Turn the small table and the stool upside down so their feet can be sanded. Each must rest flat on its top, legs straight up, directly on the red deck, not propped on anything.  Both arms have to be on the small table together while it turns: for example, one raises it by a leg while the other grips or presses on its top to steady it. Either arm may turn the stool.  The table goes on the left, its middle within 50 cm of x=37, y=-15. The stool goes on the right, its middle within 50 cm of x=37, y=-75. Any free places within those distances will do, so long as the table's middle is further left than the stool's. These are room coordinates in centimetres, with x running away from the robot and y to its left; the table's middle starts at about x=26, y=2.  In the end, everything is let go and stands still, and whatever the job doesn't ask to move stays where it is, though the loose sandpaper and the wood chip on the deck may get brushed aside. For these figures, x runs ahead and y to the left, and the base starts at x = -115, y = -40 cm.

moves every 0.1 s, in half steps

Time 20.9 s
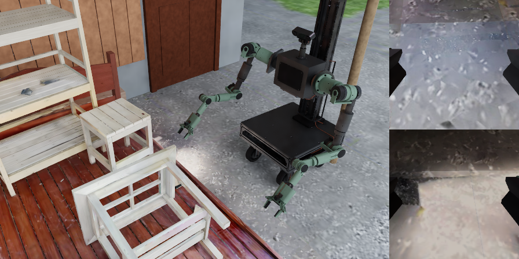C535 R474873772440568458445502583077e586826853 L608885594441570459445502583077e724827668 E500524

L499500497e498500499
R502496497 L496502495498502496500e489500495
R502498497 L495504490498504492500e478500493
L491502485499508487500e464500489
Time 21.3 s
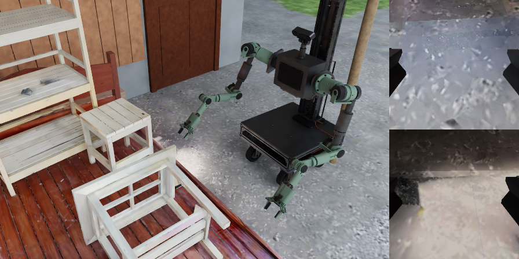C535 R474873772440568458445502583077e586826853 L608887593443571459446504584077e723827668 E500524

L488502482498510484500e454500487
L481502485499512483500e447498487
L479502489500516481500e438496486
L473498494500518481500e432492484
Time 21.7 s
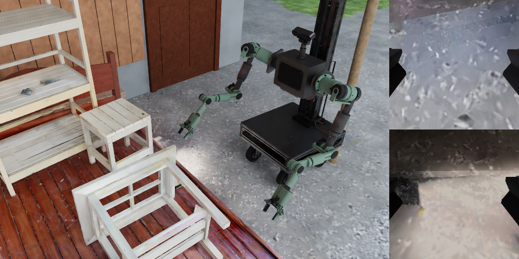C535 R474873772440568458445502583077e586826853 L605888589450579464457513589077e710826665 E500524

L469496504503522481500e426488482
L462492514506528480500e419484481
L457484525509532482500e414478482
L451476538511536483500e411474482
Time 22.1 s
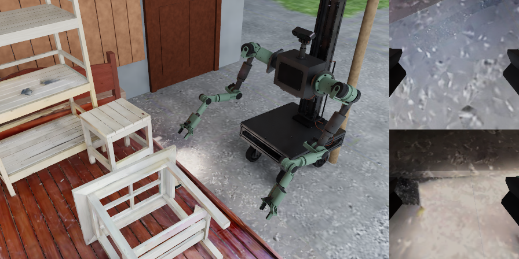C535 R474873771440568458445502583077e586826853 L598886593456587479480513597077e693823661 E500524

L446470553513542487500e411468482
L441460564514546493500e412464485
L439450575517550497500e412460488
L438438584517554499500e413454486
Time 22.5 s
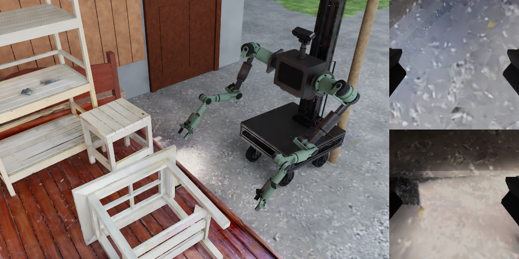C535 R474873771440568458445502583077e586826853 L587879607459591504516503599077e675815658 E500524

L440428588515554503500e418452490
L445422591514554507500e423450493
L449416593517556511500e428448493
L455412590516556513500e433448492
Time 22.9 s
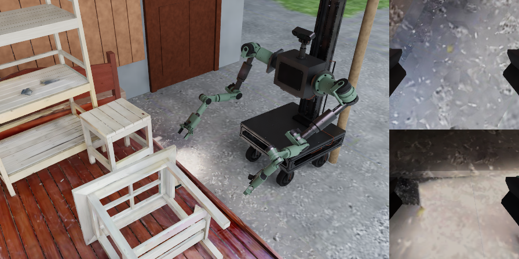C535 R474873771440568458445502583077e586826853 L577863627461587531555494584077e660805657 E500524

L463410586513552516500e442450498
L470412578511548517500e450454500
L477420568511542517500e457458500
L483430558509536515500e464462500
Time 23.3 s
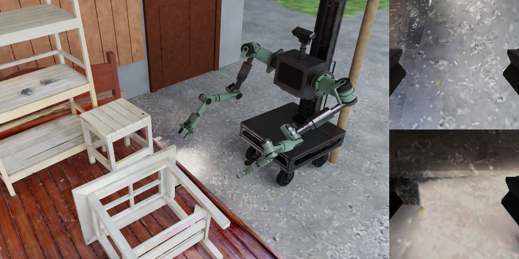C535 R474873771440568458445502583077e586826853 L572848641465580549578496563077e650797657 E500524

L489442546506530513500e471470500
L492456533505522511500e479476498
L495472518503512507500e488486500
L498488506e496494499
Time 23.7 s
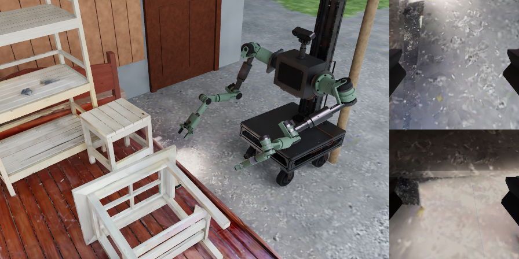C535 R474873771440568458445502583077e586826853 L570839649468575557587499550077e646792657 E500524

hold
hold
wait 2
R507500493502498501500e499500497
R525502473511490502500e500500488
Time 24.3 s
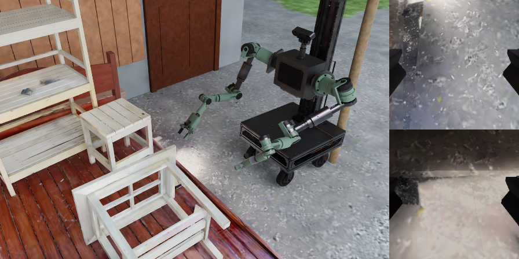C535 R475873771440569459444500583077e586826852 L570839649468575557587500549077e646792657 E500524

R547504447521478504500e498500475
R568504425531470508500e498498463
R584496416540464512500e499498454
R590482413547458519500e497496446
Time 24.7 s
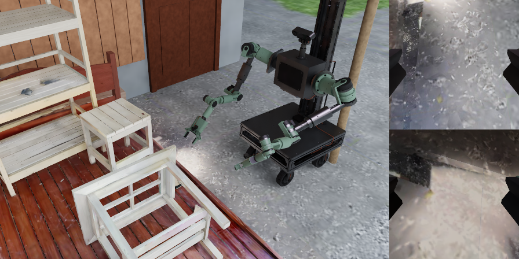C535 R489873756444574464427476564077e586825844 L570839649468575558587500549077e646792657 E500524

R589464415552456527500e498494441
R585444422555458533500e498492437
R576416431554462542500e499488432
R570388441552468548500e499486432
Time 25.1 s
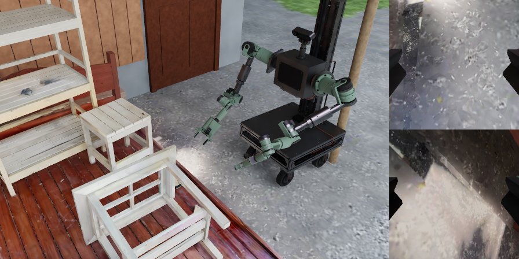C535 R507859741433571476426438524077e586823831 L570839649468575558587500549077e646792657 E500524

R563362451548474555500e496482433
R562338459542480561500e495480435
R567324470533488560500e497478436
R572318480524494559500e496476437
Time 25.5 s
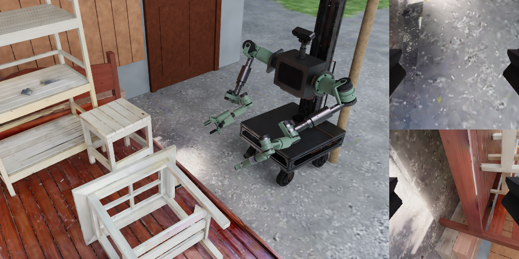C535 R520825734411542484458409493077e585819818 L570839649468575558587500549077e646792657 E500524

R578322494515498558500e494476443
R580334505507500552500e494476451
R579354514502502544500e496476455
R575380520498504537500e497478460
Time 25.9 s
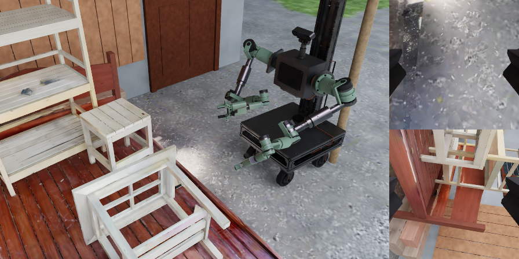C535 R537793735401509486493401487077e584815808 L570839649468575558587500549077e646792657 E500524

R564408523493504529500e497482467
R547436519494502520500e498486477
R527464510495502511500e499492487
R509486504e499496494
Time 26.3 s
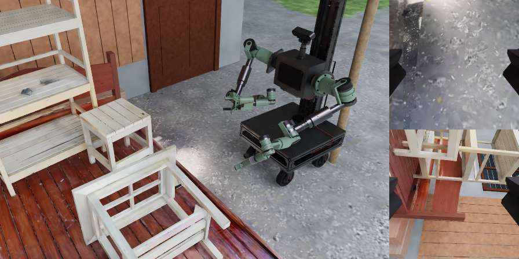C535 R545781739401496488505401491077e583812803 L570839649468575558587500549077e646792657 E500524

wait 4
B504503501
B509505502
B513508502
B516510503
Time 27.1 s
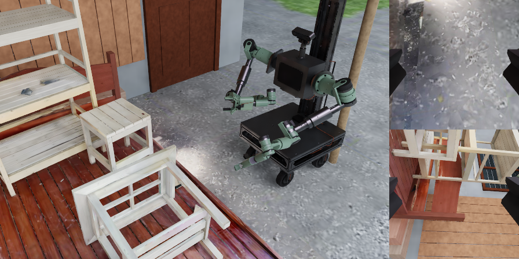C535 R545781737401496488505401491077e583812802 L569839648468575558587500549077e645792656 E500524

B517511502
B517511503
B517511503
B518511503
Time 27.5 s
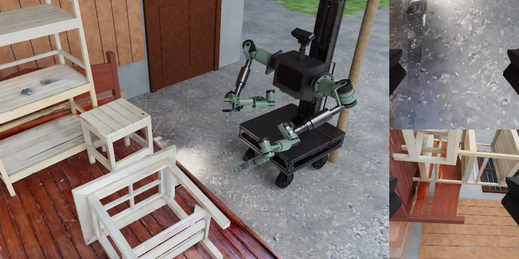C535 R543781733401496487505401491077e581812797 L568839643468575557587500549077e644792652 E500524

B518511503
B518511503
B518511503
B518511503
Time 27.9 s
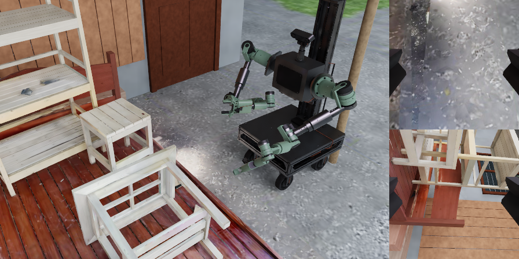C535 R541781727401496487505401491077e578812792 L567839638468575557587500550077e642792646 E500524

B517511503
B517511503
B517511503
B518511503
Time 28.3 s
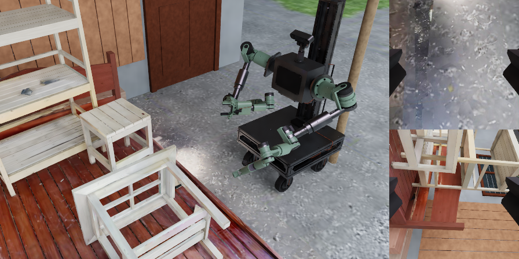C535 R539781722401496486505401491077e576812787 L565839632467575557587500550077e641792642 E500524

B518511502
B518511502
B518511503
B518511503
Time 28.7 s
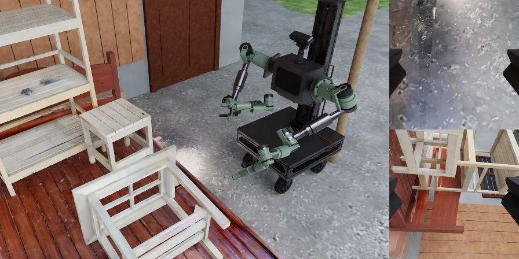C535 R537781716401496486505401491077e574812782 L564839627467575557586500550077e639792637 E500524

B517511503
B517511503
B517511503
B518511503
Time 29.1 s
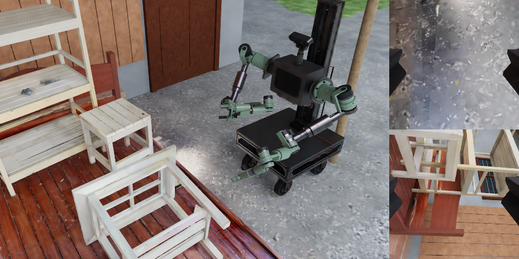C535 R536781711401496485505401491077e572812777 L563839622467575557586500551077e638792632 E500524

B518511503
B518511503
B518511503
B517511503
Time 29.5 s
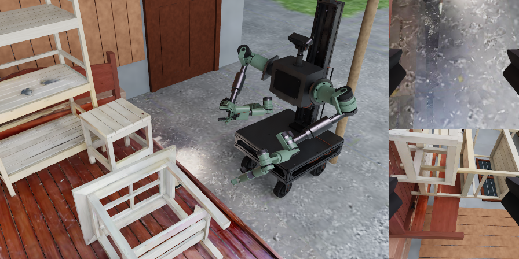C535 R534781706401496485505401491077e570812772 L561839617466575557586500551077e637792628 E500524

B517511503
B517511503
B518510502
B518510502
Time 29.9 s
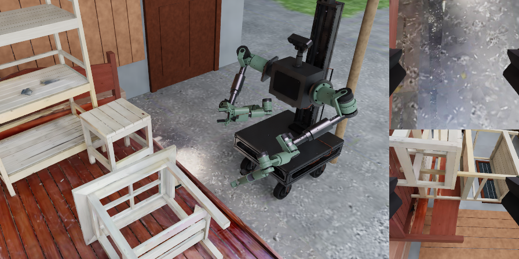C535 R532781701401496484505401491077e568812767 L560839612466575556586500552077e635792623 E500524

B518510503
B518511503
B518511503
B517511503
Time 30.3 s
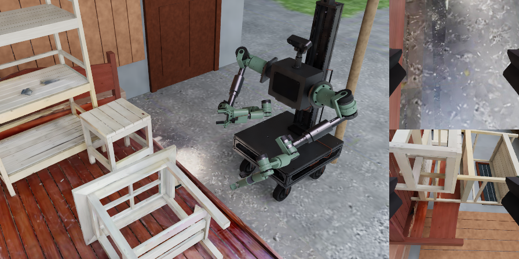C535 R531781696401496484505401491077e566812762 L559839607466575556585500552077e634792618 E500524

B517511503
B517511503
B518511503
B518511503
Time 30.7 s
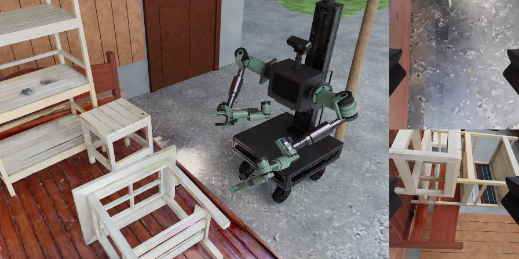C535 R529781690401496483505401491077e564812757 L558839602466575556585500553077e633792614 E500524

B518511503
B518511503
B518511502
B518511502
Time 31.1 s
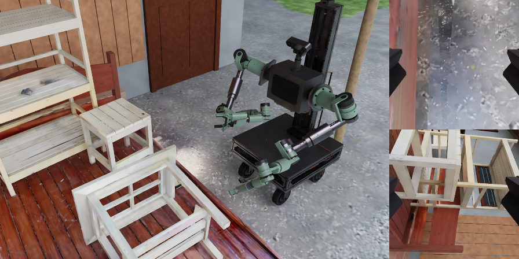C535 R527781685402496483506401492077e562812752 L556839597465575556585500553077e632792609 E500524

B517511503
B517511503
B517511503
B518511503
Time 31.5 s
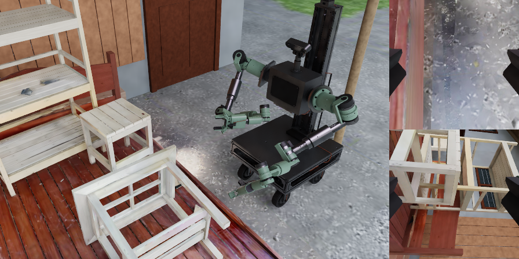C535 R526781680402496483506401492077e560812747 L555839592465575556585500553077e630792604 E500524

B518511503
B518511503
B518511503
B518511503
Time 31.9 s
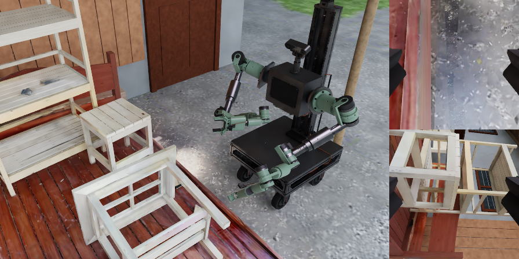C535 R524781675402496482506401492077e558812742 L554839587465575556584500554077e629792599 E500524

B517511503
B517511502
B517510503
B518510503
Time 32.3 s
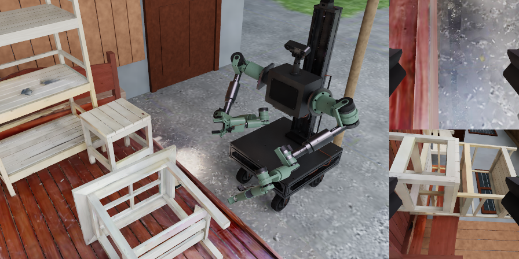C535 R523781669402496482506401492077e556812737 L553839582465575555584500554077e628792595 E500524

B518510503
B518511503
B518511503
B518511503
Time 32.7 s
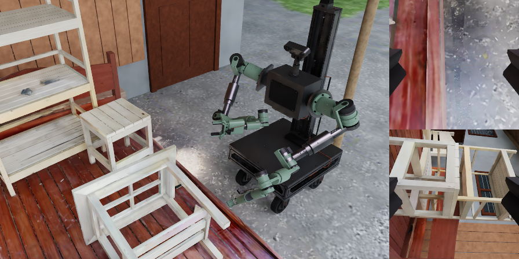C535 R521781664402496481506401492077e554812731 L552839577464575555584500555077e627792590 E500524

B518511503
B517511502
B517511503
B517511503
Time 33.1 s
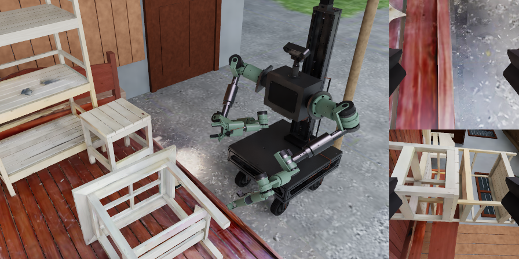C535 R520781659402496481506401492077e553812726 L551839572464575555583500555077e626792585 E500524

B518511503
B518511503
B518511503
B518511502
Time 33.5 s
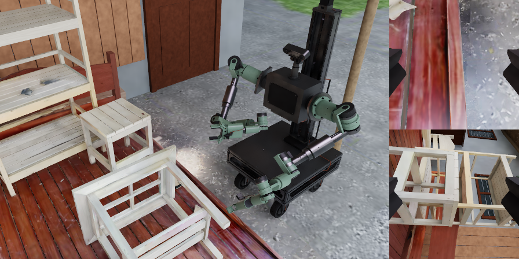C535 R518781654402496480506401492077e551812721 L550839566464575555583500556077e625792580 E500524

B518511502
B517511503
B517511503
B517510503
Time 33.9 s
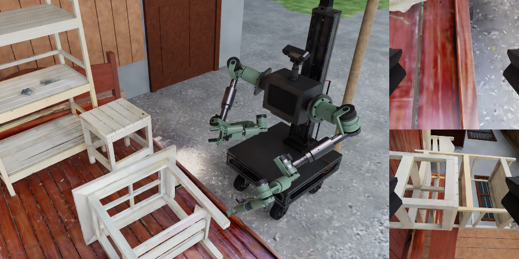C535 R517781648402496480506401492077e549812716 L549839561463575555583500556077e623792576 E500524

B518510503
B518510503
B518511503
B518511503
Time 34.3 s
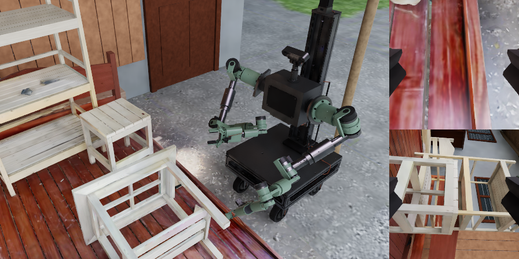C535 R515781643402496479506401492077e547812711 L548839556463575555583500556077e622792571 E500524

B518511503
B518511503
B518511503
B517511502
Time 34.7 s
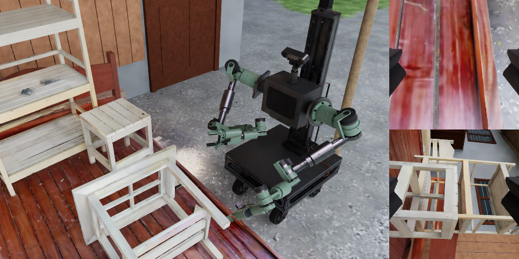C535 R514781638402496479506401492077e546812706 L547839551463575554582500557077e621792566 E500524

B517511503
B517511503
B518511503
B518511503
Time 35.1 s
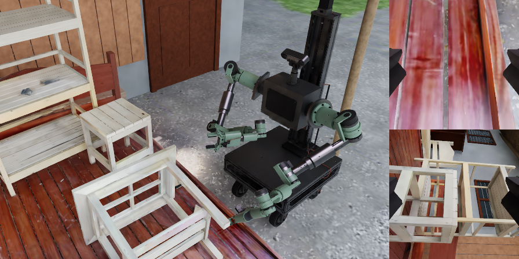C535 R513781633402496478506401492077e544812701 L546839546463575554582500557077e620792561 E500524

B518511503
B518511503
B518510503
B518510503
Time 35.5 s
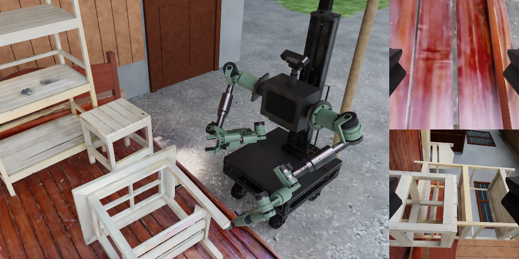C535 R511781627403496478506401492077e542812695 L545839541462575554582500558077e619792557 E500524

B518510502
B517511502
B517511503
B517511503
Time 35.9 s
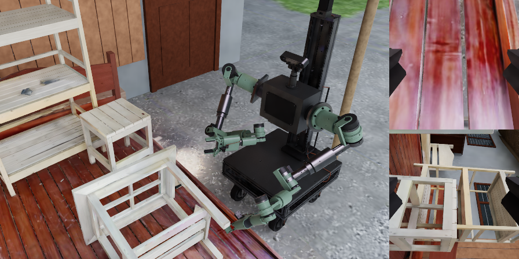C535 R510781622403496477506401492077e541812690 L544839536462575554582500558077e618792552 E500524

B518511503
B518511503
B518511503
B518511503
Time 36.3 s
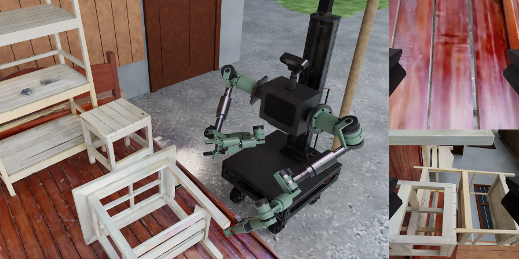C535 R509781617403496477506401492077e539812685 L543839530462575554581500558077e617792547 E500524

B518511503
B518511502
B518511502
B517511503
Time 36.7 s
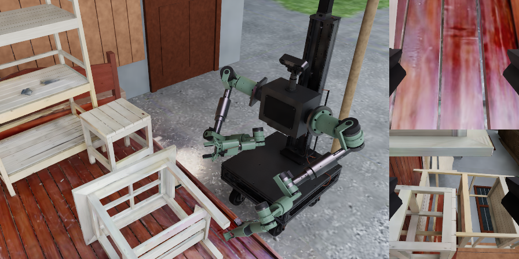C535 R507781611403496476506401492077e537812680 L542839525462575553581500559077e616792542 E500524

B517510503
B517510503
B518510503
B518511503
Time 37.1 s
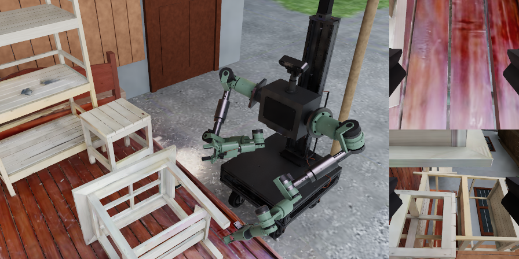C535 R506781606403496476506401492077e536812675 L541839520461575553581500559077e616792538 E500524

B518511503
B518511503
B518511503
B518511503
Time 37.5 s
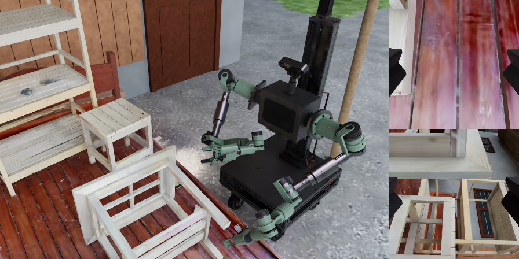C535 R505781601403496475506401492077e534812670 L541839515461575553580500560077e615792533 E500524

B518511503
B517511502
B517511503
B517510503
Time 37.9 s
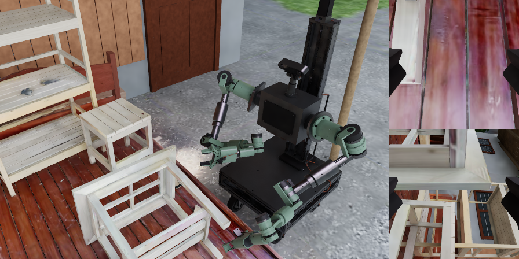C535 R504781595403496475506401492077e533812664 L540839510461575553580500560077e614792528 E500524

B518510503
B518510503
B518511503
B518511503
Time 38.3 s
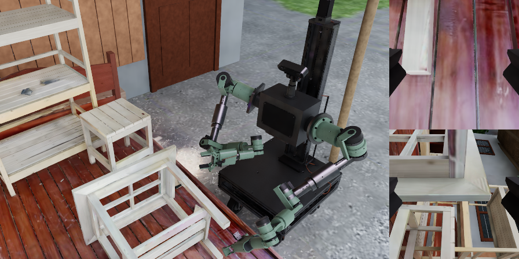C535 R503781590403496474506401492077e531812659 L539839505461575553580500560077e613792523 E500524

B518511503
B518511503
B518511503
B518511502
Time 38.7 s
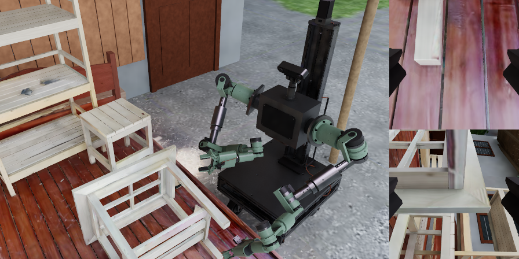C535 R501781584404496474506401492077e530812654 L539839499460575552579500561077e612792518 E500524

B517511502
B517511503
B517510503
B518510503
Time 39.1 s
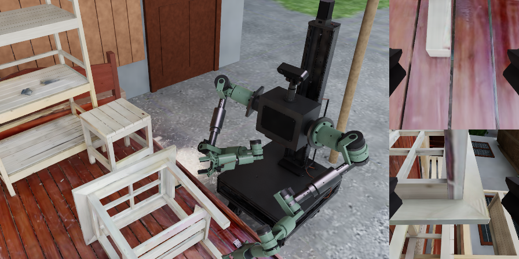C535 R500781579404496473506401492077e529812649 L538839494460575552579500561077e612792514 E500524

B514508502
B509505501
B505503501
hold
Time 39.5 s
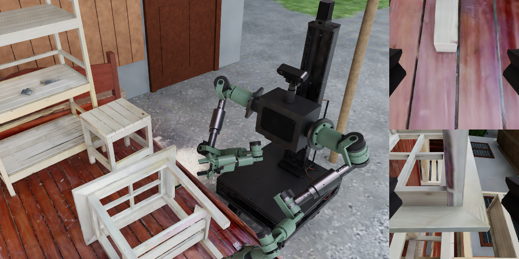C535 R500781576404496473506401492077e527812646 L537839492460575552579500561077e611792511 E500524

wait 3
R490500496 L493508505
R478500491501498501500 L488516511497500497500
R473498492 L487518512
R470498492 L485518514497500497500
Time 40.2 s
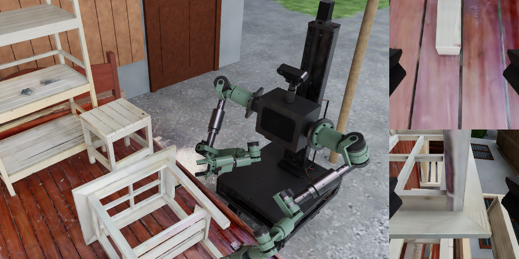C535 R496781575404496472507401491077e525812646 L535841493460576551579500561077e611792512 E500524

R483498495 L491512508
R483498495500498500500 L492510509
R478498491 L488516511
R473498492e470490497 L485518514e508508500
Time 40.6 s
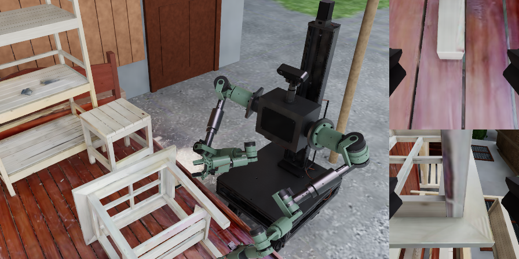C535 R493781573404496471507401491077e522811647 L533844495460577550579500561077e610792514 E500524

R473498492e469490496 L485518514499500499500e508508500
R481498494 L492514509
R483500495 L493512507
R477498493 L488516511500498497500
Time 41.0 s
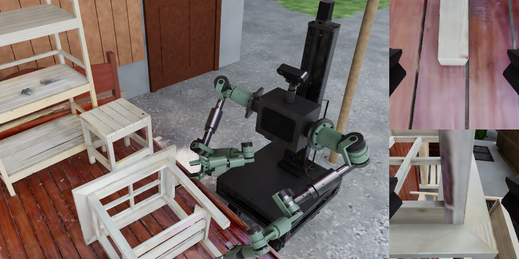C535 R488780572404496471507401491077e517810647 L530847497461578550579500562077e611793514 E500524

R473498492 L485520514
R473498492500498500500 L486518512
R483498495 L493512507
R484500494 L493512507e510508495
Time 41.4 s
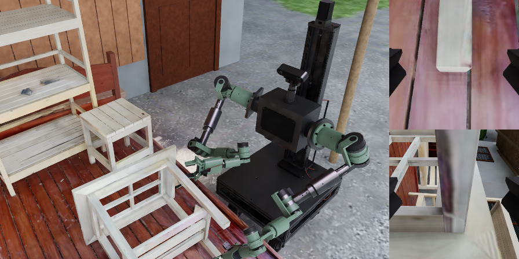C535 R483780571405496471507401491077e513809647 L528850500461578549579500562077e611794515 E500524

R481500494 L491514510e510508495
R481498494 L493516510
R483498495 L493514507
R484498494 L493512507
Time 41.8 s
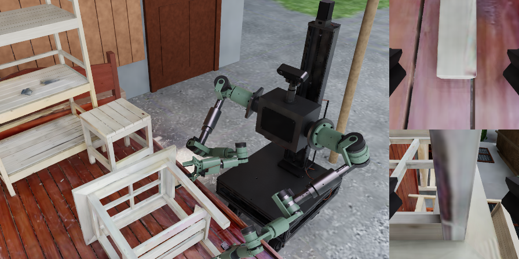C535 R480780569405496470507401492077e512809648 L526853501461578549578500562077e612794514 E500524

R486500495 L493510507
R489500498 L495508506
R490500496 L495508506
R490498496 L495508506e509504492
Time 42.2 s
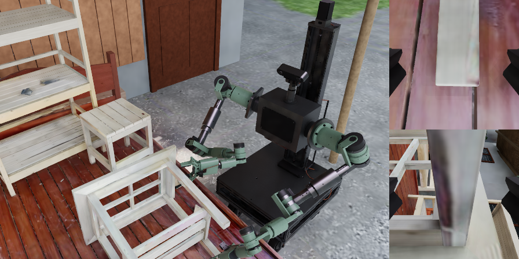C535 R477779568405496470507401492077e510808648 L524854503461578549578500562077e612794515 E500524

R490498496 L496506504e511506491
R490500496 L497508503
R491500498 L497508503
R491500498 L496506504
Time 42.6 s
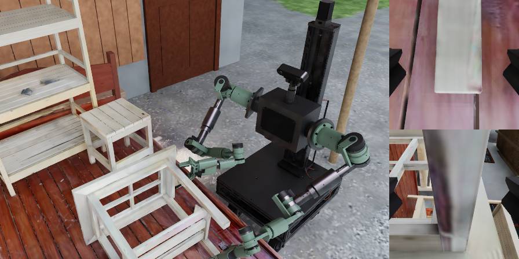C535 R475779568405496470507401492077e509808648 L524856503461578549578500562077e613795514 E500524

R491500498 L496506504
R491500498 L497508503
R491500498 L496508504
R491498498 L496506504
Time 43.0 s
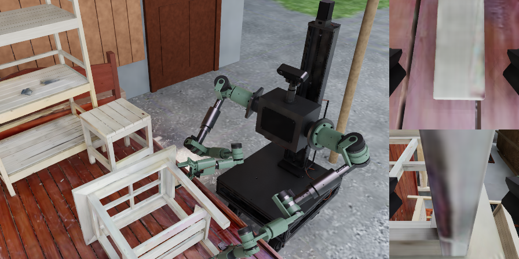C535 R474779567405496470507401492077e508808648 L523857504461578549578499562077e613795514 E500524

R491498498 L496506504e509504492
R491500498 L496506504e511504491
R491500498 L500508503
R496500499
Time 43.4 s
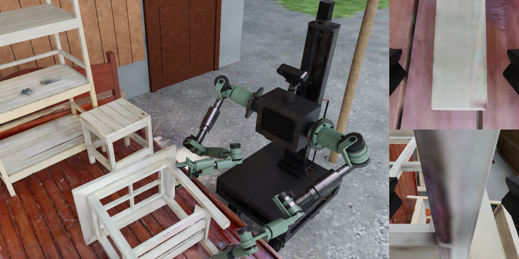C535 R472779567405496470507401492077e507807649 L522859505461578549579500562077e614796513 E500524

hold
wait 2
R503502500 L503500500
R507502501 L506502500
R504502501500500500460 L506502500500500500460
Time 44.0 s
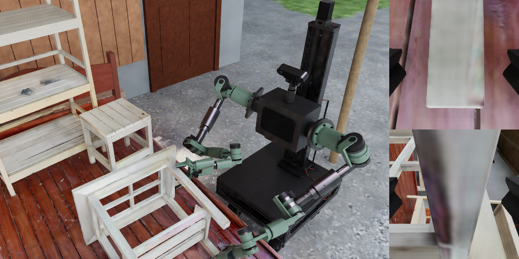C535 R472779567405496470507401492072e507807649 L523859505462578549579499562072e614796513 E500524

R500500500500500500460 L503500500499500501460
R500500500500500500460 L500500500500500500460
R500500500500500500460 L500502500500502500460
R500500500500500500468 L500500500500500500467
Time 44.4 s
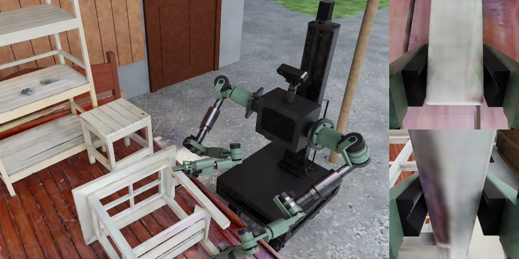C535 R472779567405496471507401492033e507807648 L523859505462578549579500561034e614796514 E500524

R500500500500500500468 L501500501500500500467
R500500500500500500468 L500500500500500500467
R495496506499500499490 L500488500
R491492513496500496490 L499476501
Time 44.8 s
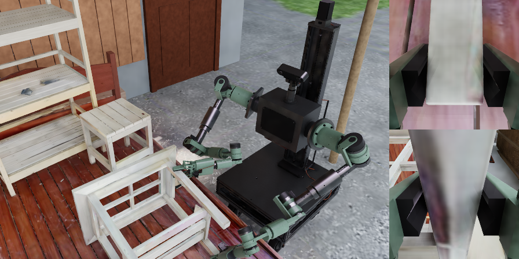C535 R472779567405496470507401492033e507807649 L524859505462578549579500561034e614796514 E500524

R488492516494500495490 L500472503
R488492516493500496490 L502470504
R488492516493500496490 L500472503e505498488
R488492516494500495490 L499472504e506498487
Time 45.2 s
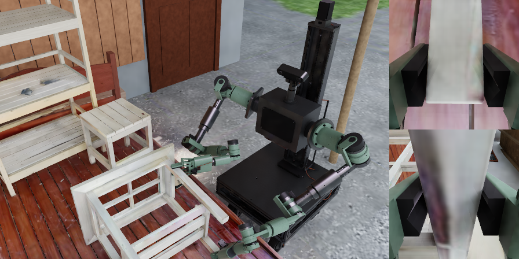C535 R470777570405498470503400495033e505808650 L524853505462579548579500562035e614796513 E500524

R485492516494500495490 L500470506
R487492515493500496490 L497470506
R488490516493502496490e501508511 L497470506501500501490
R488492516493502496490e502508510 L499472504
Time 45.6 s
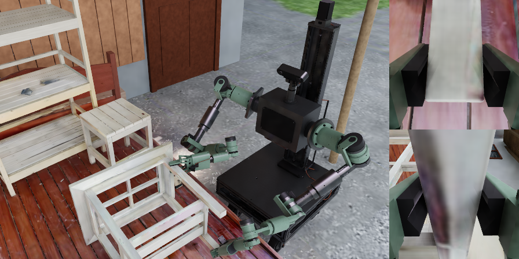C535 R467776573405501470500400499032e504808652 L523848506462579549579500562034e614795512 E500524

R487492518494500497490 L497472506
R487492518494500497490 L497470506
R487492518494500495490 L496468507503500500490e502494486
R485492516494500495490 L496470507e503494484
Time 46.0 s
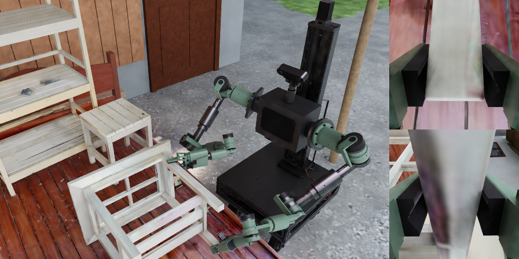C535 R465775577405502470497400503032e502809655 L523842506462578549579500561034e613794512 E500524

R485492516493500496490 L497472506
R488494516493500496490 L497472506
R487494518493502496490 L496470507
R485494516493502496490 L496470507
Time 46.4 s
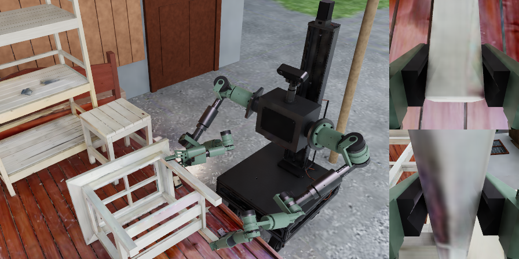C535 R462774580405504470494400506032e501809656 L522836507462578549579500561034e612792511 E500524

R485492516494500495490 L495470509503500500490
R487492518496500496490 L495472509e504494487
R487494518494500497490 L495472509e505496486
R487496518493500496490 L495472509
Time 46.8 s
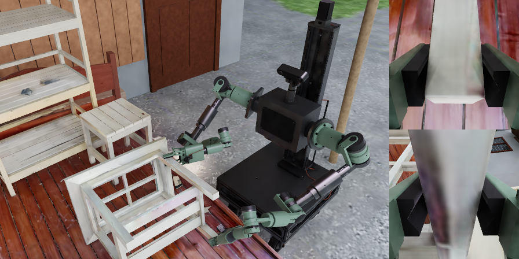C535 R460773583405506470491401510032e499809659 L521830509461578550579500561034e612791509 E500524

R484496518493500496490 L495470509
R485494516493500496490 L495470509501498501490
R488494516494500495490e505508512 L496472507
R488496516496502496490e506508511 L496474507
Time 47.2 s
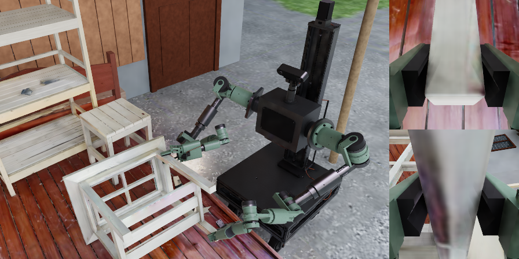C535 R457772587405508469488402514032e498810662 L520825510461577550579501561034e610789509 E500524

R487498515493502496490 L495472506e499488486
R487496515493500496490 L495470506503498500490e500488482
R488496516494500495490 L496470507
R488496513493500496490 L496472504
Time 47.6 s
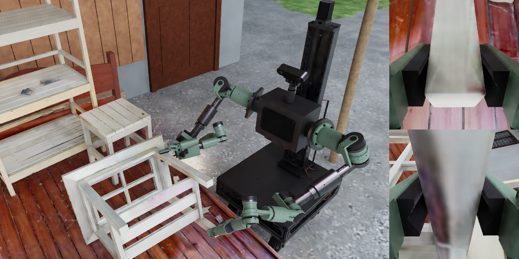C535 R454772590405509470485403517032e497810664 L519819512461577551580501560034e610787507 E500524

R495498506493500496490 L501472499
R497500500493500496490 L505472494
R499498499494500495490 L505472491
R499496499494500495490e515506495 L505472491504496498490e503488479
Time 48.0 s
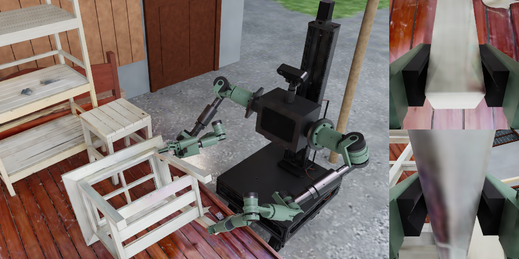C535 R454771591405511469482404521032e498811664 L519813511461576551580501560034e608785506 E500524

R500498497494500498490e515508498 L505478494e507492480
R501500496494500498490 L506482490
R502500491494500498490 L508482488
R504498490494500498490 L509482487
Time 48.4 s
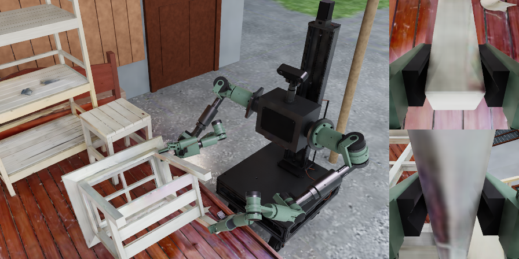C535 R454772590406512469480405524032e500811663 L520810509460576552580501560034e609783502 E500524

R506498490496500496490 L509484487
R506498490496500496490 L509484487
R505498488494500498490 L510484485
R506498487494500498490 L512484484
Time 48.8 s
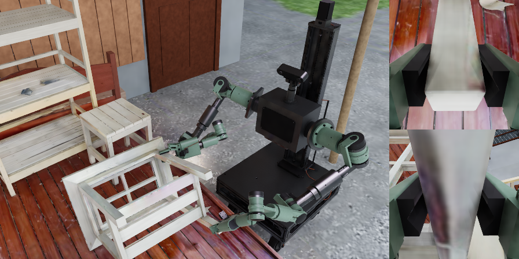C535 R456771587406513468478406526032e502811661 L522807506460576552580501560034e609781500 E500524

R506498487494500498490 L510484482
R506498487494500498490e519504490 L509486484
R508500485494500498490e521504489 L510486485503496500490e510496482
R508500485 L512486484e512498481
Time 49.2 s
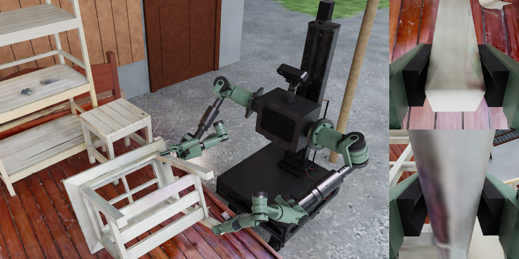C535 R457772585406514468477407528032e505811659 L524804503460576552580501560034e610780497 E500524

R508500485494500498490 L512488484
R508498485496500496490 L512488484
R508498485496500496490 L510486482
R508498485494500498490 L509486484
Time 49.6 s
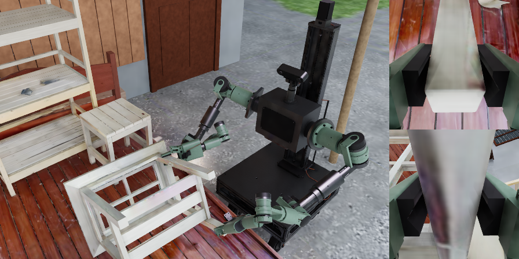C535 R459771581407515467475408529032e506811656 L526801500460575552580501560034e611779495 E500524

R508500485494500498490 L509486484
R508500485494500498490 L512486484
R508500485494500498490 L512486484
R508500485493500496490 L510486482
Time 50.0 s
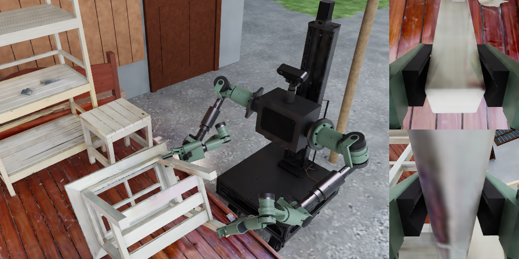C535 R460772578407515467474409531032e508810654 L529799496460575552580501560034e612777492 E500524

R508500485493500496490 L510486482504496498490
R508500485494500498490 L510486482
R508500485494500498490 L512486484
R509500484494500498490 L512486484
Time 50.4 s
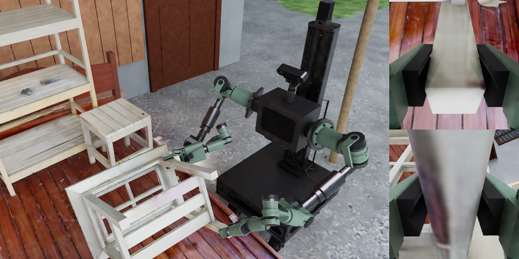C535 R462772575407516466472410533032e510810652 L531796493459575553580501560034e613775490 E500524

R509500484496500496490 L513486482
R508500485496500496490 L512486481
R508500485494500498490 L510486482
R509502484493500496490 L512486484
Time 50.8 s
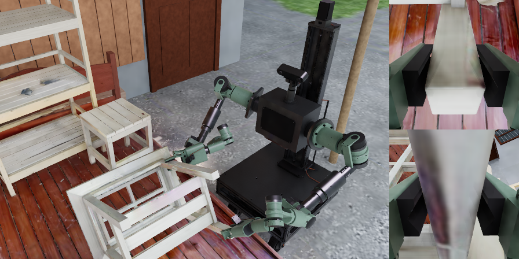C535 R464772572408517466471411535032e512809650 L533793489459575553580501561034e614773487 E500524

R509502484493500496490 L512486484
R509500484494502498490 L512488481
R509500484494502498490 L510488482503496500490
R507500483493500496490e495490488 L512486484
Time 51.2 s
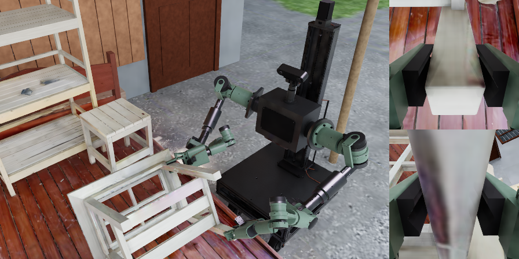C535 R466773569408518465470412536032e514808647 L535791486459574553580501561034e615771485 E500524

R509502484493500496490e492488488 L512486484
R508500485493500496490 L510486482
R509502484494500495490 L510486482
R507502483493500496490 L510486482
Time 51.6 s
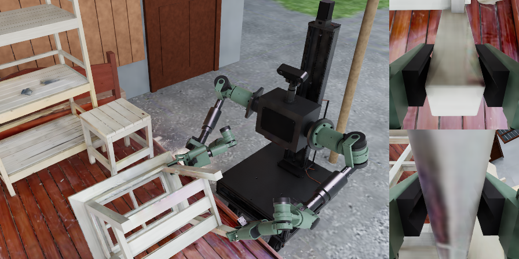C535 R467773565408519465468413538032e513807645 L537788482459574553579501561034e616769483 E500524

R507500483494500498490 L512486481
R509502484494500498490 L512486481
R510502482493500496490 L512486484
R510502482494500495490e496488486 L512488484503496500490
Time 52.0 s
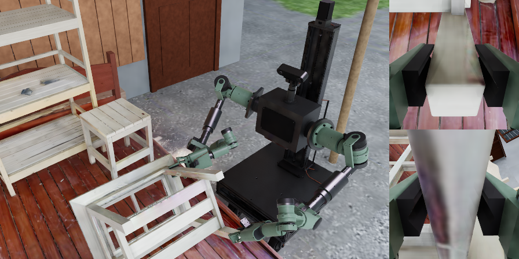C535 R469774562409519464466415540033e515806643 L540785479458574553579501561034e617767480 E500524

R509500484496500496490e495486485 L512488481
R507500483494500498490 L512486481
R509502481493500496490 L510486482
R509502481493500496490 L510486482
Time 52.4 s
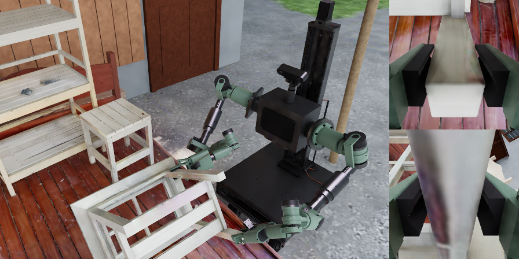C535 R471775558409521463464416542033e516804641 L542783475458574553579501561034e618764478 E500524

R510502482493502496490 L510486482
R510502482493502496490 L510486482
R507502483493500496490 L512486481
R507504483493500496490e498490490 L510484482
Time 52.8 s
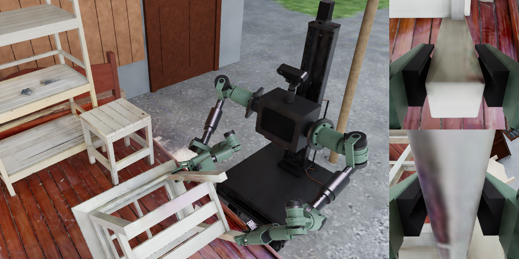C535 R473776555410521463463418544033e518803639 L544781472458573553579501561034e619762476 E500524

R509504484493500496490e497490489 L509484484
R505500488494500498490 L506492490
R504500490496500496490 L505490491503496500490
R505502488494500495490 L506488490
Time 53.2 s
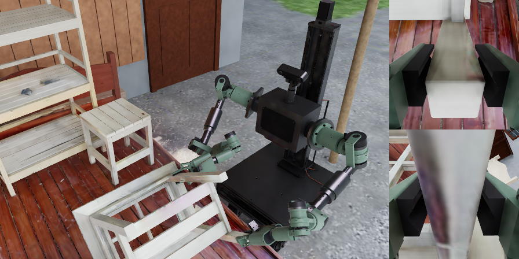C535 R474776552410522462461419545033e517802638 L545778469457573553579501562034e620759474 E500524

R505502491493502496490 L505488491
R504504493493502496490 L504488490
R502504491493500496490 L502488491
R502502491493500496490 L504488493
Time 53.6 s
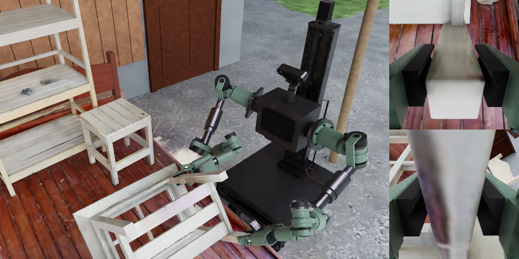C535 R475777550410523462460421547032e518802637 L546775468457572554578501562034e620757473 E500524

R502502494494500498490 L504492496
R500502497494500498490 L501492499
R499504499493502496490e490496499 L497490500
R499504499494502495490e489496498 L497490500
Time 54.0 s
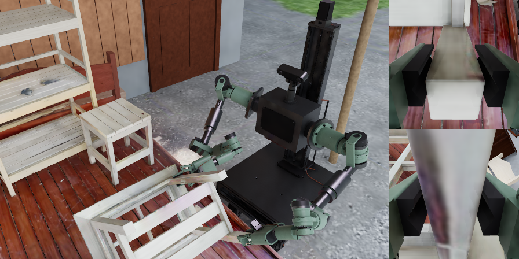C535 R475778550411523461459423548032e518802637 L546774467457573554578500562034e620755472 E500524

R499504499496500496490 L500490500
R500502500493500496490 L500490500
R500504500493500496490 L497492500
R499504499493500496490 L497492500
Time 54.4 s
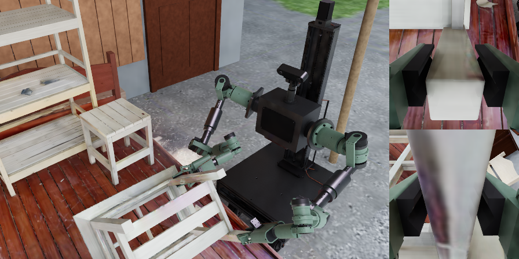C535 R475779550411524461458424549032e517802637 L546772468457572554578500562034e619754472 E500524

R499504499493500496490 L499490501
R499504499494502498490 L499492501
R499504499496502496490 L500492500
R499502499494500495490 L500492500503498500490
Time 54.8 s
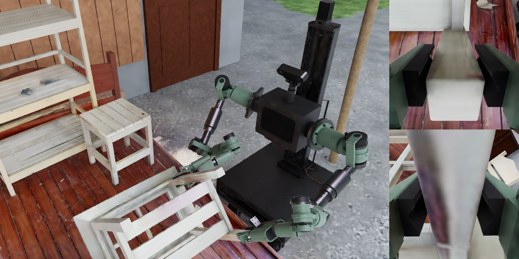C535 R474779550411524461457425551032e517802638 L545770468457572554578500563034e619753472 E500524

R499504499493500496490 L497490500
R500504500494502498490 L500494500e492496506
Re490496499
Re489496498
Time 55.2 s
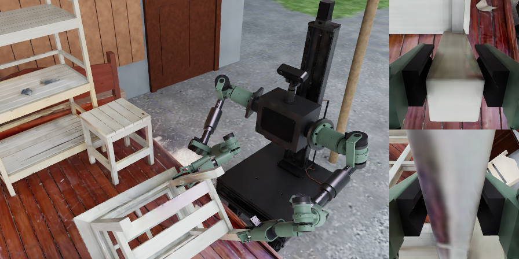C535 R474780549412524460456426552032e517802638 L545769468456572554578500563034e618752473 E500524

hold
hold
R495504506493500496490 L493492507
R489508512491500495490 L487486515
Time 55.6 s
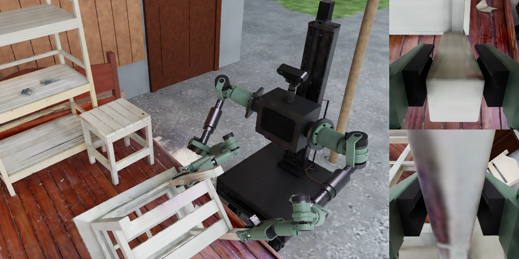C535 R474780550412525460456427553032e516803639 L544768469456572554578500563034e617752473 E500524

R487510515493500493490 L485484516
R487512515493500493490 L485484516
R488512513493500493490 L485484516
R489512512491502495490 L485484516
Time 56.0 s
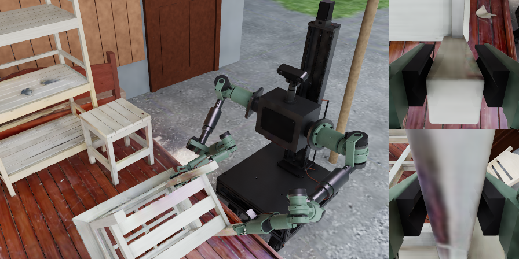C535 R471783553413526459453431555033e514805643 L541764473456571555578500563034e615750475 E500524

R489512512491502495490 L485486516
R488512513493500493490 L484486518501498501490
R488512513493500493490 L486486519
R488512513493502493490 L486486519
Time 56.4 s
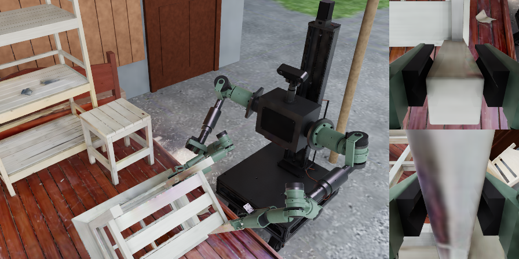C535 R469785556414527457451434558033e512807646 L538761476456571554578501562034e612748477 E500524

R490512515493502493490e480504517 L484486518
R491514513491500495490e478504518 L484486518
R489514512491500495490 L483486519
R488514513493502493490 L481486518
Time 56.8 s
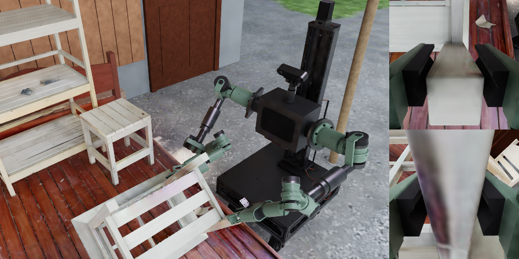C535 R466787559414528456449439560033e509809650 L535758480456571554578501562034e610747479 E500524

R488514513494502495490 L483488517
R489514512494500495490 L484488518503498500490
R491514513493500493490 L483488519
R491514513493500493490 L480488520
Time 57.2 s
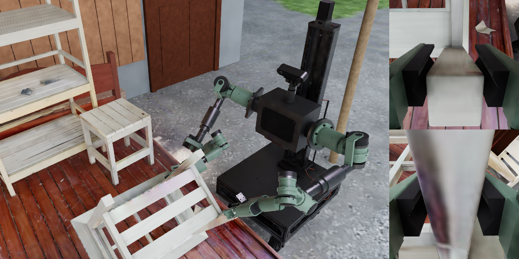C535 R464789561415529456448442562033e508810654 L532755484455571555578501562034e608745481 E500524

R489514512493500493490 L481488518
R489516512494502495490 L484488518
R491516513494502495490 L484490518
R492514512493500493490 L481490518
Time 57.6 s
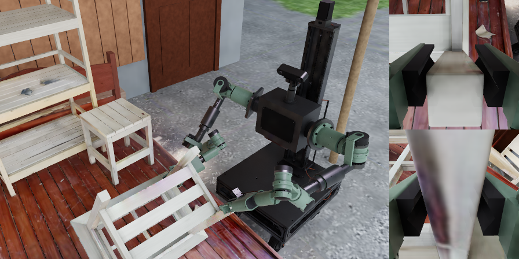C535 R462792564416530454446446565033e507812659 L529752489455571555579501562034e605744484 E500524

R491516510491500495490 L480490520503498500490
R489516512493500496490 L481488521
R491516513494500495490 L483490519
R492516512494502495490 L481492518
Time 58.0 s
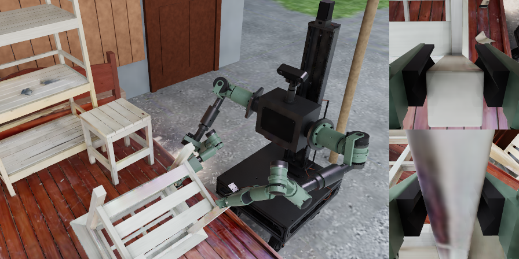C535 R460795566417530453444451567032e506814664 L525750493455570556578501562034e603742486 E500524

R491516510494502495490 L481492518
R489516512494500495490 L483492519
R489516512493500493490 L481492521
R491516510494500495490 L481494518503496500490
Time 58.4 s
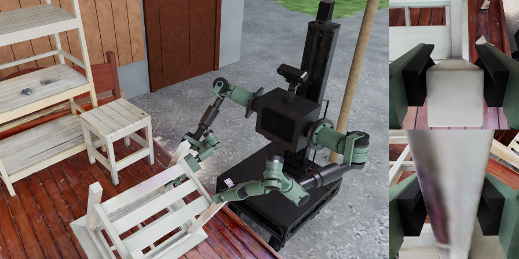C535 R458798569418531452443455569032e505816669 L521748497455569556579502562034e601741488 E500524

R492516512494500495490 L481494518
R492516512494500495490 L481494521
R491518510494502495490 L481494521
R491516510494502495490 L481494518
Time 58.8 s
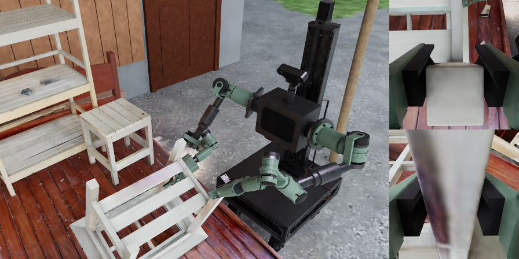C535 R456801571419532451441460570032e505817673 L518746502454569556579502562034e599740491 E500524

R494516510494500495490 L481494518
R494518510494500495490 L481494521
R491518510494500495490 L481496521
R491518510494500495490 L481498521503498500490
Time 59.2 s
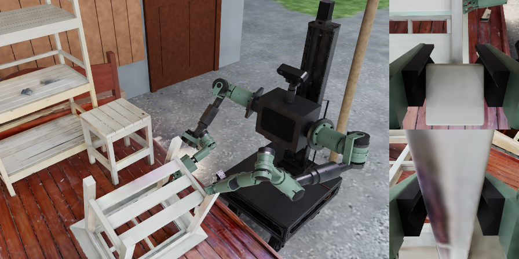C535 R454805573420533450440465572032e504818679 L514745506454568556578501563034e597739493 E500524

R492518509496500496490 L481496521
R492516509496500496490 L481496518
R492516509496500496490 L481498518
R494518510496500496490e510508525 L483498519
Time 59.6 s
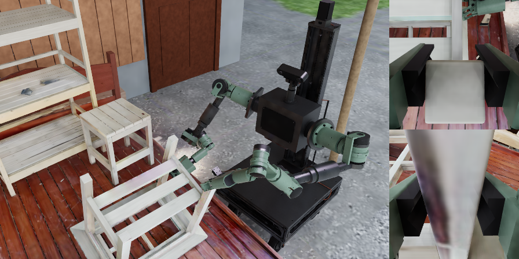C535 R452809575421534448439469573032e504820684 L510744511454568557578501562034e595738496 E500524

R494518510496500496490e510508525 L481498521
R492518509494500495490 L481498521
R492518509496500496490 L483498519
R493518507496500496490 L481500518503498500490
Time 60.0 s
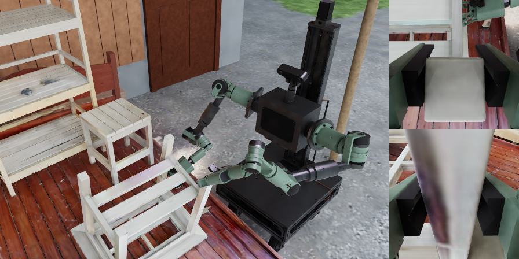C535 R451812577422534447438474574032e505821689 L506743515453568557578501562034e594737499 E500524

R495518509496500496490 L481500521
R495518509496500496490 L481500521
R492520509496500496490 L481500521
R493518507496500496490 L481500521
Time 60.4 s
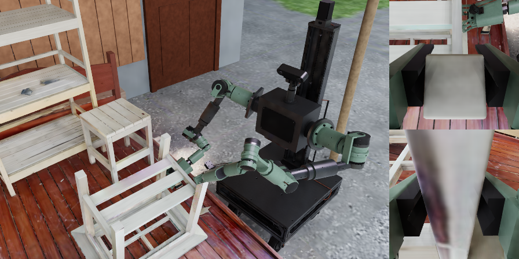C535 R449816579423535446438479575032e506821693 L503743519453567558578501562034e592736501 E500524

R493518507496500496490 L483500519
R495520509496500496490 L483502519
R495520509496500496490 L480502520
R493520507496500496490 L481502521503498500490
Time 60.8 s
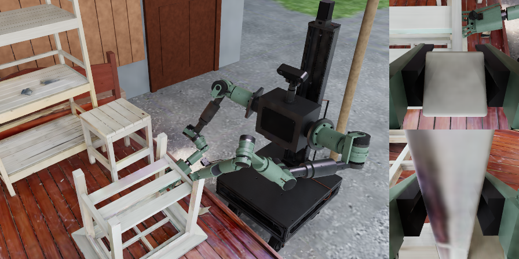C535 R448820581424535445437484576032e506822698 L499743524453567558578501562034e591734504 E500524

R493518507496498496490 L483502519
R495518509496498496490 L481504521
R495518506e512504519 L483504519
R496518504497500497490e514504515 L484502518
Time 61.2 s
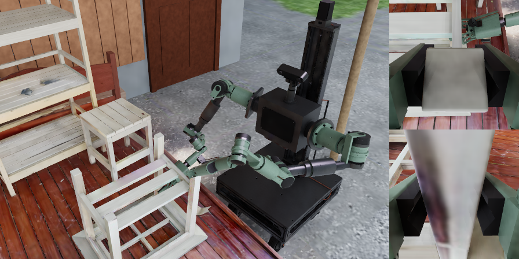C535 R447825582426536443436489576032e507822702 L495743529453566558578501562034e589734506 E500524

R496516504 L487502515
R496514504497500497490 L488504513
R496512504 L488504513
R498508506499500499490 L491502510
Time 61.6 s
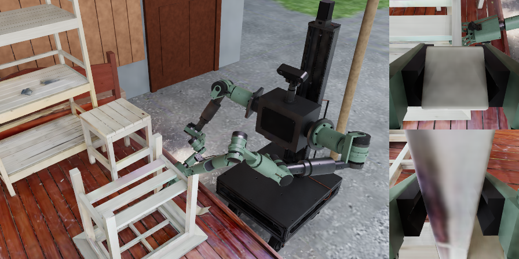C535 R446828583427536443436493577032e508822705 L493744532453566558578501562034e589733508 E500524

R499508504 L491502508
R497508503499498499490 L491502508
R497508503 L491502508
R499508501500500500490 L492504506e502504494
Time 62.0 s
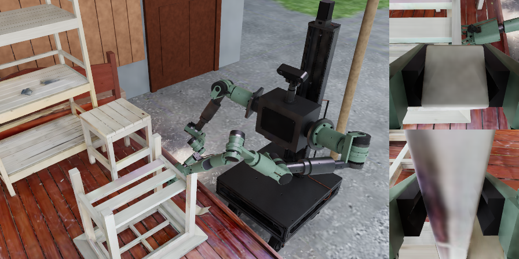C535 R446830583427537442436495577032e509822706 L491744534453566558578501562034e588732509 E500524

R500506500 L493502505e504506493
R499504501499500499490 L495502503
R496506502e505498510 L493504505501498501490
R499506501 L493504505
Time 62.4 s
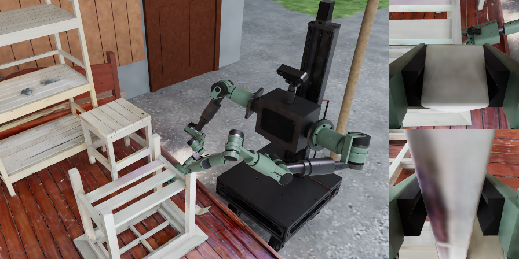C535 R446831584428537442436496577032e509823707 L490744535453566559578501562034e588732509 E500524

R499506501497498500490 L493504505
R497506503e503494511 L493502505
R499506501 L493504505
R499504501500500500490 L493502505
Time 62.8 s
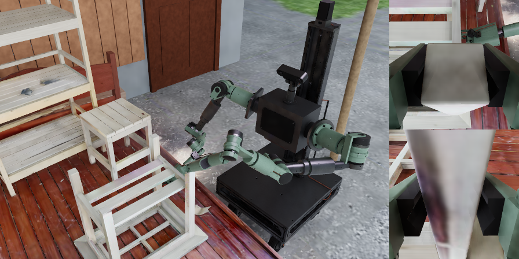C535 R446833584428536441436498577032e510824708 L489744537453566559578501562034e588732510 E500524

R499504499 L493502505
R500506500499500499490 L493504505
R499504501 L495502503
L496502502
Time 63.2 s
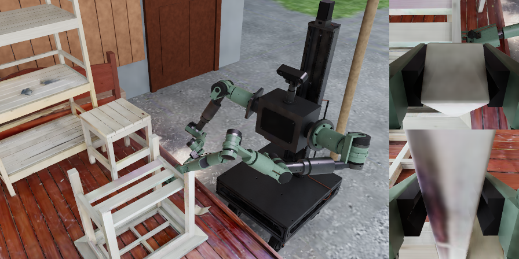C535 R446834584428537441436499577032e510824709 L488745538453566559578501562034e588732510 E500524

Le505500491
Le504500490
L498502496
L498502496
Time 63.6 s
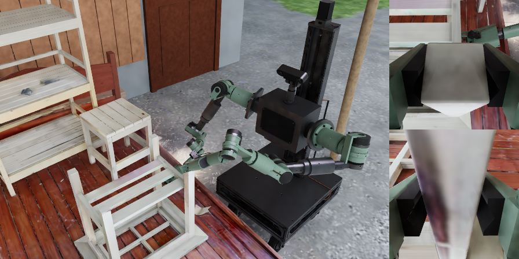C535 R446834584428537441436499577032e510824709 L488745538453566559578501562034e588731510 E500524

hold
hold
R500500500500500500540 L499502499501498499540
R500500500500500500540 L499502499501498499540
R500500500501500501540 L500502497500500500540
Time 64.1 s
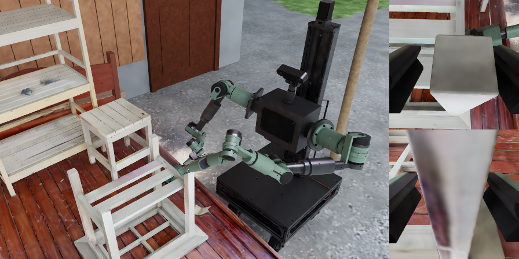C535 R446833584428536440436500577052e510824709 L488745536452566558576500564054e589731509 E500524

R500504500501500501523 L501500501500502500521
R500502500500500500507 L500500503500500500506
hold
hold
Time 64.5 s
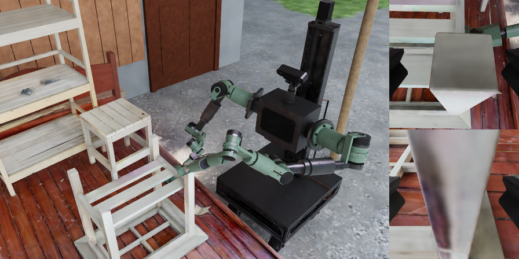C535 R445832584428536440436500577073e510824709 L488745536452566558577500564075e589731509 E500524

hold
R507498507 L507494493
R516494515 L512484487
R521490519 L513482482
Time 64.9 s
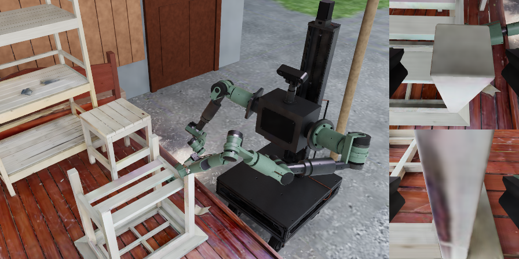C535 R447831585428535440436500577073e510824710 L489745535452566558577499564075e589731508 E500524

R519492515 L512484484
R519494515 L513482485
R519492517 L513482485
R519492517 L512482484
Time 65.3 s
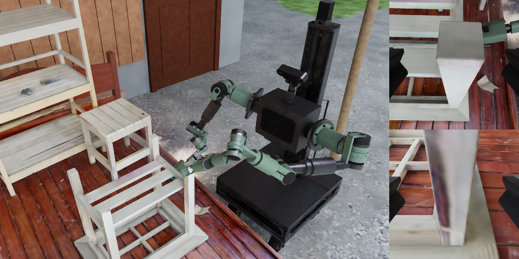C535 R451829589428535440436500577073e512824713 L492741531452566558577499564075e590729506 E500524

R518492516 L512482484
R510496509 L508490491
R510498509 L507492493
R512496511 L508490491
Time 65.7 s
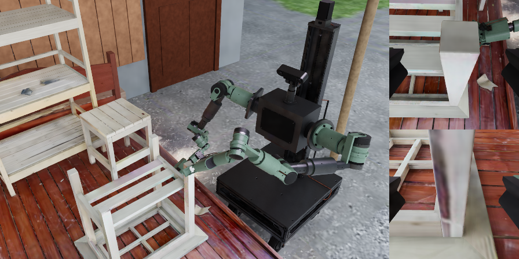C535 R454828591428535440436500577073e514824714 L494738529452566558577499564075e591727504 E500524

R513496512 L509488490
R512496511e520506507 L509488490
R510496509e522506506 L507490490
R512496508 L505492491
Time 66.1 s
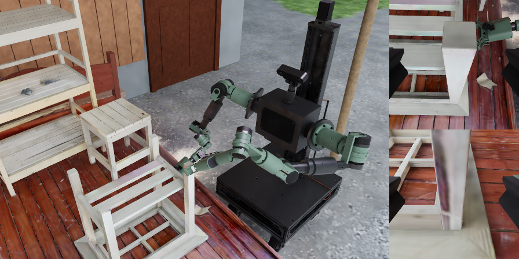C535 R456827593428536440436499577073e517825716 L495735527452566558576499564075e592725503 E500524

R509496505 L505494494
R506498505 L505494494
R507498507 L505494494
R507498507 L504494496
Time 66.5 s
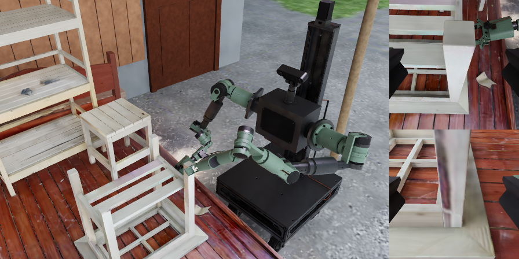C535 R458826594428535440436500577073e518825717 L497734525452566558576499564075e592724502 E500524

R506498505 L504494496
R506498505 L504494496
R506498505 L504496496
R506498505e520504505 L504496496
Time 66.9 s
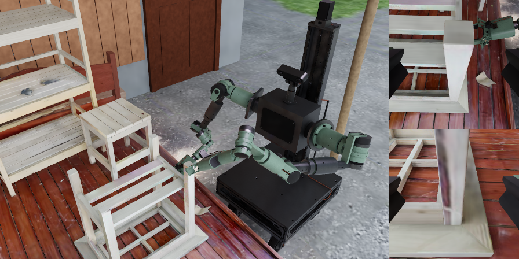C535 R459825595428536440436499577073e519825717 L497733525452566558576499564075e593723502 E500524

R506498505e521504503 L505494494e508498488
R507498507 L505494494e508498488
R506498505 L504494496
R506500505 L504496496
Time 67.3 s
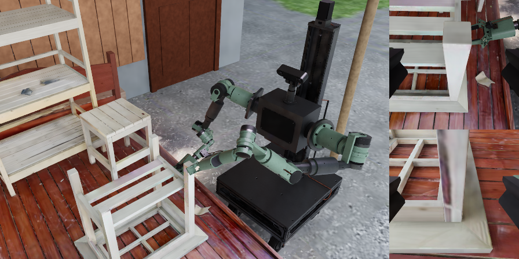C535 R460825596428535440436500577073e522826718 L498731524452566558577499564075e594723500 E500524

R506498505 L504496496
R504498504 L503498497
hold
Re511502502
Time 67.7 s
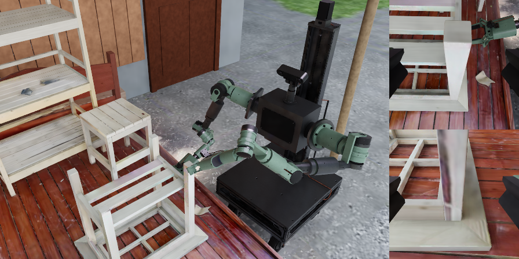C535 R461824597428536440436499577073e522826718 L499731523452566558577499564075e594722500 E500524

Re510502501
hold
hold
hold
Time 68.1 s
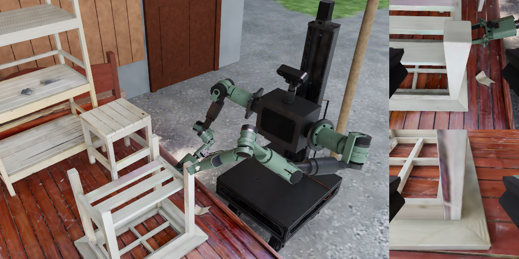C535 R461824597428536440436499577073e523826718 L499731523452566558577499564075e594722500 E496526

E296543
E296543
E337517
E408501
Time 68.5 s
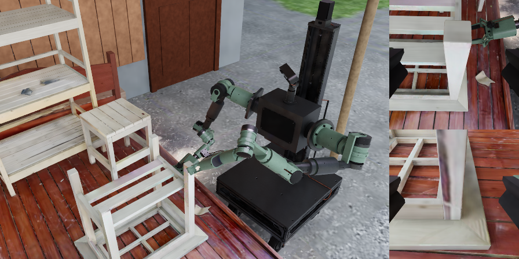C535 R461824597428536440436499577073e524826718 L499731523452566558577499564075e594722500 E464533

E473500
hold
hold
R500504500e500500502
R504510502498498494500e506500506
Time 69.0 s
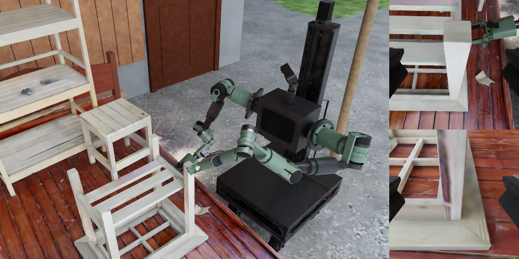C535 R461825597429536440436500577073e524826719 L499731523452566558577499564075e594722500 E459533

R508516504496498488500e514502510
R512522506492500484500e522502512
R516526506490500478500e530502515
R518528510488500474500e536500517
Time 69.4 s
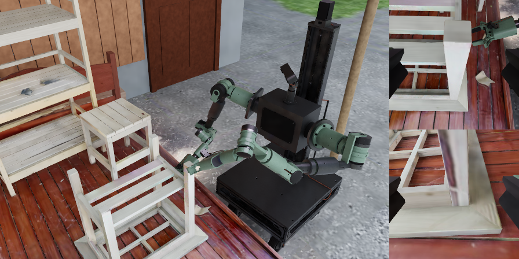C535 R464829598434542438436513576073e529826721 L499731523452566558577499564075e594722500 E459533

R518526514485500470500e542500523
R518522518481502468500e548498527
R516516522479506468500e552496527
R511508528475508466500e553494529
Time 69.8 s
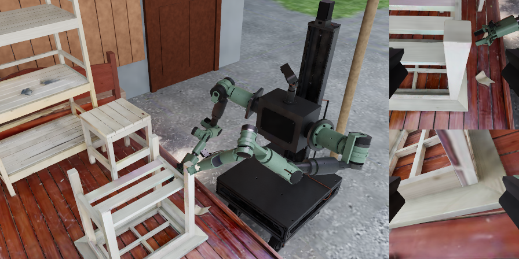C535 R467833601442546433442534574073e537825726 L499731523452566558577499564075e594722500 E459533

R503498536471510465500e557490533
R493488546469512465500e561486533
R483480556467516467500e563484533
R473470568465520469500e563480533
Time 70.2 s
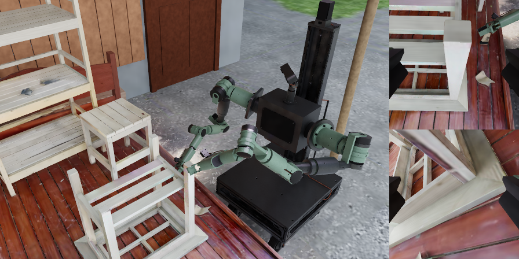C535 R466830610447544427461564566073e549823732 L499731523452566558577499564075e594722500 E459533

R462462581462522473500e565476535
R452454597462526477500e565474533
R446448611462530479500e563472531
R442442625464532483500e559470531
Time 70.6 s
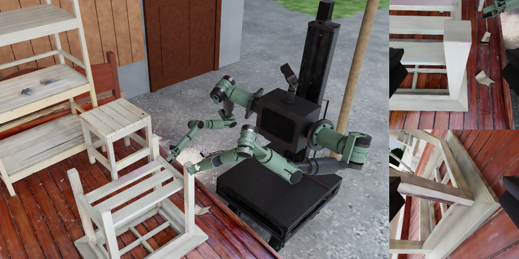C535 R455818633439531427488587548074e564816740 L499731523452566558577499564075e594722500 E459533

R439438637466532487500e557468529
R441434649466534491500e556466527
R445432657468534495500e556464525
R451432659472534497500e550464523
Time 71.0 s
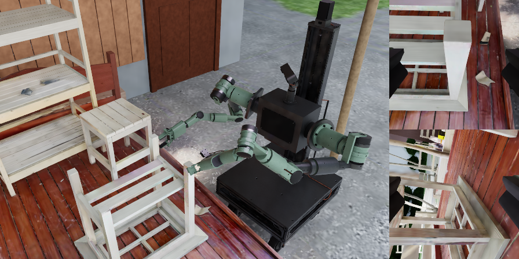C535 R442803664423518438502596526074e576809745 L499731523452566558577499564075e594722500 E459533

R459430659474532500500e546464521
R469430655476530502500e544464521
R479432646480530504500e540466517
R486436634484526506500e536468515
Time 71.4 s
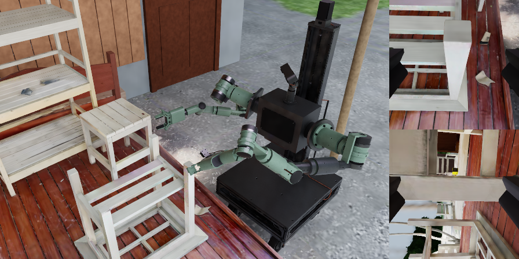C535 R436788695411507455503600509074e584802749 L499731523452566558577499564075e594722500 E459533

R492442620486522506500e530472513
R498448602486520504500e526476508
R501458580490516504500e520482506
R501470556494510504500e514486506
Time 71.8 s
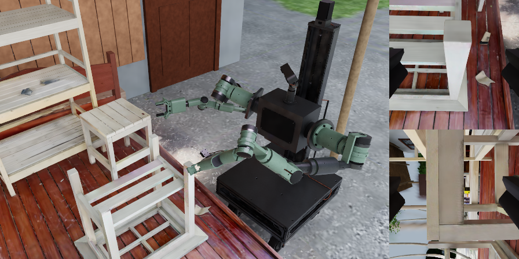C535 R435778714406501465501600501074e589798751 L499731523452566558577499564075e594722500 E459533

R501484532496506502500e506492504
R500496512e502498500
hold
hold
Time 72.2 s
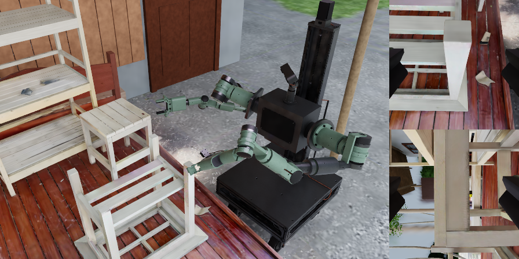C535 R436776718405500468500600499074e589796752 L499731523452566558577499564075e594722500 E459533

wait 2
R478500494
R454500485
R444498479e433480573
R444498481e429490559
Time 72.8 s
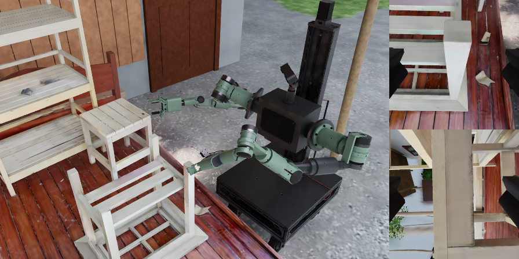C535 R427775715405500469501600498074e580796760 L499731523452566558577499564075e594722500 E459533

R446498481
R446498481
R444498481
R444498481
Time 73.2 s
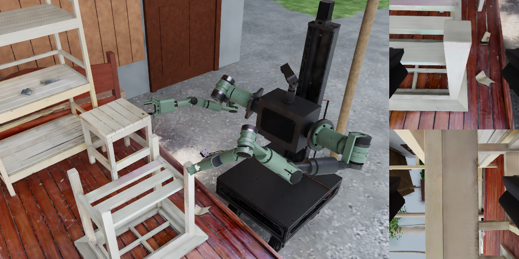C535 R416776711405500468500600499074e566803760 L499731523452566558577499564075e594722500 E459533

R450498483
R458498487
R466498489
R480498492
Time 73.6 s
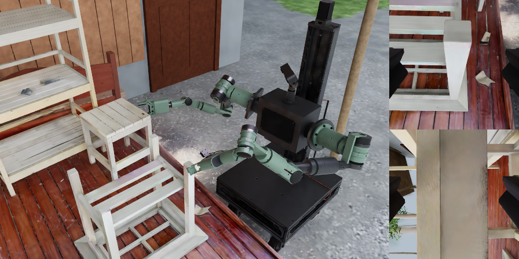C535 R408775709405500468500600499074e556808756 L499731523452566558577499564075e594722500 E459533

R484500494
R482502494e478502502
R484500494e480502504
R486500496
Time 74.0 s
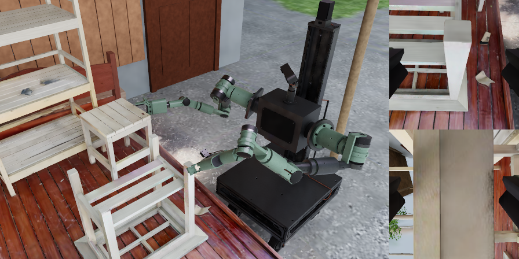C535 R404775708405500469500600499074e552809756 L499731523452566558577499564075e594722500 E459533

R488500496
R490500496
R490500498
R490502498
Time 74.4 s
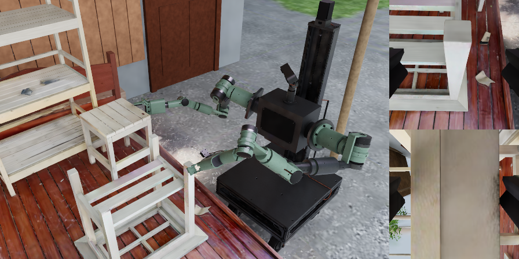C535 R402775708405499469500600499074e549810755 L499731523452566558577499564075e594722500 E459533

R492500496
R496500498
hold
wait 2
R498504498
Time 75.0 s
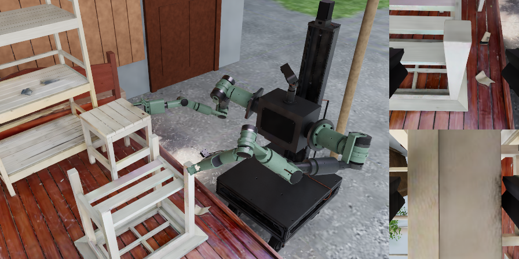C535 R401775707405500469500600499074e548810755 L499731523452566558577499564075e594722500 E459533

R498504496
R498502498500498500460
R500502500500498500460e498496508
R500502500500500500460
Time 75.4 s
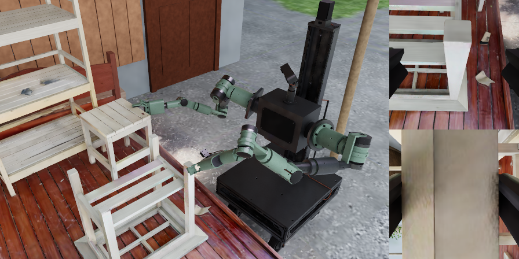C535 R401776707405500468500600499062e548810755 L499731523452566558577499564075e594722500 E459533

R500500500500500500460
R500500500500500500460
R500502500500500500460
R496478502508496492490
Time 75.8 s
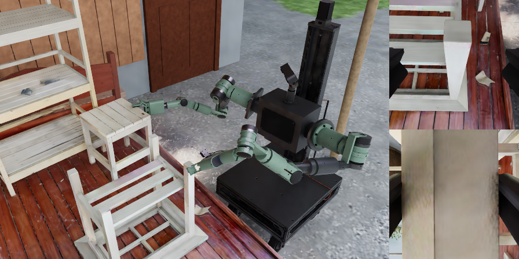C535 R401775707405501467501600500062e546808757 L499731523452566558577499564075e594722500 E459533

R492454504514492486490
R494442506518488484490
R498442510518486484490e432400599
R504440508520482482490
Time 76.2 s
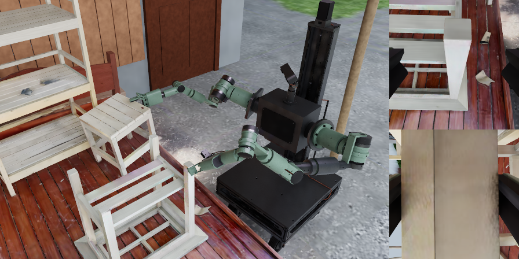C535 R400765708410518460513598514062e533794771 L499731522452566558576499565075e595722500 E459533

R510444506522480480490
R518448500522480483490
R524456495524480483490
R526464485526480483490
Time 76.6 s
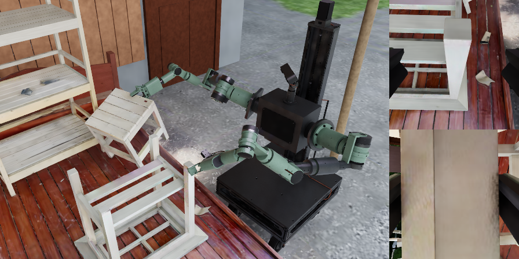C535 R404756708421538452523591534062e522768785 L499731522452566558576499565075e595722500 E459533

R527468475526480485490
R525476459526482487490
R523482451526484487490
R513488444524488489490
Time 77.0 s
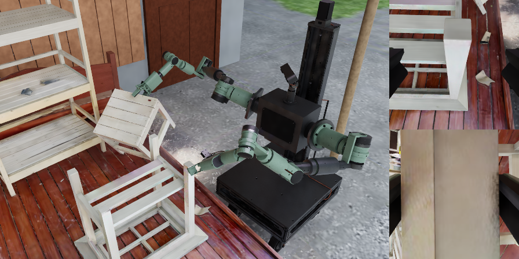C535 R409751700431555452526580554062e509748788 L499731522452566558576499565075e595722500 E459533

R505496440522490490490
R495500438520494490490
R489502440518496492490
R483504442514498494490
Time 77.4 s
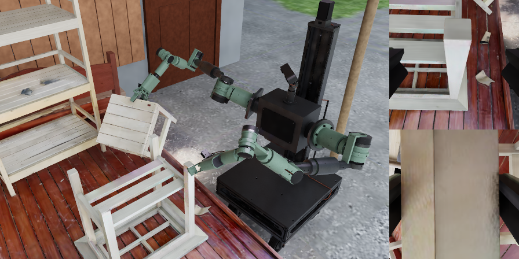C535 R409752688437566458529569566062e494732783 L499731522452566558576499565075e595722500 E459533

R479506446514500494490
R477508443514500494490
R477510443514500494490
R477510445512500494490
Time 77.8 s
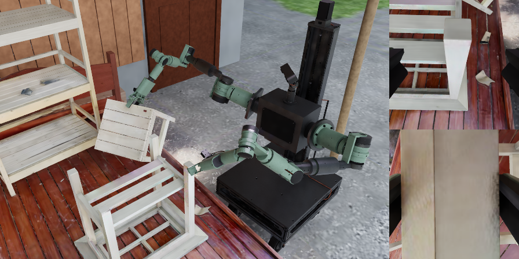C535 R404754677441573466531560573062e480721772 L499731522452566558576499565075e595722500 E459533

R477512445512500494490
R475514445514500494490
R475516445514500494490
R477518445512500494490
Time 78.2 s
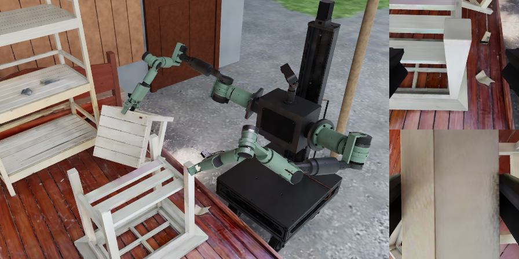C535 R399758667444579474534551579062e469713759 L499731522452566558576499565075e595722500 E459533

R479518446512500494490
R479520446514500494490
R477522445514500494490
R477522447512500496490
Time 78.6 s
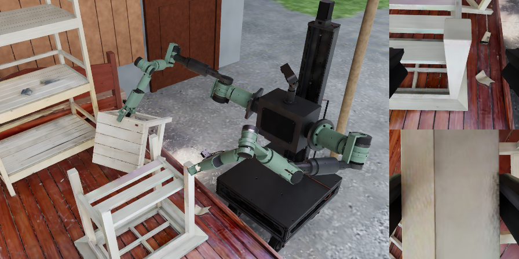C535 R395762656448583482537541583062e460708743 L499731522452566558576499565075e594722500 E459533

R479524448512500496490
R479526448514498494490
R479528448514498494490
R481528452514498494490
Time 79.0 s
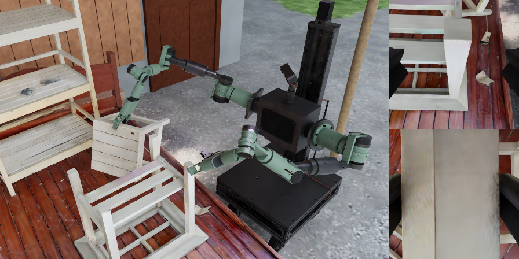C535 R391768646451587491539531587062e454705727 L499731523452566558576499565075e594722500 E459533

R481530452514500494490
R481532452514500496490
R481534454512498496490
R483536456514498494490
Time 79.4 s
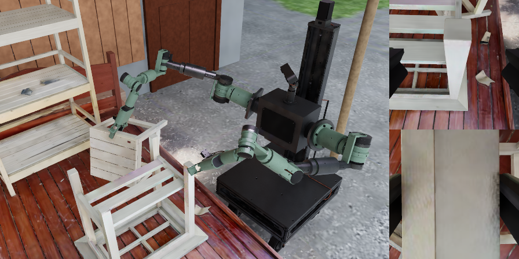C535 R386775637455589499540521589062e450706710 L499731523452566558576499565075e594722500 E459533

R483536456514500494490
R483538456514498494490
R483540458514498494490
R487538462512498494490
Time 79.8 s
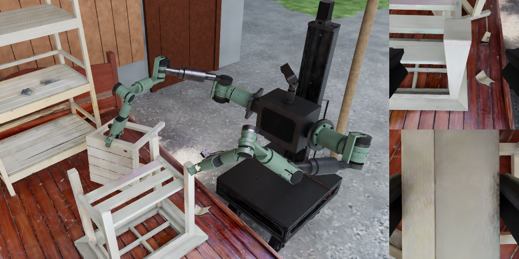C535 R383783629458591508540510591062e449708693 L499731523452566558576499565075e594722500 E459533

R491532468510498496490
R491526476508500496490
R494514486
R496510490504500500490
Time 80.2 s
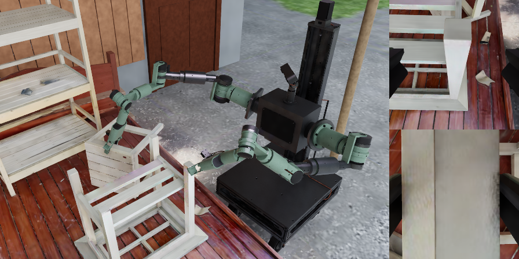C535 R382787624460591513540505592062e450711681 L499731522452566558576499565075e595722500 E459533

R496512490504500500490
R494514488504500498490
R494512490
R496508492502500498490
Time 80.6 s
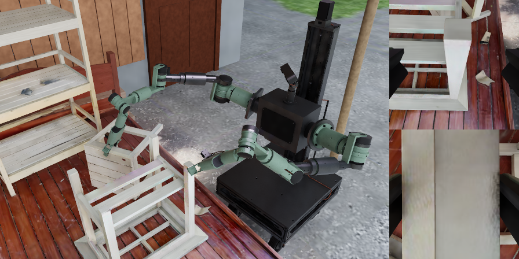C535 R381790622461591515540502592062e450713676 L499731522452566558576499565075e594722500 E459533

R498506492
R498506494502500500490
R498506494
R496506492502500500490
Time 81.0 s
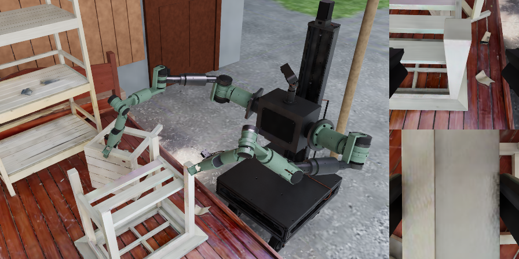C535 R381792620462591516539500592062e451713673 L499731523452566558576499565075e594722500 E459533

R498504496
hold
hold
hold
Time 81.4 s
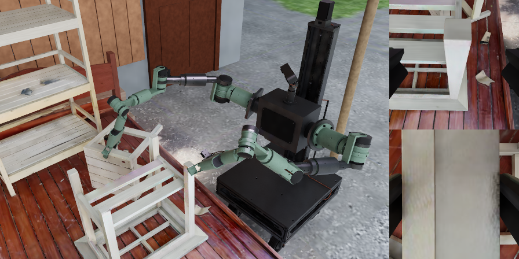C535 R380792620462591517539500592062e451714672 L499731523452566558576499565075e594722500 E459533

R498498500500500500515
R498500500500500500515
R500500498500500500514
R500500500500500500508
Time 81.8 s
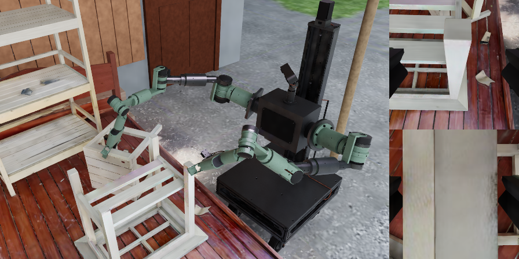C535 R380791620462591516540500592073e451714672 L499731523452566558576499565075e594722500 E459533

hold
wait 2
R512478496
R520452490
R522440488
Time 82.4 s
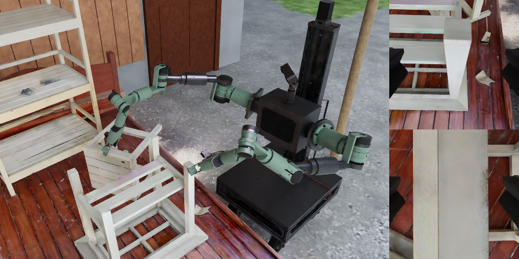C535 R381786619461591516540500592074e452711672 L499731523452566558576499565075e594722500 E459533

R524442489
R524442489
R524442489
R524442489
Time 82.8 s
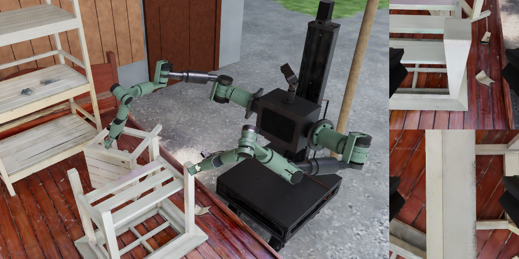C535 R387773617462591516540501592074e454705672 L499731523452566558576499565075e594722500 E459533

R524442489
R514466492
R504490496
hold
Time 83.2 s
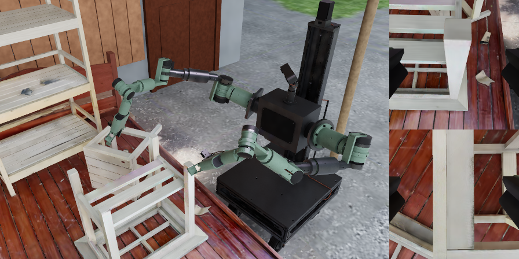C535 R390766616461591515540501592074e455701671 L499731523452566558576499565075e594722500 E459533

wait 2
R496498504e500500504
R488492514498496500500e496496518
R475486525494492500500e491490542
R461478541490492502500e489486564
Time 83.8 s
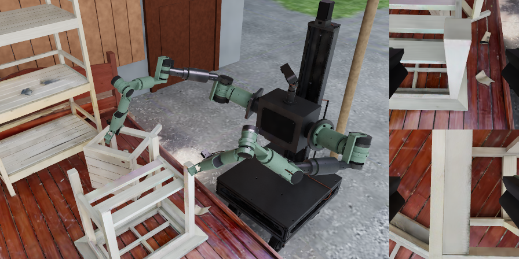C535 R386765619461591512536503593074e454700676 L499731522452566558576499565075e595722500 E459533

R453474555488490502500e488484582
R449472567486486502500e490484602
R448472579482486502500e493488620
R452474593478484502500e499494638
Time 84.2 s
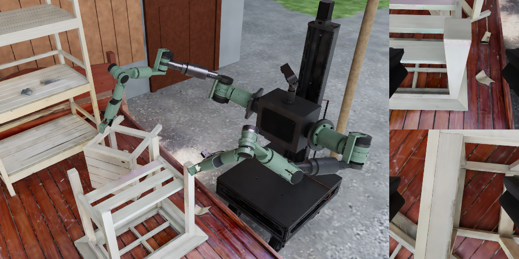C535 R376759633459591497525514596074e453697698 L499731522452566558576499565075e595722500 E459533

R458482603476482503500e507504652
R468490609474484503500e518514660
R482500612472484503500e530528663
R494512610468484503500e542544667
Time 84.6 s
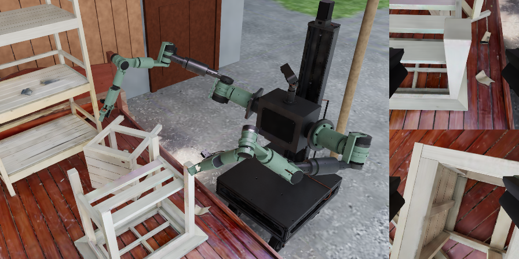C535 R370758655459587474511533594074e457701731 L499731522452566558576499565075e595722500 E459533

R508524606464484505500e556560665
R522532599460488505500e571578660
R536540589458490505500e581592648
R544548579456494507500e593608632
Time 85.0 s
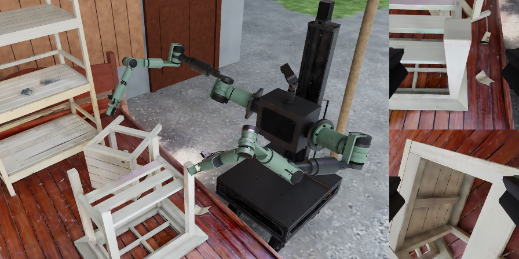C535 R375765675459574447500558581074e472718763 L499731523452566558576499565075e594722500 E459533

R555548555452496507500e600624614
R561548541450500507500e606630592
R563548529450504507500e611634572
R566544519450508507500e613636550
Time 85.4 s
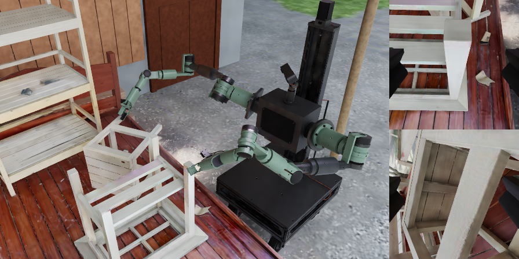C535 R388775683455548425494583556074e494744781 L499731523452566558576499564075e594722500 E459533

R564540509450510505500e611634530
R560538503452512503500e606628512
R556532495454514499500e600620496
R552528491458516497500e594608484
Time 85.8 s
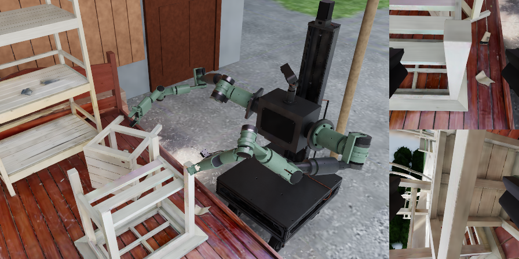C535 R401782683447520418496596526074e515769784 L499731523452566558577499564075e594722500 E459533

R546526489464516497500e586596476
R540524489468514497500e575582471
R532518489472512498500e563566471
R526514488478510496500e548552473
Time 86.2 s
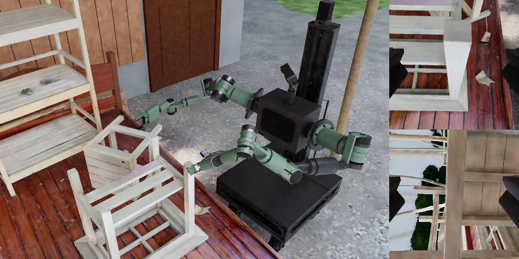C535 R409787680440504420499600506074e530785779 L499731523452566558577499564075e594722500 E459533

R518512490484508496500e536536479
R510506494492504498500e520522486
R504502498e508508494
hold
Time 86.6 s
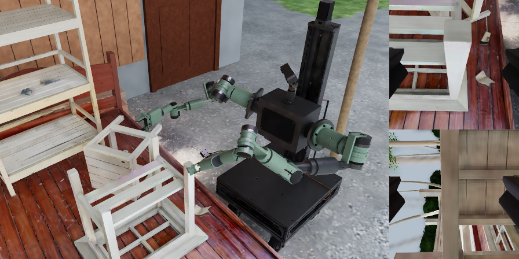C535 R411788679438501422501600501074e533789777 L499731523452566558577499564075e594722500 E459533

hold
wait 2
R486498482
R471498461
R480498472
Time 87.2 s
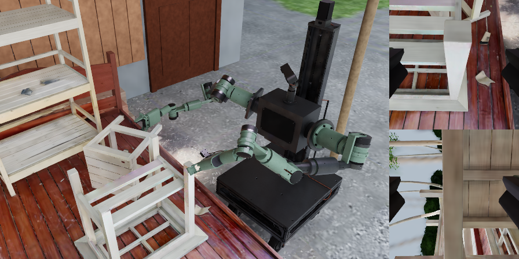C535 R408787675438500422500600500074e530790775 L499731523452566558577499564075e594722500 E459533

R482498476
R479498472
R481496472
R488498486
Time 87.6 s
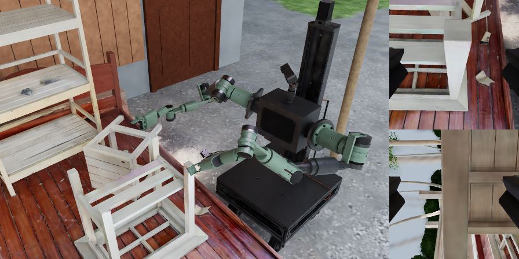C535 R404787670438500422500600500074e524791774 L499731523452566558576499564075e594722500 E459533

R490500488
R488500486
R488500486
R490500488
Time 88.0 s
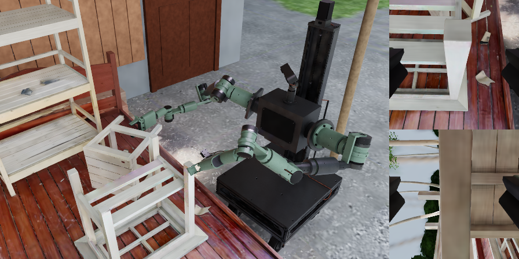C535 R402787667438500422500600500074e521791773 L499731523452566558576499564075e594722500 E459533

R492500490
R494500492
R494500494
R494500492
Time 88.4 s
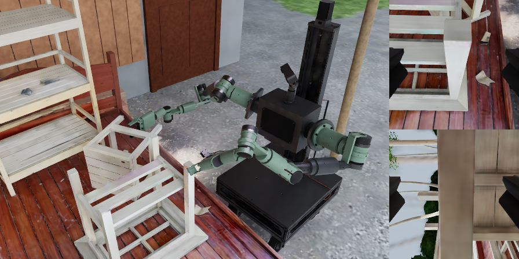C535 R401787665438500422500600500074e519792772 L499731523452566558576499564075e594722500 E459533

R494500494
R496500496
hold
hold
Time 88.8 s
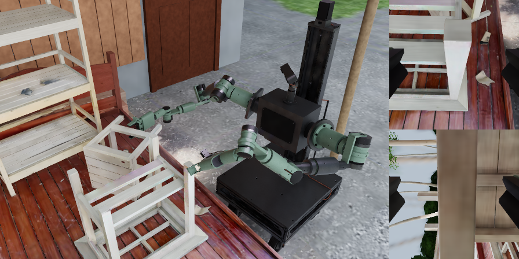C535 R400787665438500422500600500074e518792772 L499731523452566558576499564075e594722500 E459533

hold
R500500500500500500460
R500500500500500500460
R500500500500500500460
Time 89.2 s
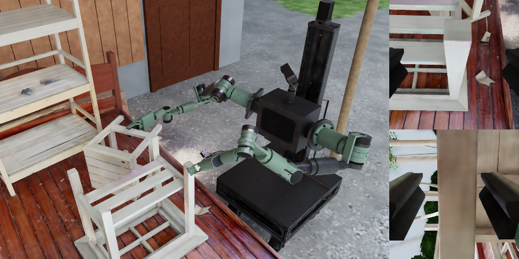C535 R400787665438500422500600500037e518792772 L499731523452566558576499564075e594722500 E459533

R500500500500500500460
R502502500500500500474
R500500500500500500482
R500500500500500500482
R500500500500500500482
R490482494508500496490
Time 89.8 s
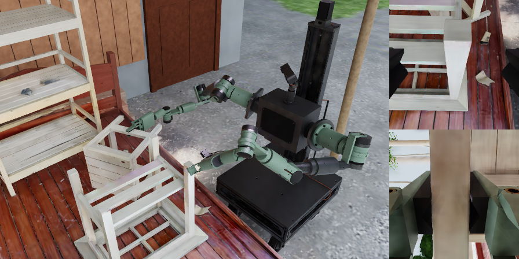C535 R400787664438502422501600502019e516788773 L499731523452566558576499564075e594722500 E459533

R478462488518498492490
R476454498524494490490
R478450510526494491490
R481454524528492491490
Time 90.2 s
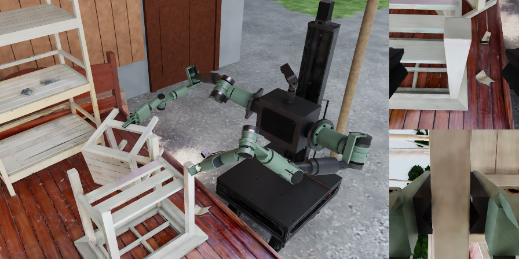C535 R395778665442520421507598519019e502758783 L500731522452566558576499565075e595722500 E459533

R483458532528490491490
R487464540528488491490e478370505
R491470546528488491490e486392498
R493474546532488493490
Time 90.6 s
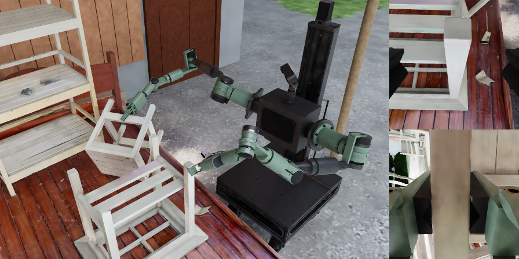C535 R394772672450537422511592537019e497732785 L499731522452566558576499565075e595722500 E459533

R495478544534488493490
R497484528534490493490
R498488510532490493490
R496500482532492493490
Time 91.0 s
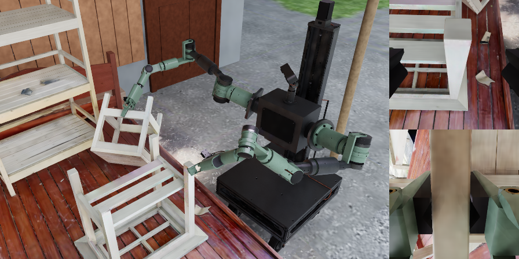C535 R393768679459559430512579560019e493714780 L499731522452566558576499565075e594722500 E459533

R493506460532494495490
R491510446526498497490
R491510442520500496490
R489510442518500496490
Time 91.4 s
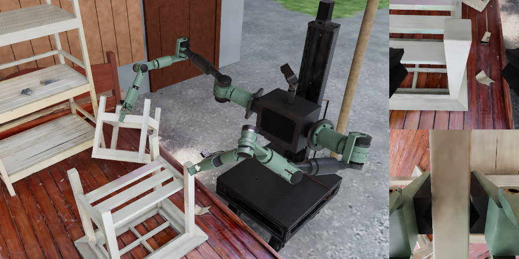C535 R392770670463573443513566574019e481707770 L499731523452566558576499564075e594722500 E459533

R489510442518500496490
R489512442516500496490
R489516442516500498490
R489516442516500498490
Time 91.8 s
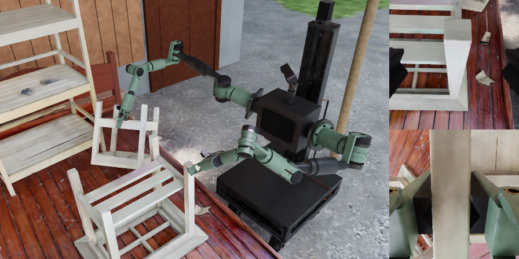C535 R390774657465581454515554583019e467708756 L499731523452566558576499564075e594722500 E459533

R489518442518498498490
R491520442516498498490
R491520442516500498490
R489522444516500496490
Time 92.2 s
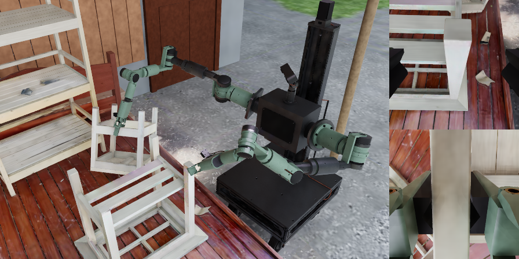C535 R388778647466587464517544588019e458712742 L499731523452566558576499565075e594722500 E459533

R491524444518498496490
R493526444518498498490
R493528444516498498490
R493530444516496498490
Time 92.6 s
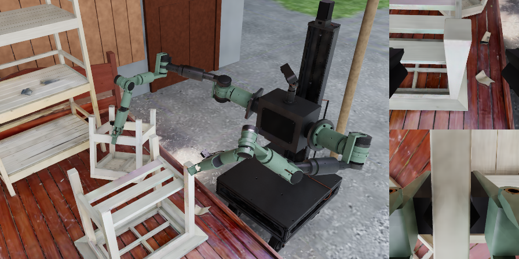C535 R386785635469592476518530594019e450716721 L499731523452566558576499565075e594722500 E459533

R491530450516498498490
R493534450518498498490
R493536450518498496490
R493536454518498496490
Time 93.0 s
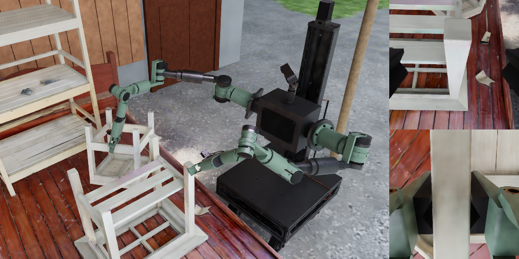C535 R384792625471595488519518597019e447719702 L499731523452566558576499565075e594722500 E459533

R495538456516498498490
R497538460516496498490
R497532468514496498490
R497526474510498498490
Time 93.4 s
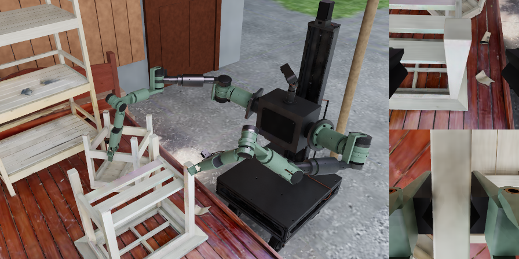C535 R383799618472596498518507598019e447721685 L499731522452566558576499565075e594722500 E459533

R498514484
R498512488504498500490
R498514488506498500490
R498514488506498500490
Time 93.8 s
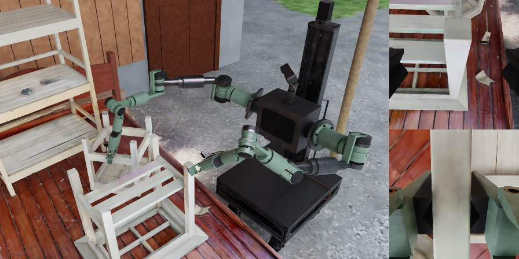C535 R382801615473596501518504598019e448722678 L499731522452566558576499565075e595722500 E459533

R498510490504498498490
R498508492504498498490
R500508492
R500508492504498500490
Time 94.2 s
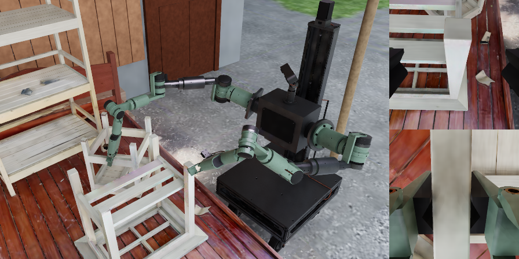C535 R382803614473596504518501598019e450723673 L499731522452566558576499565075e595722500 E459533

R498508492
R498506492
R500502496
hold
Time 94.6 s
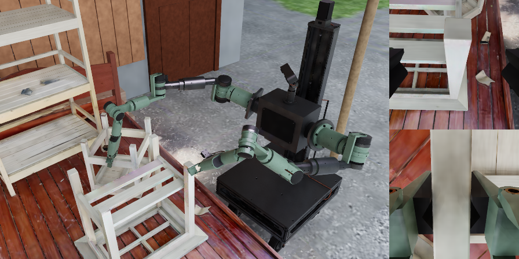C535 R382804613473596505518500598019e450724670 L499731522452566558576499565075e595722500 E459533

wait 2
R498500498502500500540
R500502500502500500540
R500500500500500500540
R500500500500500500534
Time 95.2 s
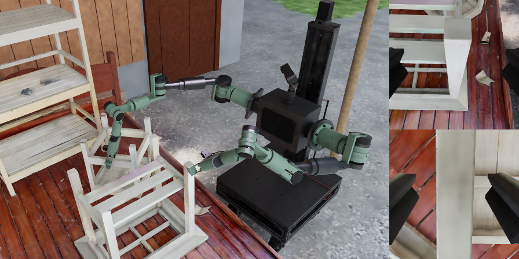C535 R382804612473596505516500599060e450723670 L499731522452566558576499565075e595722500 E459533

R500500500500502500519
R500502500500500500512
hold
hold
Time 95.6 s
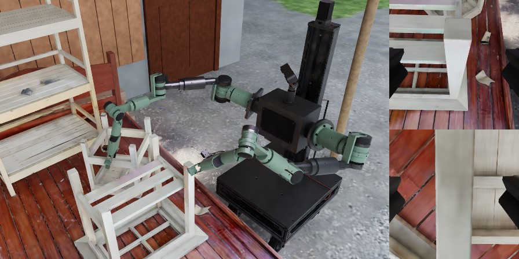C535 R382804612473596505517500599073e451723670 L499731522452566558576499565075e595722500 E459533

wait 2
R508472498
R516444498
R518430496
R518432496
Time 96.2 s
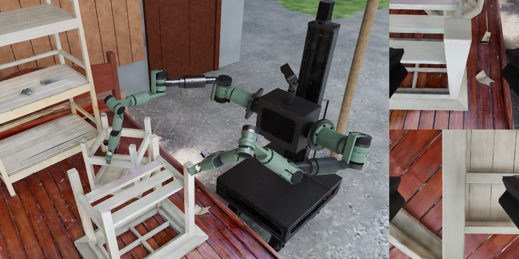C535 R385793612473596504517500599073e451718671 L499731522452566558576499565075e595722500 E459533

R518432496
R518432496
R518432496
R518432494
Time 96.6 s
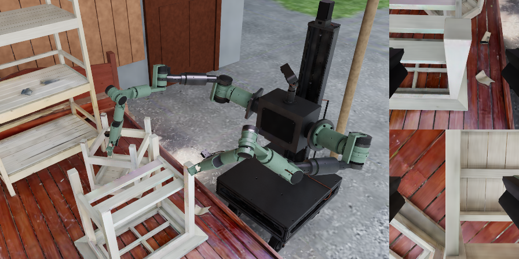C535 R388779611473596504517500599073e452710671 L499731522452566558576499565075e595722500 E459533

R518432494
R520432496
R512460498
R502488498
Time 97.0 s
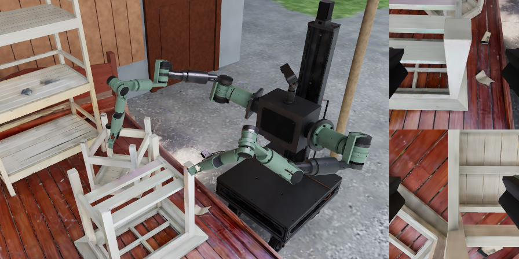C535 R391768611473596504517501598073e454705670 L499731522452566558576499565075e594722500 E459533

hold
hold
hold
hold
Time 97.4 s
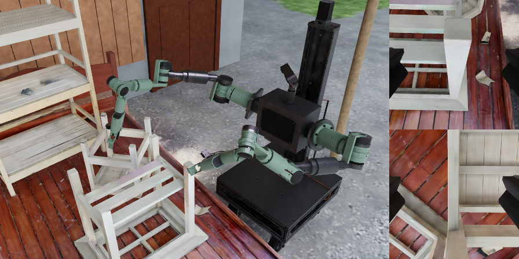C535 R391768611473596504517501598073e454705670 L499731522452566558576499565075e594722500 E459533

hold
hold
hold
hold
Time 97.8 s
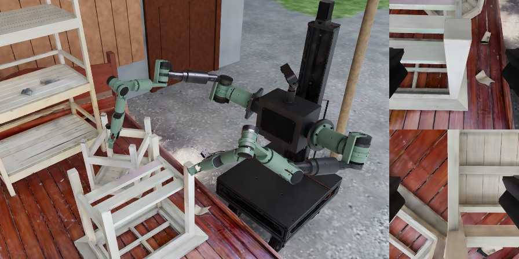C535 R391768611473596504517501598073e454705670 L499731522452566558576499565075e594722500 E459533

hold
hold
hold
hold
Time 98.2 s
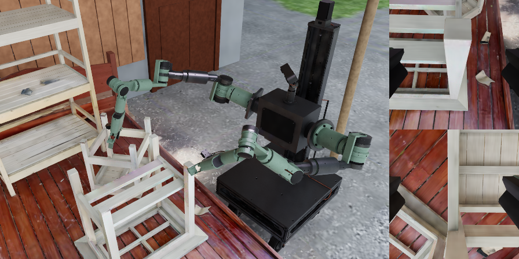C535 R391768611473596504517501598073e454705670 L499731522452566558576499565075e594722500 E459533

done
